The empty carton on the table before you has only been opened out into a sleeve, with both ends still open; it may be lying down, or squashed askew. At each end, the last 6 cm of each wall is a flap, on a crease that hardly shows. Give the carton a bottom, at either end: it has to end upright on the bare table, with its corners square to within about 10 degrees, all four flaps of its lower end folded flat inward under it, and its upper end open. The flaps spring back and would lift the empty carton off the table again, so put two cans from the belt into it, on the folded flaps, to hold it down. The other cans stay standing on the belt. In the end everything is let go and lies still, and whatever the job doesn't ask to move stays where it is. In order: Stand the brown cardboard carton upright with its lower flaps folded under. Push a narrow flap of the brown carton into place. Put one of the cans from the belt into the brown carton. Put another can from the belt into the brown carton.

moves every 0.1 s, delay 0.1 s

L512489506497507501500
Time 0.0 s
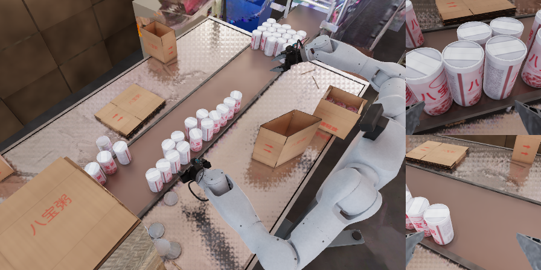C552 R587723538419555521526501597082e700691476 L478758405451559564581504559083e553710299

L523478511493514501500
L527469514492517502493
L526468514492517503493
L527468515492517502492
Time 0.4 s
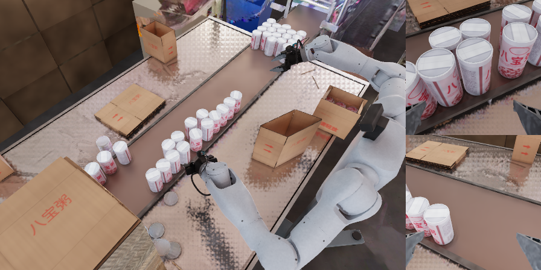C552 R587723538419555521526501597082e700691476 L488751409463565566590509542078e551706299

L526468515493517502495
L526468515493517503494
L527469514492517502500
L527469516493517502494
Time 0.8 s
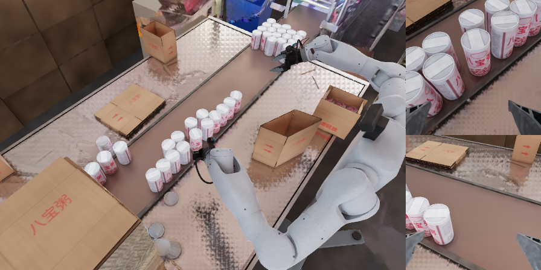C552 R587723538419555521526501597082e700691476 L499740414478573565597515517070e547701303

L527469517493517502495e486478517
L529472516492517502494e486477519
L528474516492517503500
L529479517493516502495
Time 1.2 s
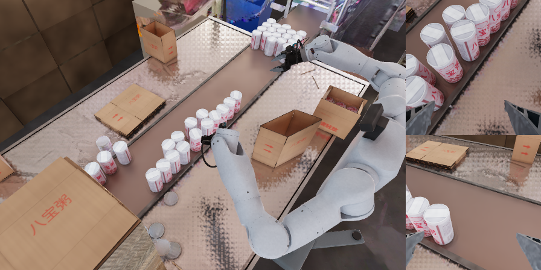C552 R587723538419555521526501597082e700691476 L512730420492580560598517490063e541694310

L530484517493515502500
L520489512496510502500
L521493512496510502500
L528496514494513501500e493481520
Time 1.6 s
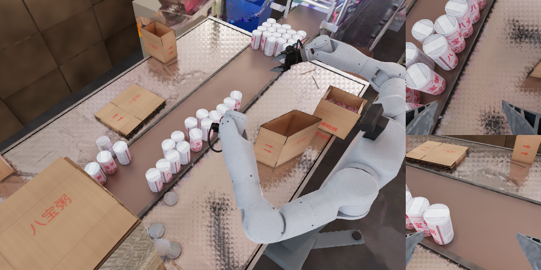C552 R587723538419555521526501597082e700691476 L522724425501585553594518471059e538688318

L525496513495511501500e494481518
L523497512495510502494
L528499514494513501494
L527500514495512501500
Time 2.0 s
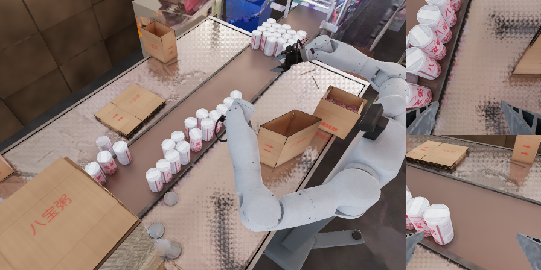C552 R587723538419555521526501597082e700691476 L533724430508589546588516455056e536682325

L526500514495511502500
L530501515494512501500
L528501514494511501500
L527501513494511501495e502479526
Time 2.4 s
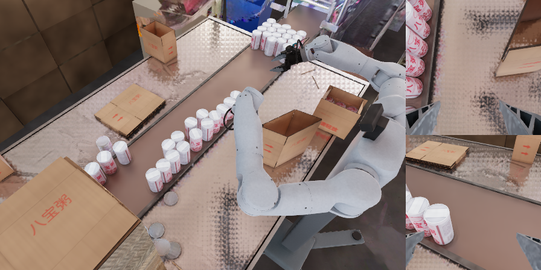C552 R587723538419555521526501597082e700691476 L544724435514592537579512440054e535678336

L530501515494513502495e504475529
L524501513495511503500
L526501513495511501500
L527501513494512501500
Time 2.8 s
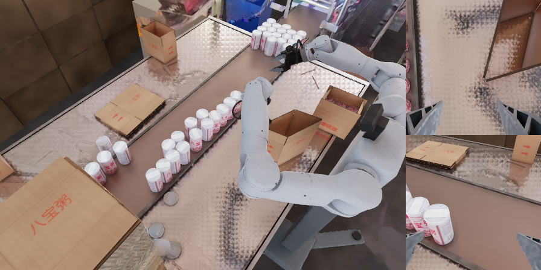C552 R587723538419555521526501597082e700691476 L555725440517595527568508427049e536671347

L526501513495511501500e510479529
L515501508497506501500e508480516
L508500506497504502494
L511500506497505501494
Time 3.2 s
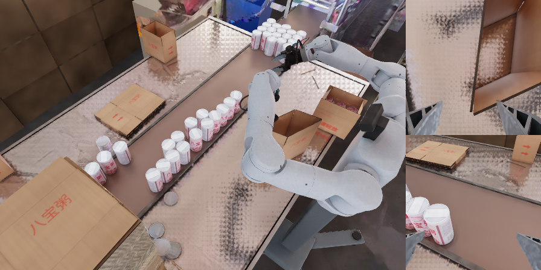C552 R587723538419555521526501597082e700691476 L564725444520596519558504419048e539665356

L513500506498506501500
L510501505498504501500e508486511
L508501504498503501500e508484509
L504500504498503502500
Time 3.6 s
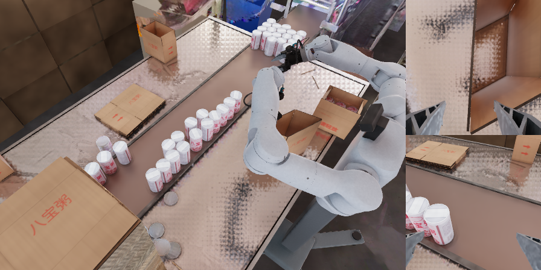C552 R587723538419555521526501597082e700691476 L569725446521597515553502415044e541662361

L505500503499503501500
L506500503499503500500
L506500503499503500500e507490508
L504500502e507488506
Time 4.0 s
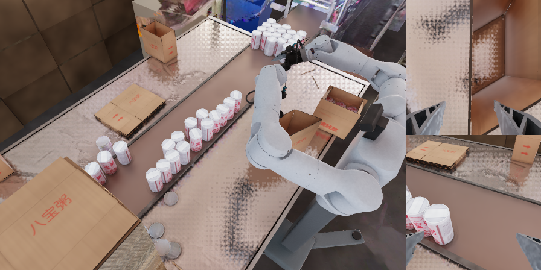C552 R587723538419555521526501597082e700691476 L572726447520597512549501413044e544659364

hold
hold
hold
hold
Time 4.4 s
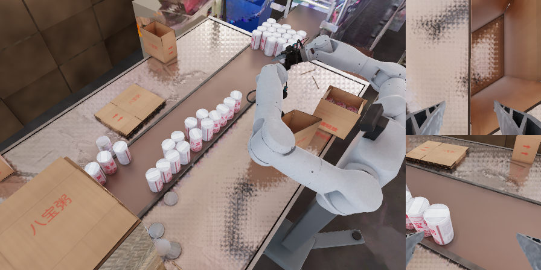C552 R587723538419555521526501597082e700691476 L572725448520597511548500412044e545657365

L503514502500500500493
L507529504500500500493
L508527500
L507526500498500500493
L506527502499500500493
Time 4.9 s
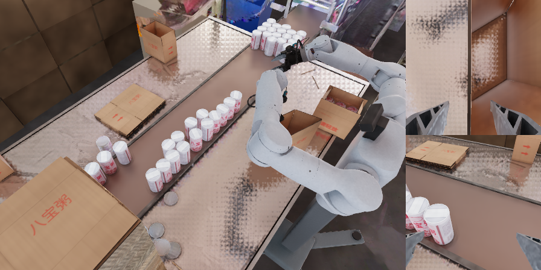C552 R587723538419555521526501597082e700691476 L574734449520597512548501412036e544661367

L507528501
L506522500500500500492
L505518500500500500493
L504515500
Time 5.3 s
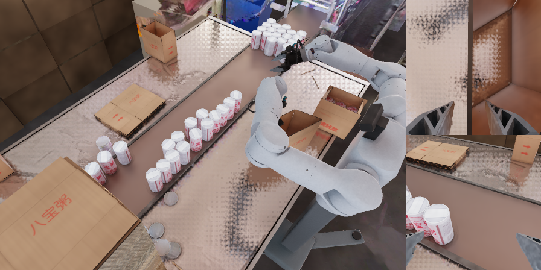C552 R587723538419555521526501597082e700691476 L576743450519597512548501413027e544666369

L502511500e502500504
L501509500499500500493e502499503
L500507500499500500493
L501508501
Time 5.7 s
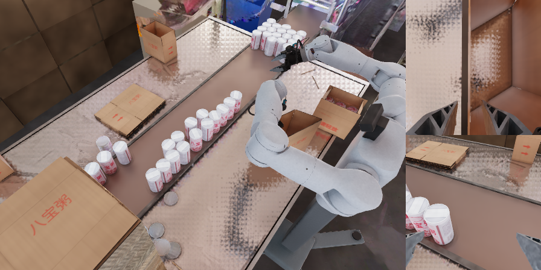C552 R587723538419555521526501597082e700691476 L577747450520597511548500412020e545667371

L502509501
L502509501
L501507500
L500504499500500500481
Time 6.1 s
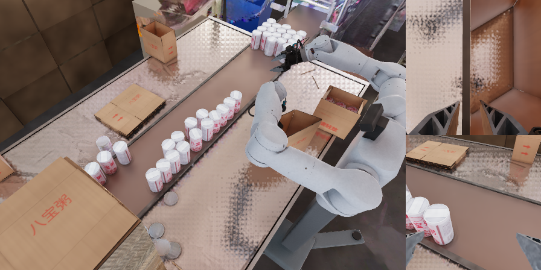C552 R587723538419555521526501597082e700691476 L578750451520597511548500412018e545668372

L500501500500500500481
L500501499500500500493
L499501499500500500495
L500501500500500500495
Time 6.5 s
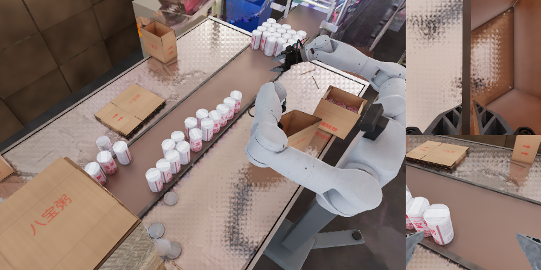C552 R587723538419555521526501597082e700691476 L578750451520597511548500412005e545669372

L500501500500500500495
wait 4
R494499486501494497493 L492491497500494500495
R489497472501488494493 L484481494500488500495
R487495471501488495495 L483479495501489500495
R486494472501488495491 L485487496501489500495
R486495467501487494492 L485494495501487500495
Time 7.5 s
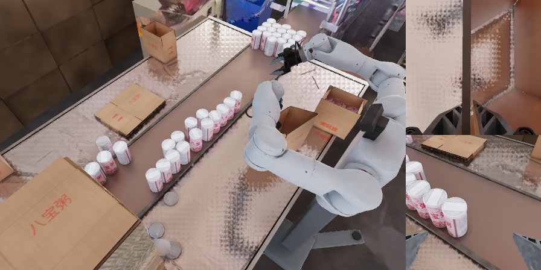C552 R584723529422562510512499599074e697692477 L572745448518597513560500420005e543667367

R486493471501489496495 L487496496501489500495e497493490
R486494471501488495491 L488498495500489499495e498492491
R486496468501486494491 L484499495500487501495
R486495472501488496495 L486500495500488501495
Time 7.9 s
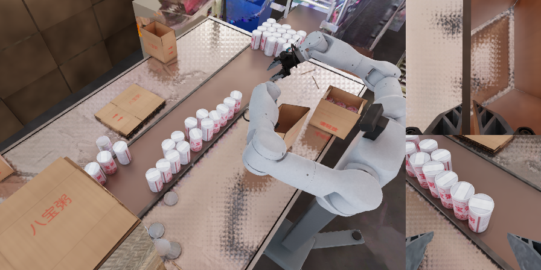C552 R580722517427568498494497600063e692692479 L567744447515597517573500432005e541666362

R486496472501489495492 L489500495500489499495
R486498468501487493492 L487500495500487499495e498496490
R486497471501488495495 L488500496501489499495e500491492
R486498472501488496492 L485500494500489501495
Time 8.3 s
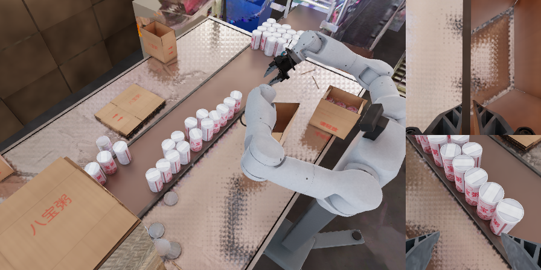C552 R575721505435575487477497597054e685692481 L562745445513597519584500445005e539666358

R486500468501487494493 L484500494500487501495
R487500472501488495495 L487500495500489500495
R486500471501488495492e479489504 L486500495500489501495
R487502470501487494493e477487504 L485500495500487500495
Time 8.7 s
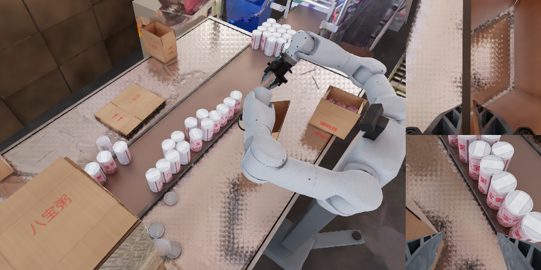C552 R571722494444580477461499592046e678690483 L556746443509597521592500460005e539664355

R488500472502488495500 L486500495500489501495
R492498486502494498500 L483500494500488501495
R496498496 L483501493500487500495e501491493
R499499500 L485501494500490500495
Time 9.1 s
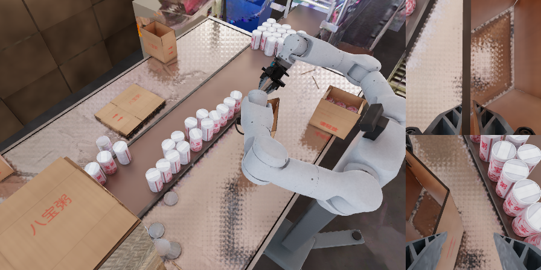C552 R567723486451583473450500587041e671687484 L550747441505597522597500477005e539661353

L488501496500492501495
Re501492500 L490501497500493500495e504487499
Re502491500 L491502496500495500495e506483501
R501499503 L489500497500496501495
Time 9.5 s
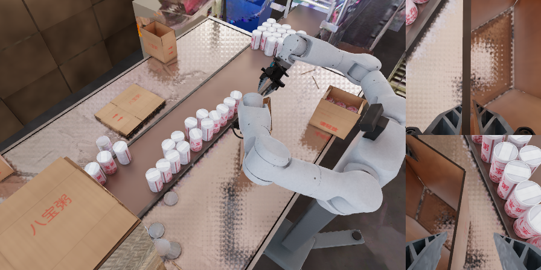C552 R567723486452583472450500587041e671686484 L546748439503597523599500489005e540658352

L491500498500496501495
L493500498501495500495e506487503
L493500498501495500495e508483504
L493499497499497501495
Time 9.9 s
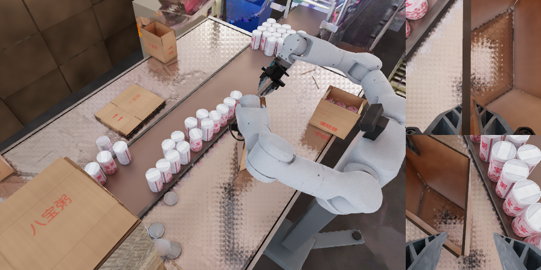C552 R567723486452583472450500587041e672685484 L543749438502597523600499495005e542654352

L497499500
L499499501e503495503
L500499501e503495502
L499498501
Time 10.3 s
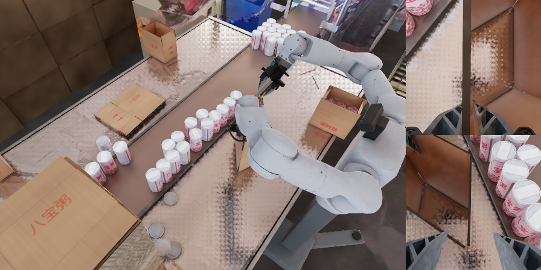C552 R567723486451583473450500587041e672685484 L542749437501597522600500497005e543652353

L500498501
L500498501
hold
hold
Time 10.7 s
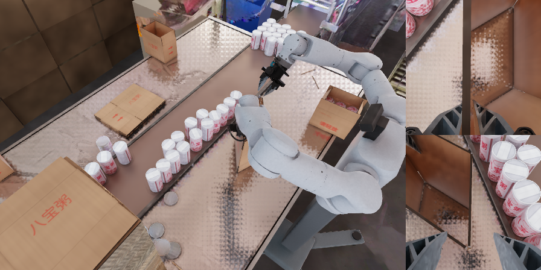C552 R567723486451583473450499587041e672685484 L541749437500597522600500497005e543651353

hold
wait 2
R493512495500500500493
R487523492500500500493
R489522490499500499495
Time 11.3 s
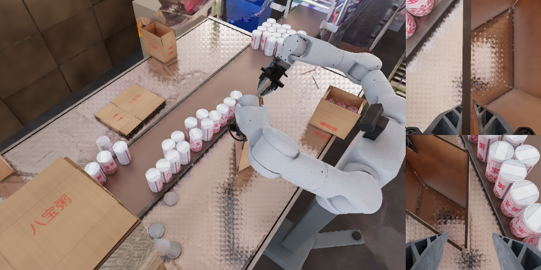C552 R565725486451583474451498587037e671685484 L541749437501597523600500497005e543651353

R490519490499500499491
R490518492499500499492
R491518492499499499495
R493514494
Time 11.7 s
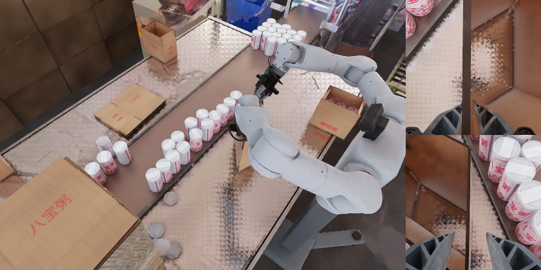C552 R561732483451583473451499587028e668689484 L541749437501597523600500497005e543651353

R495511495499500500491
R495510496499500500491
R496509497500500500494
R496508496e496497500
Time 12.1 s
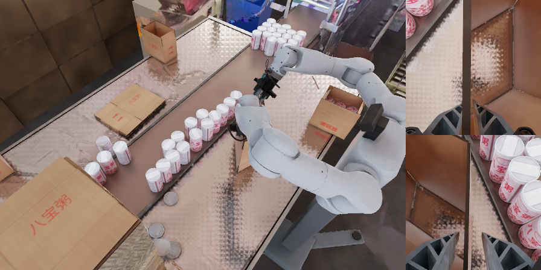C552 R559736482451583473451499587019e666690484 L541749437501597522600500497005e543651353

R496507496e496497500
R496506498
R496505498
R498504498500500499481
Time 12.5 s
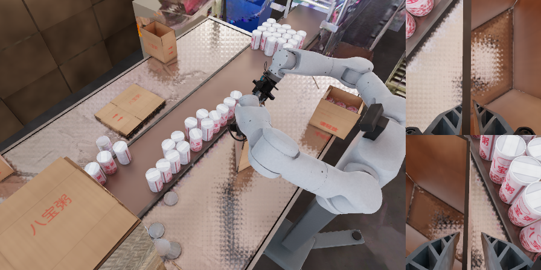C552 R557738481451583473451499587019e665690484 L541749437501597522600500497005e543651353

R500504498499500499482
R500503499499500499492
R500503500
R500502500
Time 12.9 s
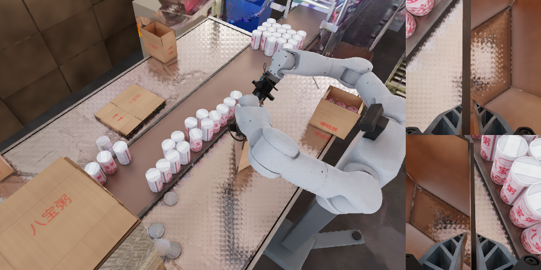C552 R557738480451583472451500587005e665690484 L541749437500597522600500497005e543651353

R500502500
R500502500
R501502500
R501502500
R501502500
R501502500
R501502500
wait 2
R503502496500507500496
R505502492500515500496
R507502490501518500496
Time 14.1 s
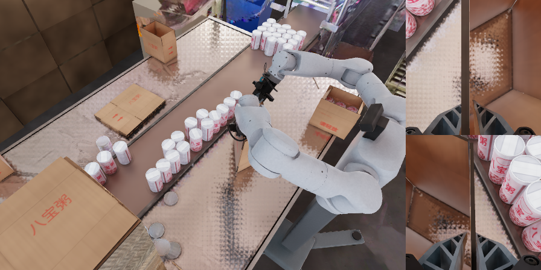C552 R557739480450583474454500589005e666691484 L541749437500597522600500497005e543651353

R506502490501518500496
R505502490500516500496e513490501
R505501493501513499496
R505500495502510499496
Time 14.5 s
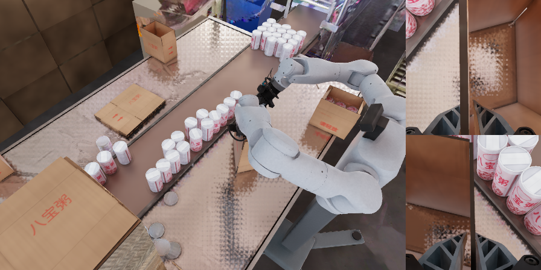C552 R558739475445582489481501598005e672693483 L541749437500597522600500497006e543651353

R503500495501510500496
R502500495500511500496
R502500494500511500496e500494501
R501500496501507500496e500490501
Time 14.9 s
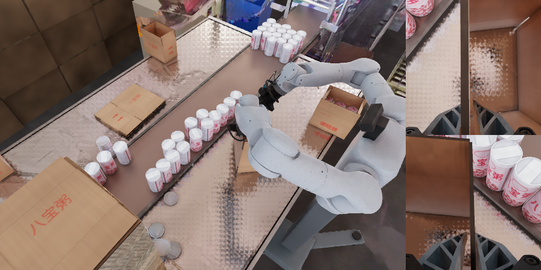C552 R559739472444583497497501600005e673691483 L541749437500597523600500497006e543651353

hold
hold
hold
hold
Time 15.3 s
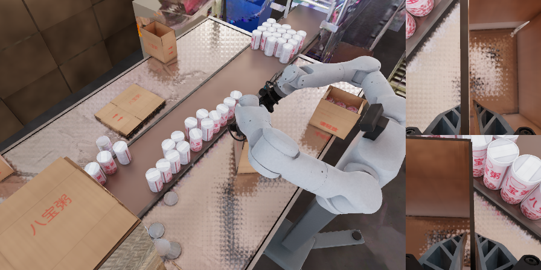C552 R559739471444583500500500600005e673689484 L541749437500597523600500497006e543651353

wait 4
R501500501500501500522
R501500501500501500522
R500499501500500500517
L498500500
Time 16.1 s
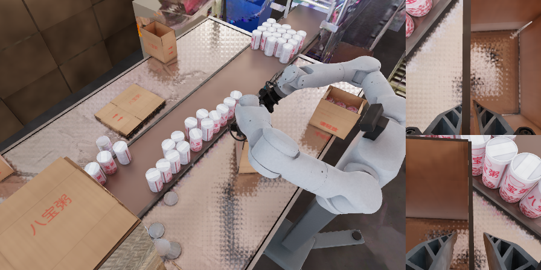C552 R560739472444583501501500600024e673689484 L542749437501597523600500497006e543651353

L498500500
L498500500
hold
R508487500500500500514
R517475500500500500514
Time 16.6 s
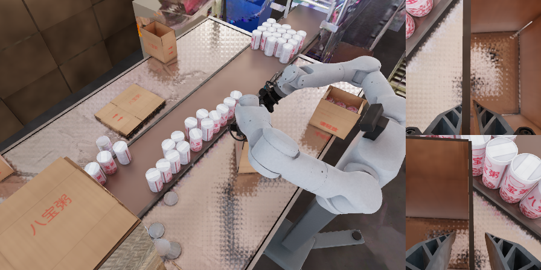C552 R560739471445583500501500600028e674688484 L542749438501597523600500497006e544651354

R520467502501500501509
R514477503e516480499 Le510486507
R497482513501499500516 Le512483509
R483483522500497499515 L498500499
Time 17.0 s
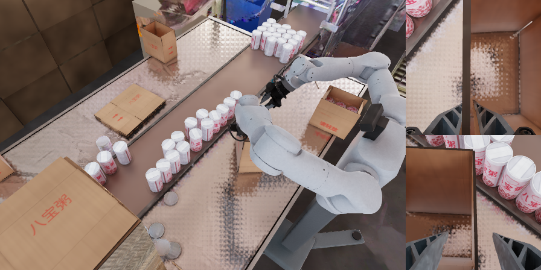C552 R566730472445583500500500600042e679682483 L542749438501597523600500497006e545649355

R484486519501498499509
R480493517502498499514
R474499517501497499514 Le511486508
R469502521500497498509 Le512485509
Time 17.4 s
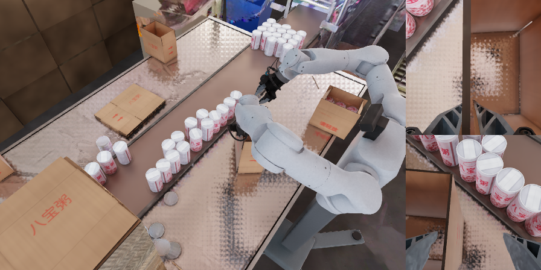C552 R560726478446584498497500600058e674676484 L541749437500597522600500497006e546648356

R478502513e475481497 L497499499
R479508513500498499508e476480496 L496498496503500499495
R477511518502497499508 L493497492506500499495
R473516521502498498505 L491497489507500498495
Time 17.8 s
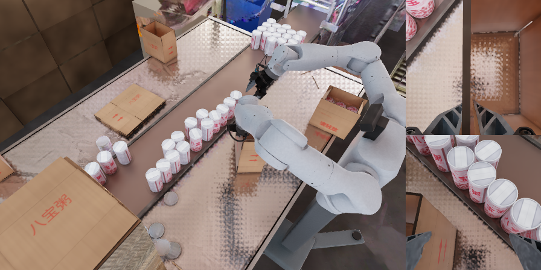C552 R550728486447585496493500600071e662670483 L540748437501597525600500496006e547645355

R481512511 L495499492505500498495
R484520508500499499500 L495499492505500498495e501495488
R483526510500498499500e474499493 L494498491506500498495e500496484
R483533511e470501491 L491497488506499498495
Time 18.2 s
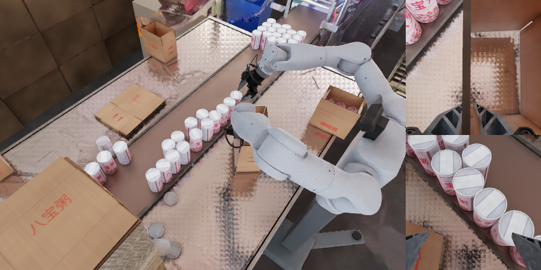C552 R542732492448585496491499600074e653670482 L538748435503595532600498496006e546645349

R487521508 L494498492504500498495
R489518506500498499500 L498499496
R491519506
R492519506
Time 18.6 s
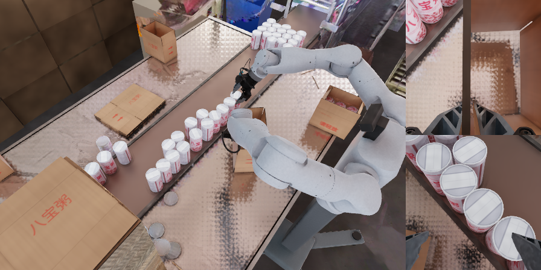C552 R537741496449586495489500599074e644671479 L536747431504593537600497496006e545645343

R493515503
R494513502
R495511501
R496510501
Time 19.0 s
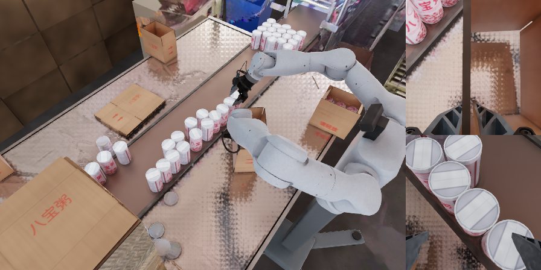C552 R534746498449586495489500599074e639674478 L536747431504593537600497496006e545645343

R496509501500499499500
R497509501e490501495
R496508501
R497505501
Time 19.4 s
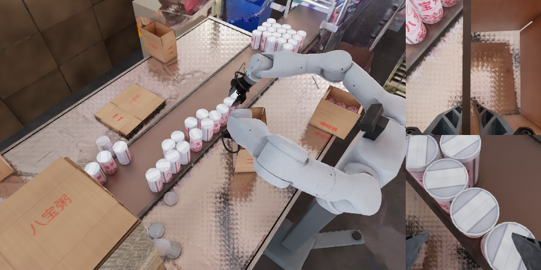C552 R533750499450586494489500599074e636675476 L536747431505593537600497496006e545645343

R498502500
R500503499
R500502499
R500502499
R500502498
R500502499
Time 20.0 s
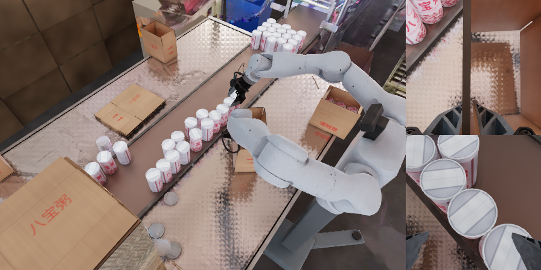C552 R532750500450586494489500599074e634676475 L536747431505593537600497496006e545645343

hold
hold
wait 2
L511502491
L522505482
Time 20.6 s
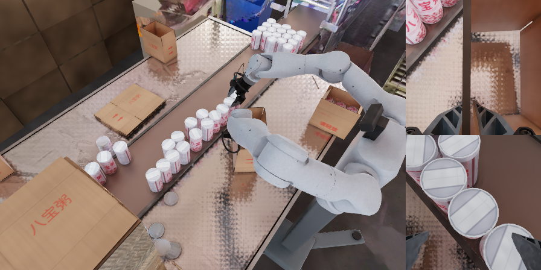C552 R532751499450587494488500599074e634676475 L536747431504593537600497496006e545644342

L528506477500500497495
L526505477500500496495
L524507476499500495495
L523508477499501495495e496509478
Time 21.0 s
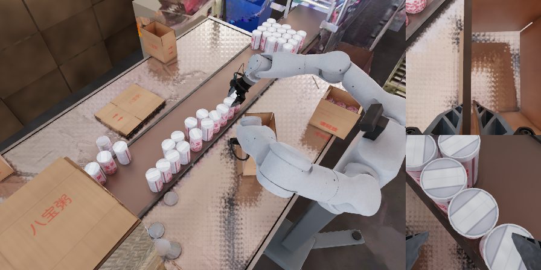C552 R532751499450587494488500599074e634676475 L546749423508592538600494495006e545644336

L517508482500501493495e494513480
L513509485500501491495
L505513489499501489495
L499516493499501487495
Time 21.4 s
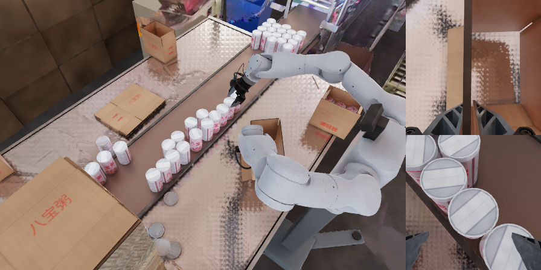C552 R532751499450587494488500599074e634676475 L553751417516591537599485494006e544647329

L495512502498500492495
L496508509497500497495
L499503518497500500495
L500502522
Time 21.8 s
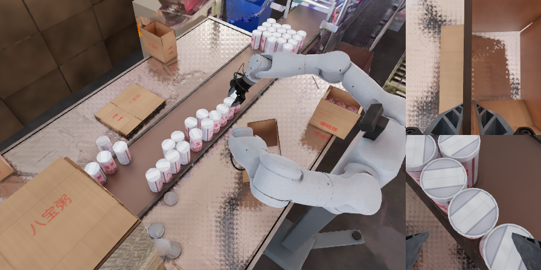C552 R532751499450587494488500599074e634676475 L552755418528590534596473493006e542651334

L500502523498501501495
L500503522497501500495
L501503522497500500495
L501504523497500500495e499508524
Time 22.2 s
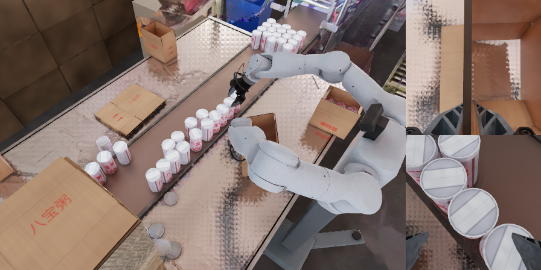C552 R532751499450587494488500599074e634676475 L553755427528591531596473494006e542651344

L500504522496500501495e501509526
L500505522495500500495
L500510516494501500495
L500515510494500501495
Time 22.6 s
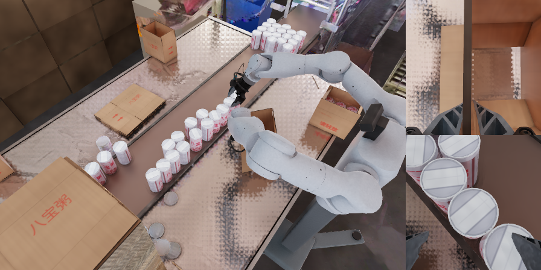C552 R532751499450587494488500599074e634676475 L553757435528593526596473496006e543654354

L503515504496500500495
L506512501
L508511499500500497495
L510512498499500494495e500506506
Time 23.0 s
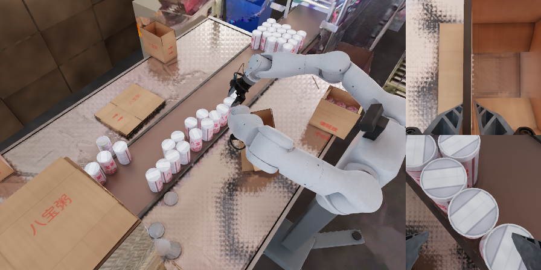C552 R532751499450587494488500599074e634676475 L554761438528593523596472497006e543656360

L514509497499500494495e501503506
L515507497
L520503497499501501495
L522501497499501503495
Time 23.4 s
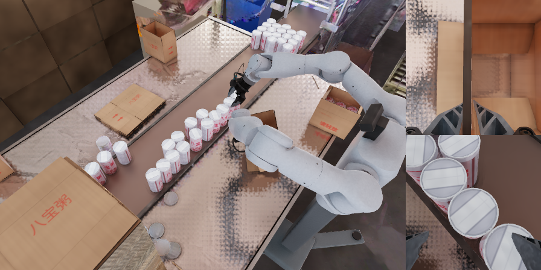C552 R532751499450587494488500599074e634676475 L560764437533592523594466497005e544657362

L523499498500501506495
L524498498500501508495
L523497497500501511495
L521496497500501513495
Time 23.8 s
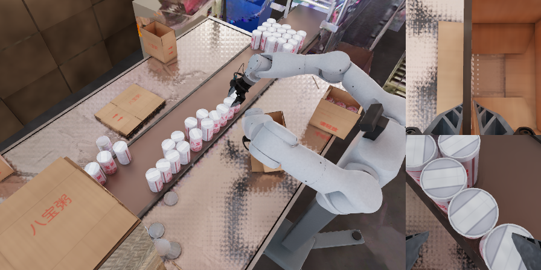C552 R532751499450587494488500599074e634676475 L567763437526594523596474498005e545653363

L517497498499501514495
L514498498499502515495
L513497498500502515495
L514495498500501515495e517488515
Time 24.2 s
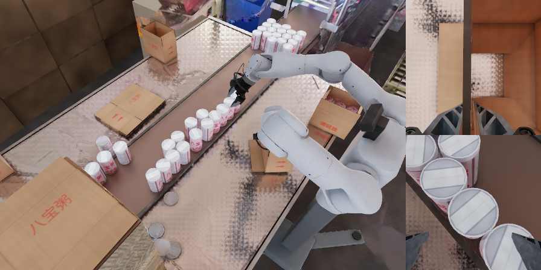C552 R532751499450587494488500599074e634676475 L574762437505597523600496498005e553646368

L514487498500501516495
L514480499500502517495
L511474500500502517495
L509472501500501517495
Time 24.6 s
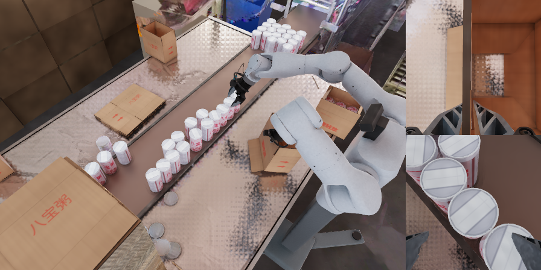C552 R532751499450587494488500599074e634676475 L579756436483596523598518498005e561639373

L505482501501501511495
L503493502501502504495e503498501
Le495503499
hold
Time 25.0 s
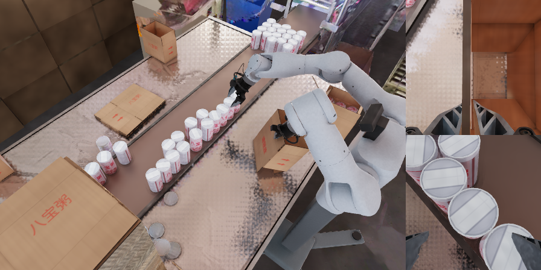C552 R532751499450587494488500599074e634676475 L580750436471593524595531497005e568634375

hold
hold
L492502500
L484504500
L478506500
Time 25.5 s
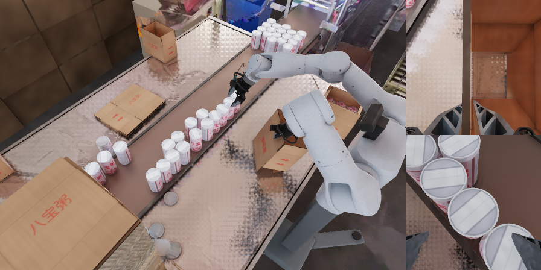C552 R532751499450587494488500599074e634676475 L579751436471593524595530496005e567635375

L478506500500499501495
L478505499
L479506498499499502495
L479507498
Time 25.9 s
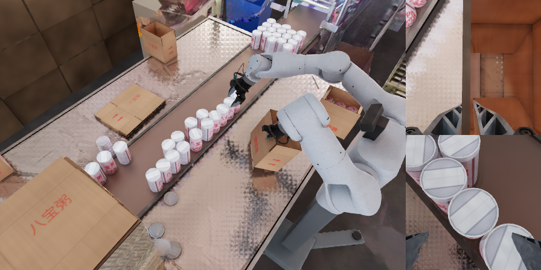C552 R532751499450587494488500599074e634676475 L570752437470592525595532497006e563637373

L480507498499500502495e489508496
L479505498e487508494
L479504499
L476505499500499497495
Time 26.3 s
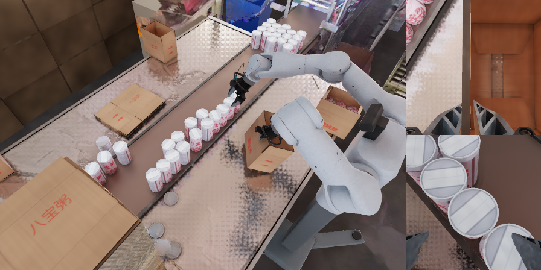C552 R532751499450587494488500599074e634676475 L562754437468591524594534496006e560639371

L475506499500499496495
L472509499499498491495
L473511499499499488495
L479509498500498491495
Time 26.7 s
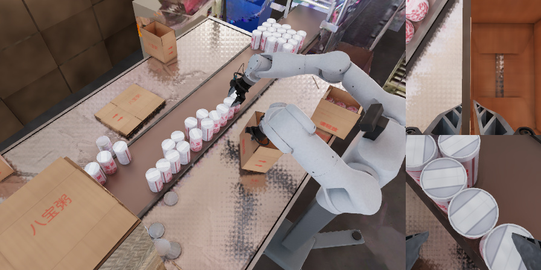C552 R532751499450587494488500599074e634676475 L553756438477594524597525495005e554643367

L484509498500498493495
L487510499499500492495
L487510498499499492495
L489508498499499493495
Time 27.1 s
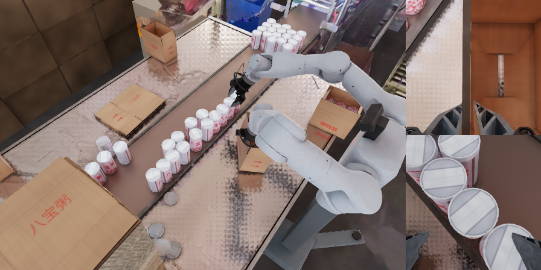C552 R532751499450587494488500599074e634676475 L547760438488596524599513496005e549647363

L493506498500499496495
L495506498500499497495
L495506498499500497495
L494506498499500496495
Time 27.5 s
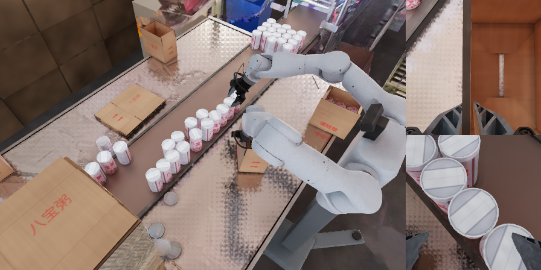C552 R532751499450587494488500599074e634676475 L545762438494597524600507496005e547650362

L494507498499499495495
L494508498500499495495
L496506498
L498503498
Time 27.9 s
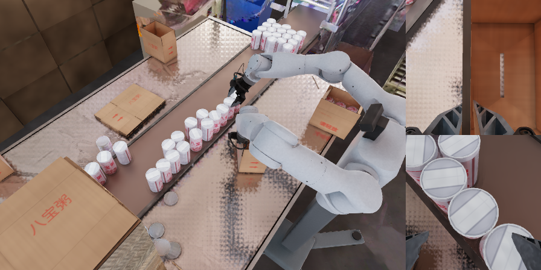C552 R532751499450587494488500599074e634676475 L543764438500597523600501496005e545653362

L499501499
L499501499
L499501499
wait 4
R493511500
R486521499
R487522497
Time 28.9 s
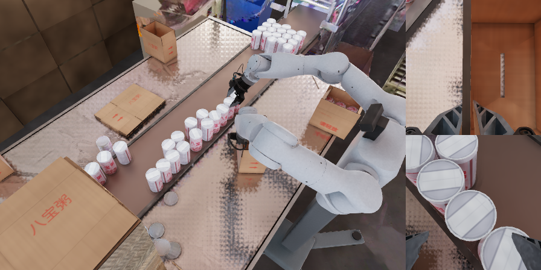C552 R530753500450586495489500599074e632677474 L543764438501597523600500497005e545653361

R490519497
R491516499
R492515498
R495511497
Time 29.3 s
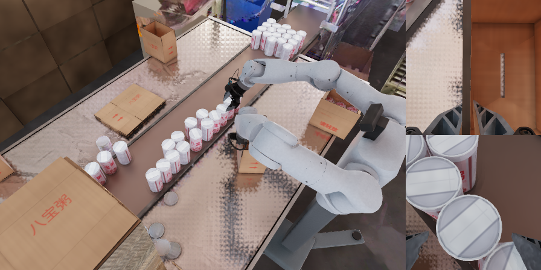C552 R526760500450586494488500599074e626683470 L543764438501597523600500497005e545653361

R496509498
R496508499
R496508499
R496508499
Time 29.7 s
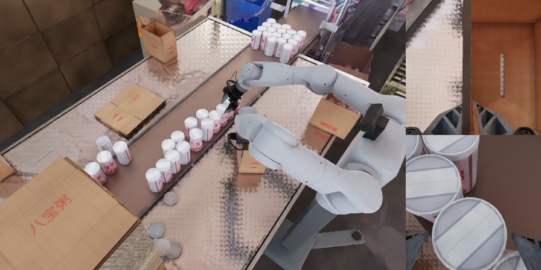C552 R524763499450586494488500599074e623686468 L543764438501597523600500497005e545653361

R497508499
R497507499
R498504499500499500460
R499502499500500500460
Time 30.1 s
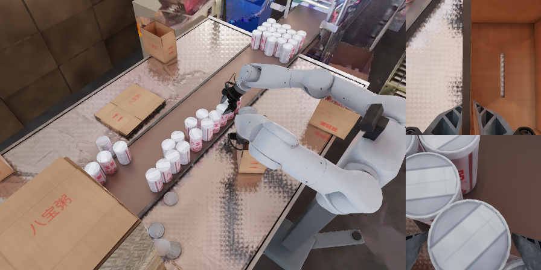C552 R523765499450586494488500599074e620689465 L543764437501597523600500497005e545653361

R500501500500500499460
R501501500500500499460
R500501500500500500460
hold
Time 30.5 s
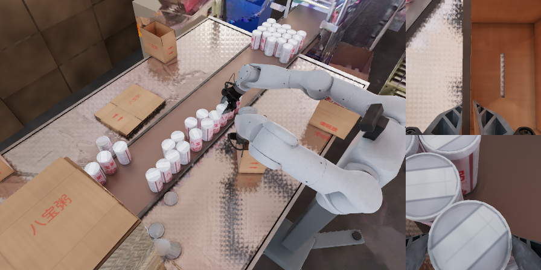C552 R522765499450587494488500599063e619690464 L543764437501597523600500497005e545653361

hold
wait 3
R502478498
R503454497
R501434499
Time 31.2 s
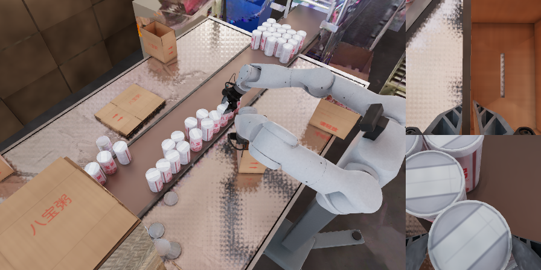C552 R524762498452587494488501599063e621686466 L543764437501597523600500497005e545653361

R499429501
R503432497501503502490
R506433492501506501490
R511436485501510501490
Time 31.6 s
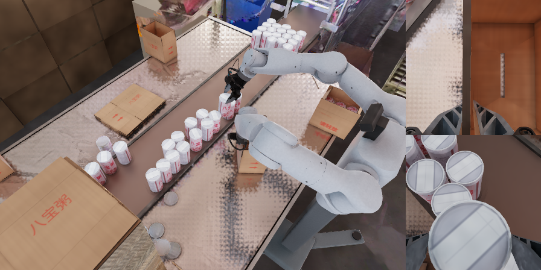C552 R526739496452588495491501600063e629672472 L543764437501597523600500497005e545653361

R514438481501514502490
R520446472500514501490
R524451468500513501490
R525468468501509500490
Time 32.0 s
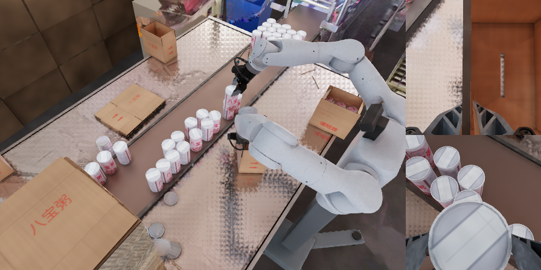C552 R533720486453588504512501599063e641661475 L543764437501597523600500497005e545653361

R524480470502506501490e525467496
R523489473502505501490e522468493
R515489486503503500490
R513490485502503501490
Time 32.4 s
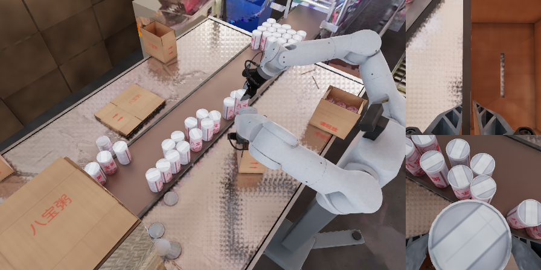C552 R541715475454589508520501598063e649652475 L543764437501597523600500497005e545653361

R517494479501505501490
R522496471501504501490
R514494483502502501490
R514495482501502501490
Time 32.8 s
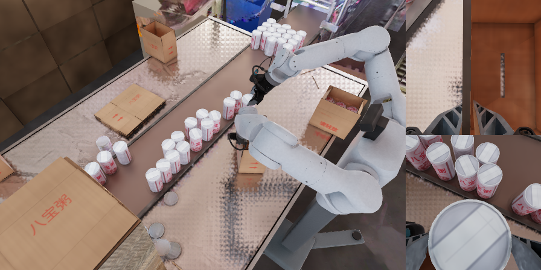C552 R549715465455589512526500597063e654647473 L543764437501597523600500497005e545653361

R518497478501505501490
R522498471501504500490e511486493
R513496484
R505509493
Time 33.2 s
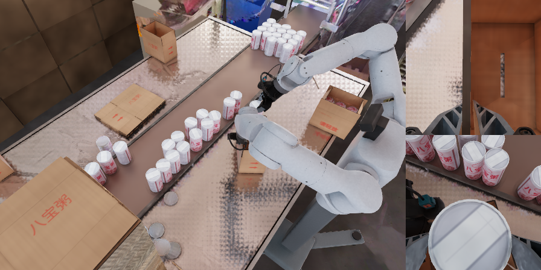C552 R556715456457589514531501595063e657644472 L543764437501597523600500497005e545653361

R503524497501502501490
R504523496
R500524498
R496529501
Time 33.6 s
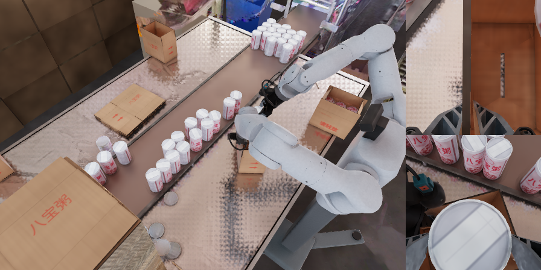C552 R557723454456589515533500594063e656645473 L543764437501597523600500497005e545653361

R499528500e492517508
R497528499e490518507
R493530500
R494533500
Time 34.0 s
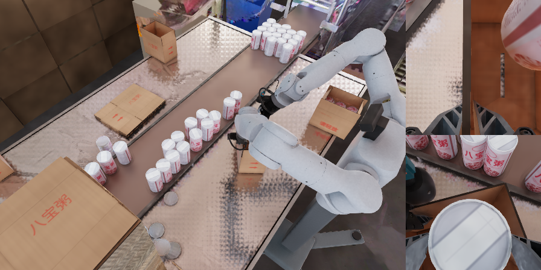C552 R556735455456588516533500594063e652651475 L543764437501597523600500497005e545653361

R494534500
R493534500
R493533499
R495532499
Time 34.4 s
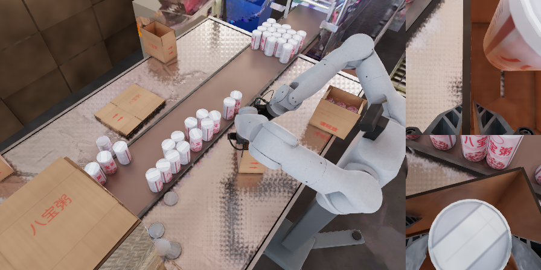C552 R554747455456588515533500594063e647657476 L543764437501597523600500497005e545653361

R497519500
R499506500e499507502
R497498501e502504502
R498498501
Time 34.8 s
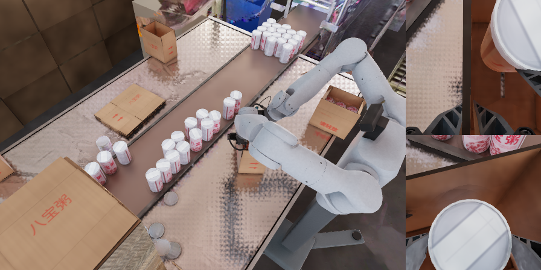C552 R554756454457589515532500595063e643661477 L543764437500597523600501497005e545653361

R498497502
R498497502
R498497502
R499498502
R499498501
hold
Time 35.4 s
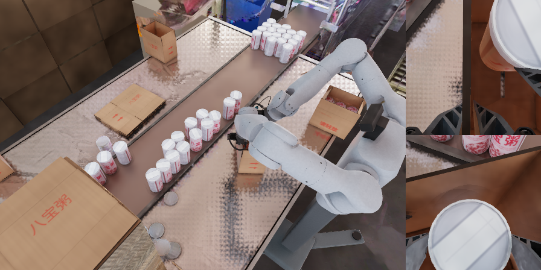C552 R553755455456589515533500595063e644662477 L543764437500597523600501497005e545653361

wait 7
R500500503500496500490
R500500507500493501490
R501512507500496501490
R502523504
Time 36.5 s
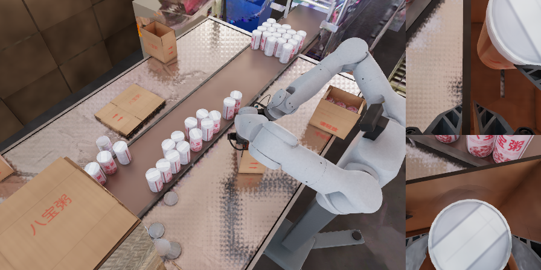C552 R553755455455588513527500596063e645662478 L543764437500597523600500497005e545653361

R503521499
R503519498
R502518498
R505519498
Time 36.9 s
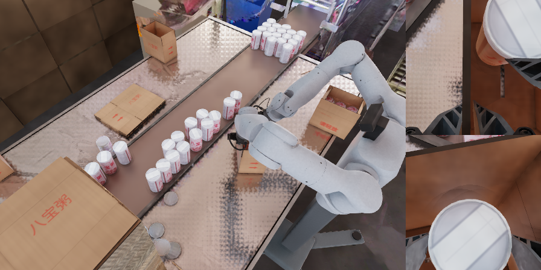C552 R553762457454588513527500596063e644665478 L543764437500597523600500497005e545653361

R507513497
R511511497
R512509497
R508505499
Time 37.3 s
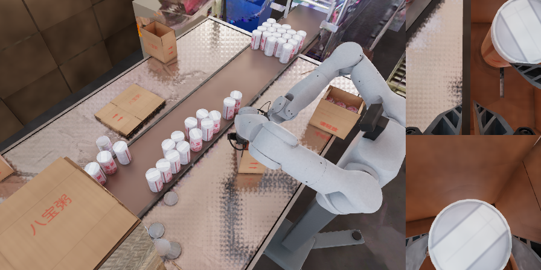C552 R556766456454588513527500596063e644667479 L543764437500597523600500497005e545653361

R507506498
R506508498
R506508498
R505506499499501499514
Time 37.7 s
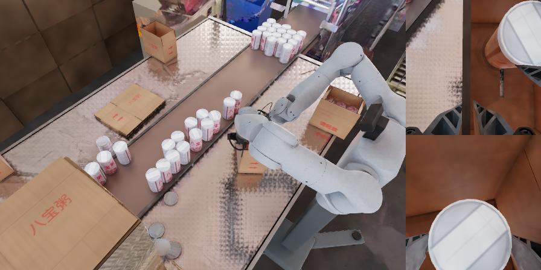C552 R558768456454588513527500596063e645668479 L543764437500597523600500497005e545653361

R503503499499501499509
R502503499500500499508
R502503500
R502503500e502505502
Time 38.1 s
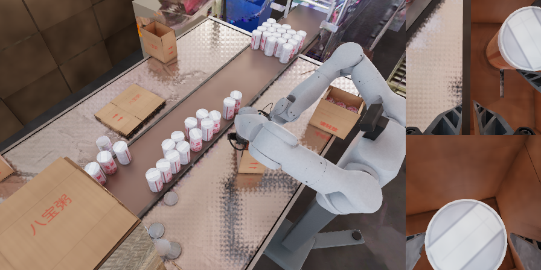C552 R558768456454588513527500596071e646668479 L543764437500597523600500497005e545653361

R502504499e502505502
R502503499
R502502500
hold
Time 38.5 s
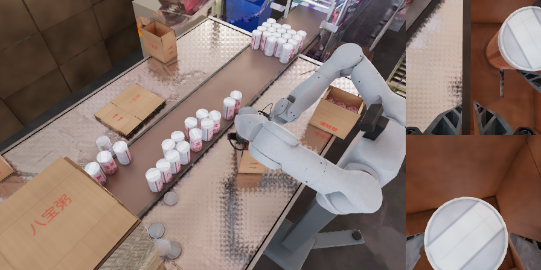C552 R558768456455588513527500596071e646669479 L543764437500597523600500497005e545653361

hold
hold
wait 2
R500488500 L500500500500500500517
R500475500 L500500500500500500517
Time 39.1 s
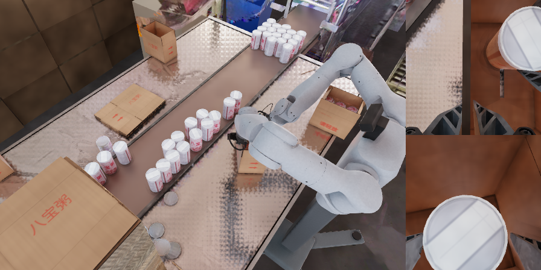C552 R559768455455589513527500596071e646669480 L543764437500597523600500497007e545653361

R496457501 L499485496500500500516
R494447501 L499469493500500500505
R492441501 L498459493500500500506
R492440501e515481498 L499459493
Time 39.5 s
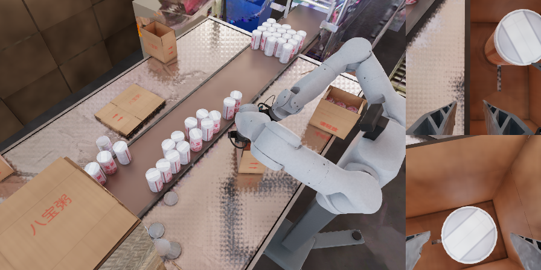C552 R559753455456589512527500596071e651662479 L543757435501597522600500496025e546649358

R489451517501496503500e519491501 L499459492501500501506
R486462531500491504500 L499459492
R488481541500491503500 L499467489502500500510
R489492540500492503500 L499475486504500500508e511480478
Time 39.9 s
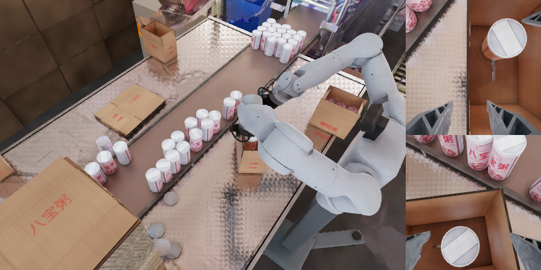C552 R556737460454588509519500598071e657658479 L543743432501598522600500496031e549641351

R491501537499492502500 L500480483504499500505e513480477
R491502537499491502500 L499484479505499501512
R491503538499491502500 L500489477507500500511
R492503538500491501500 L500493474507500500506
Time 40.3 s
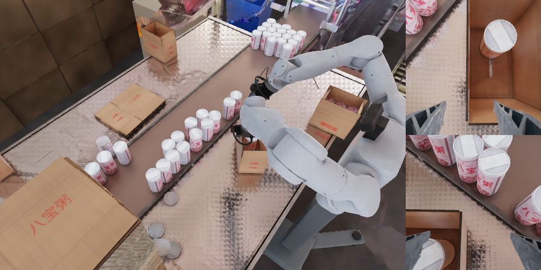C552 R551735476449586501502500600071e660662481 L543734425501596529600501496046e552635338

R492506537500493501500e489499498 L501493474508499499512
R491508535500494501500e485499497 L501493475508499499512
R491508536501494501500 L501493475508500500507e507508456
R491513534500496501500 L502493476508500500512e508511455
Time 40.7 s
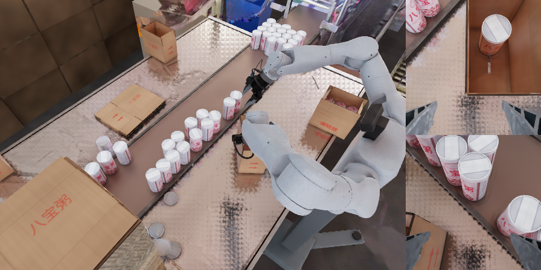C552 R548737489448585495492500600071e657663481 L543732416501592538600500497059e552637323

R492519532 L502493475508499499511
R493520527 L502493478507499499506
R494513517 L502495486505500499500
R495511513 L501496489504500499512
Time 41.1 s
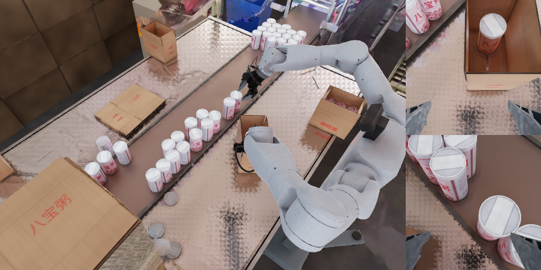C552 R545743503447585494489500599071e649667480 L544729406501588548600501496070e556644304

R495511512 L501497488504499500512
R496512513 L501497489504499500507
R497509510 L501497492503500500500
R497507508 L501497493503500500500
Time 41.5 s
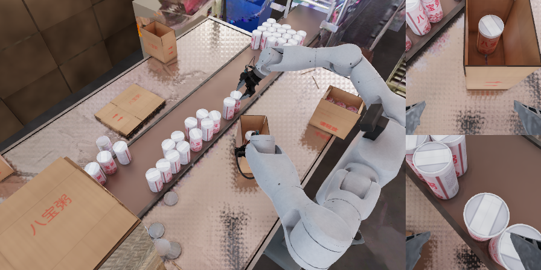C552 R544747508447585494489500599071e645670479 L544728401501585552600501497081e558649295

R497506506 L501498494
R497505505 L501498495502500499500e507498494
R497505504 L500498495e508495496
R498505505 L499499494501500500500
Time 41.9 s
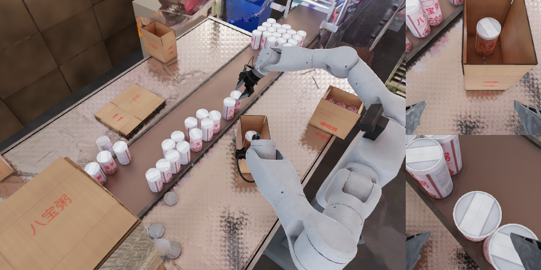C552 R543749511447585494489500599071e642672479 L545727400502584555600500497081e560652291

R498505504 L500499495
R498503502 L500500497
hold
hold
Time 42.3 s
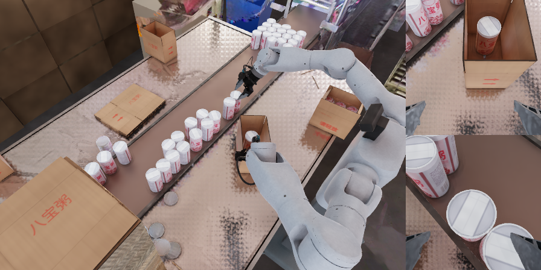C552 R542751513447585494489500599071e640674478 L544727397502583555600500497081e562652290

hold
hold
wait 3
R493512499500499500507
R487521499500499500507
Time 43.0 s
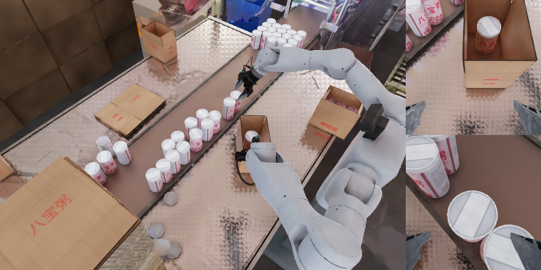C552 R542751512447585493488500599071e640674478 L544727397502583555600500497081e562652289

R489522497500500499505
R490518497
R490515498
R491514497
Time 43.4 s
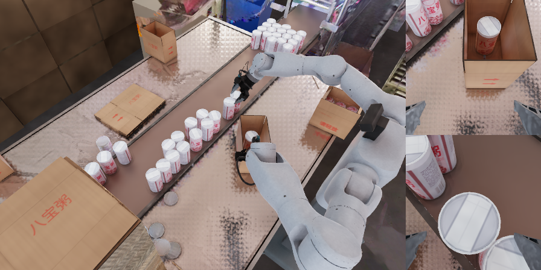C552 R538758512447585494488500599078e633681475 L544727397502583555600500497081e562652289

R493509497
R494507498
R495506498
R495507498
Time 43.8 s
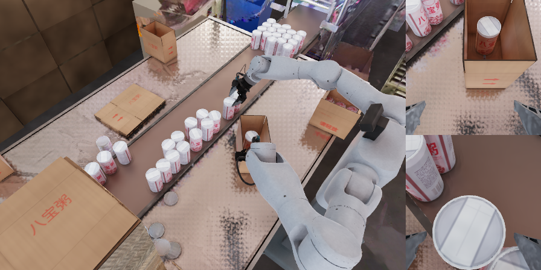C552 R535762512448585494488500599078e629685473 L544727397502583555600500497081e562652289

R495506498
R495506498
R495506498
R497504499500500500460
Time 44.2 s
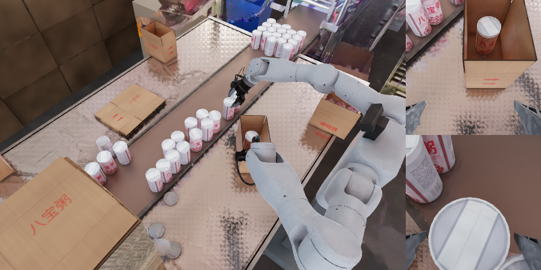C552 R534765512447585494488500599078e627688471 L544727397502583555600500497081e562652289

R499502499500500500460
R500500500500500500460
R500500500500500500460
R500500500500500500460
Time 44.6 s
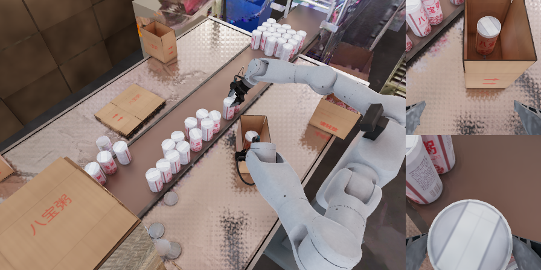C552 R533765511447585494488500599063e626689470 L544727397502583555600500497081e562652289

R500500500500500500460
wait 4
R500477498
R501454497
R499435499
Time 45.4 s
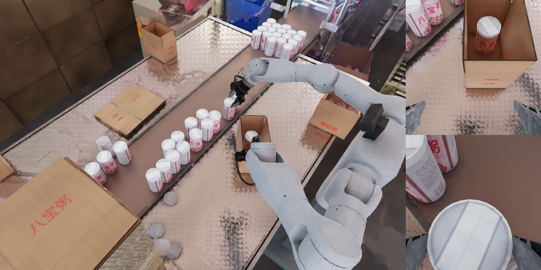C552 R534762510449586493487501599063e627685471 L544727397502583555600500497081e562652289

R498432501
R501435493501499502490
R503438486
R507444475500497502490
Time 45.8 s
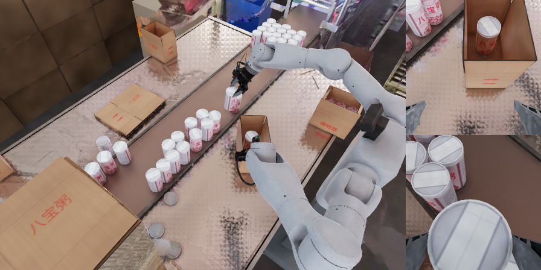C552 R535740507449586493487501599063e634670474 L544727397502583555600500497081e562652289

R509448468500496502490
R511452462500496501490
R511453461501496501490
R510463463501496501490
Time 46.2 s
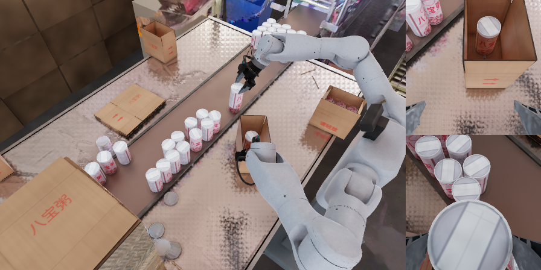C552 R539723493450586490482501598063e644658476 L544727397502583555600500497081e562652289

R509473467501497501490
R510480468
R505485480
R506490479500498502490
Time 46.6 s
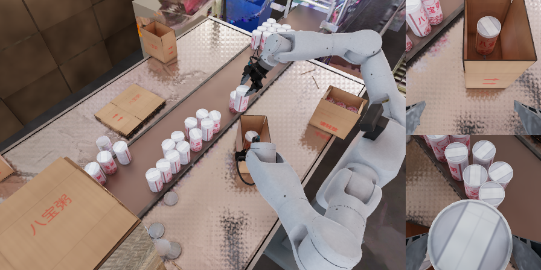C552 R543715480451587489479500598063e652652475 L544727397502583555600500497081e562652289

R509495473
R511495463499498501490e512484494
R506494478e506481491
R506493481
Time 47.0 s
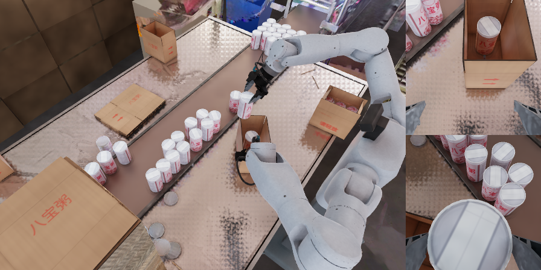C552 R547715469451586487477502597063e656649475 L544727397502583555600500497081e562652289

R508494473502499501490
R511496462
R506495478e504486492
R506495478500498501490e503484490
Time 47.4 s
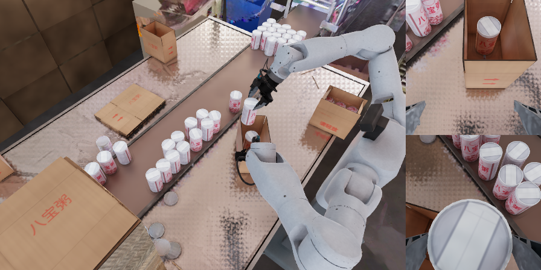C552 R550715459451587488476500597063e658646474 L544727397502583555600500497081e562652289

R508495473
R509496466
R506496477501498500490
R504496481
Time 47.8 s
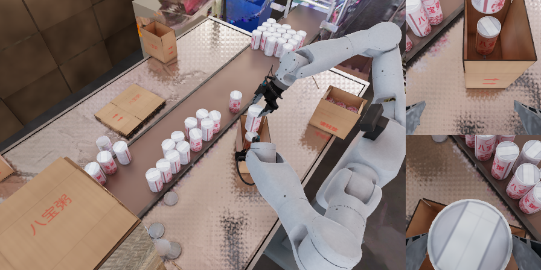C552 R554715448452587487475501597063e659640470 L544727397502583555600500497081e562652289

R504496483e501486490
R504496482e501485489
R503496487
R502496490
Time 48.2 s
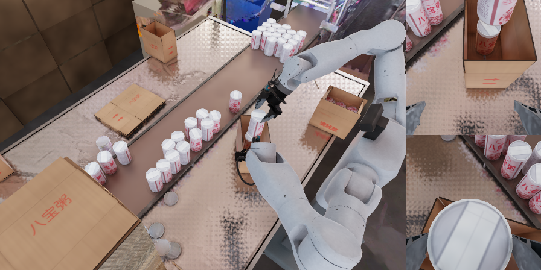C552 R556715442453587486474501597063e659637468 L544727397502583555600500497081e562652289

R501496492
R500496492
R500496492500499501490
R500496492e500491492
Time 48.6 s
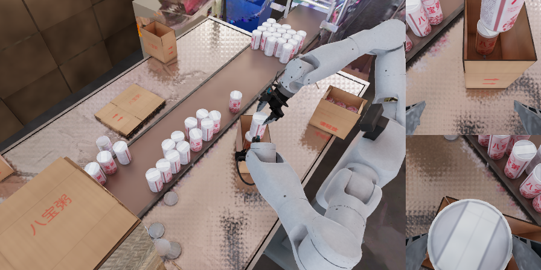C552 R557715438453587486474501597063e660636467 L544727397502583555600500497081e562652289

R500496492e500490491
R500497495
R499497499
R498496501
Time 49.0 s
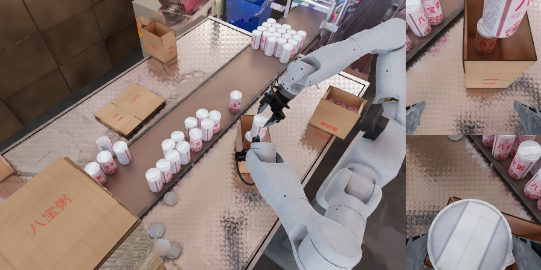C552 R557715435453587486473501596063e659633464 L544727397502583555600500497081e562652289

R498496500
R498496500
R498496500
R498497500
R499498500
hold
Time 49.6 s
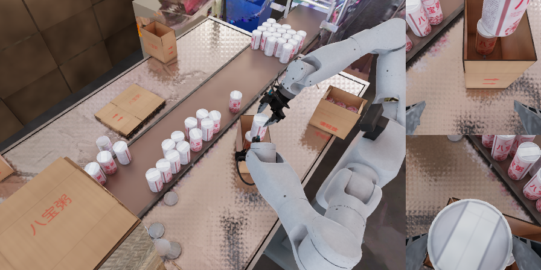C552 R557714435453587486473501596063e659633464 L544727397502583555600500497081e562652289

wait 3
R500515500
R499530499
R502529499
R502530498
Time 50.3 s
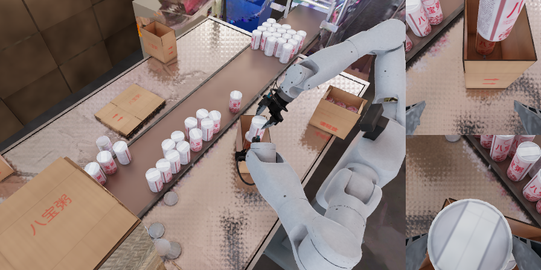C552 R556720435451586486473500596063e657635465 L544727397502583555600500497081e562652289

R498534499
R501533498
R500532498e485516508
R496535499e482520509
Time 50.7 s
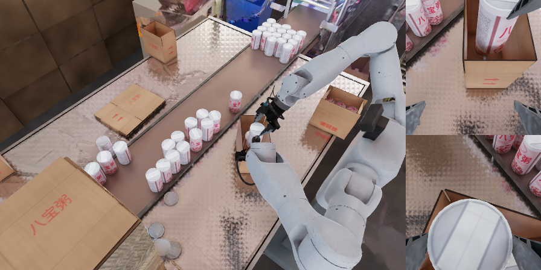C552 R555730435451586486473500596063e652639467 L544727397502583555600500497081e562652289

R495537498
R496538498
R497540500
R501530499
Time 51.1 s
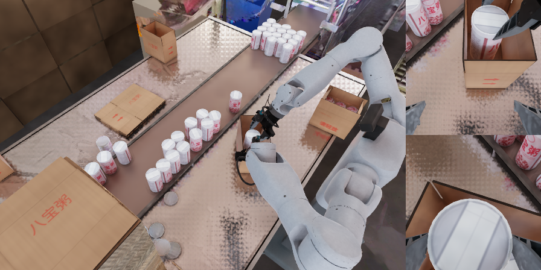C552 R553742435451586486473500596063e646645470 L544727397502583555600500497081e562652289

R502528499
R501531499
R503525500e492517505
R503522499e494516505
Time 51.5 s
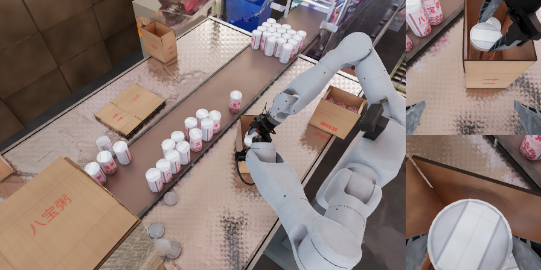C552 R552753435451586486473500596063e640650471 L544727397502583555600500497081e562652289

R500521500
R502523499
R503515498
R502512499
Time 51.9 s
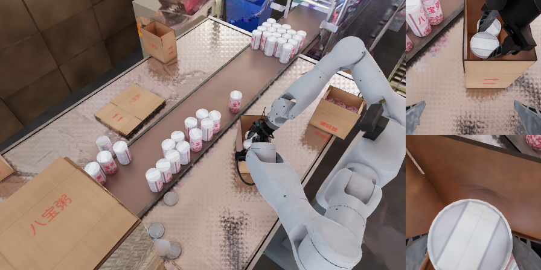C552 R552761435452586486473500596063e638656472 L544727397502583555600500497081e562652289

R501512500
R502513500
R502512499
R501508500
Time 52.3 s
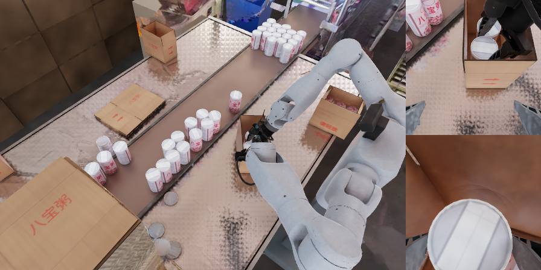C552 R552765435452586486473501596063e636658472 L544727397502583555600500497081e562652289

R502508500
R502508500
R502510499
R501508499
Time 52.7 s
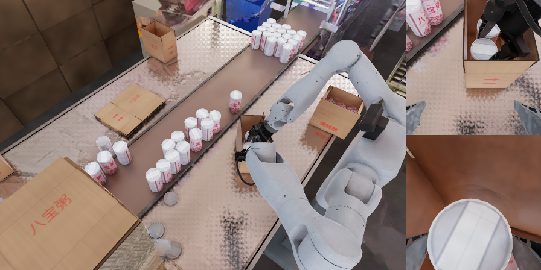C552 R553767435452586486473501596063e635659472 L544727397502583555600500497081e562652289

R501505499
R502503500
R502502500
R502502500
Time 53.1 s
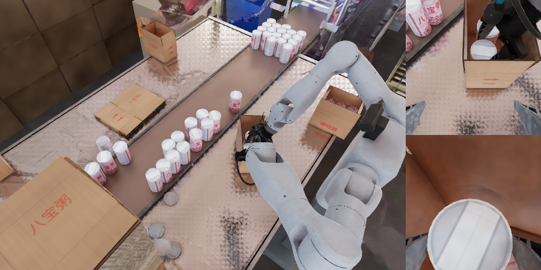C552 R552768435452586486473501596063e635660472 L544727397502583555600500497081e562652289

R502502500
R502502500
R501502500
R501502500
R501502500
R501502500500500500514
R501502500500500500509
R502501500500500500507
hold
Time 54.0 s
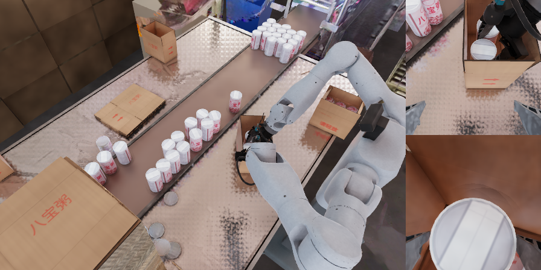C552 R553769435452586486473500596071e635661472 L544727397502583555600500497081e562652289

hold
hold
R499488500
R499477500
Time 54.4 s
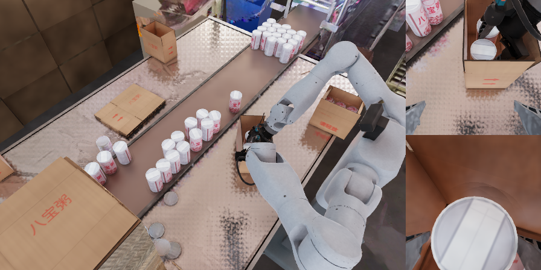C552 R553769435452587486473501596071e635660472 L544727397502583555600500497081e562652289

R497462502
R496453504
R494446506
R494445506
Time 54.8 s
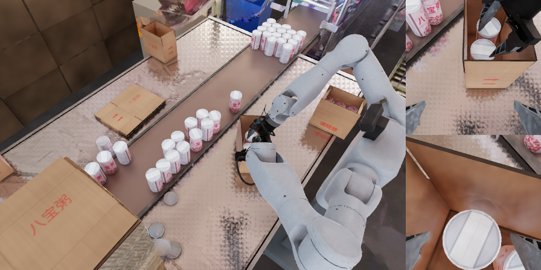C552 R553755436453587486473501596071e641653472 L544727397502583555600500497081e562652289

R497445506e526483501
R501445506e528486502
R510447506500500501511
R517449507500500501511
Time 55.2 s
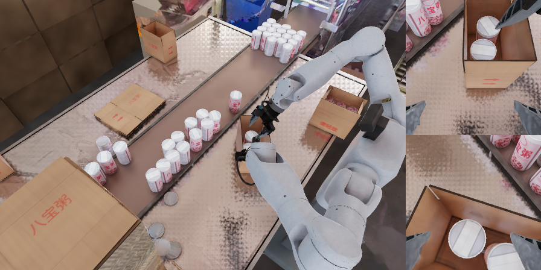C552 R554734438453587486473500596073e650645472 L544727397502583555600500497081e562652289

R511468505500500501508
R502487502
hold
hold
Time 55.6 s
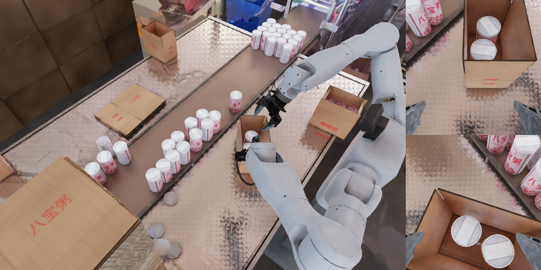C552 R557724440452587487473500596082e658642471 L544727397502583555600500497081e562652289

hold
hold
hold
hold
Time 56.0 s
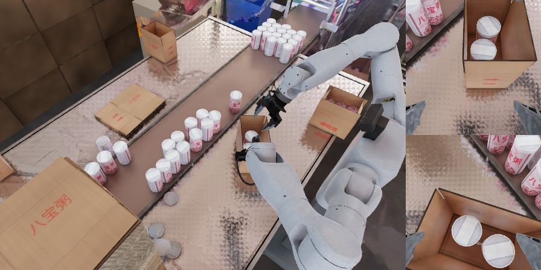C552 R557724440452587487473500596082e658642471 L544727397502583555600500497081e562652289

hold
hold
hold
hold
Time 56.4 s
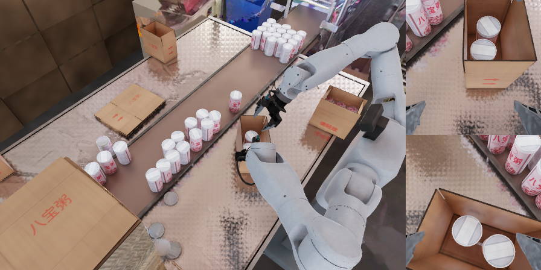C552 R557724440452587486473500596082e658642471 L544727397502583555600500497081e562652289

hold
hold
hold
hold
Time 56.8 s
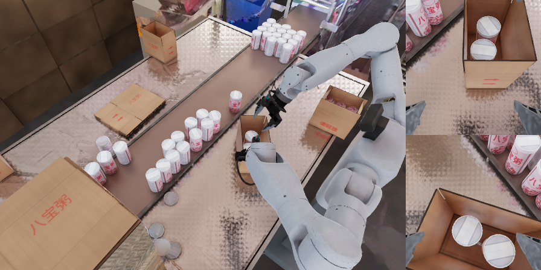C552 R557724439452587486473500596082e658642471 L544727397502583555600500497081e562652289

done
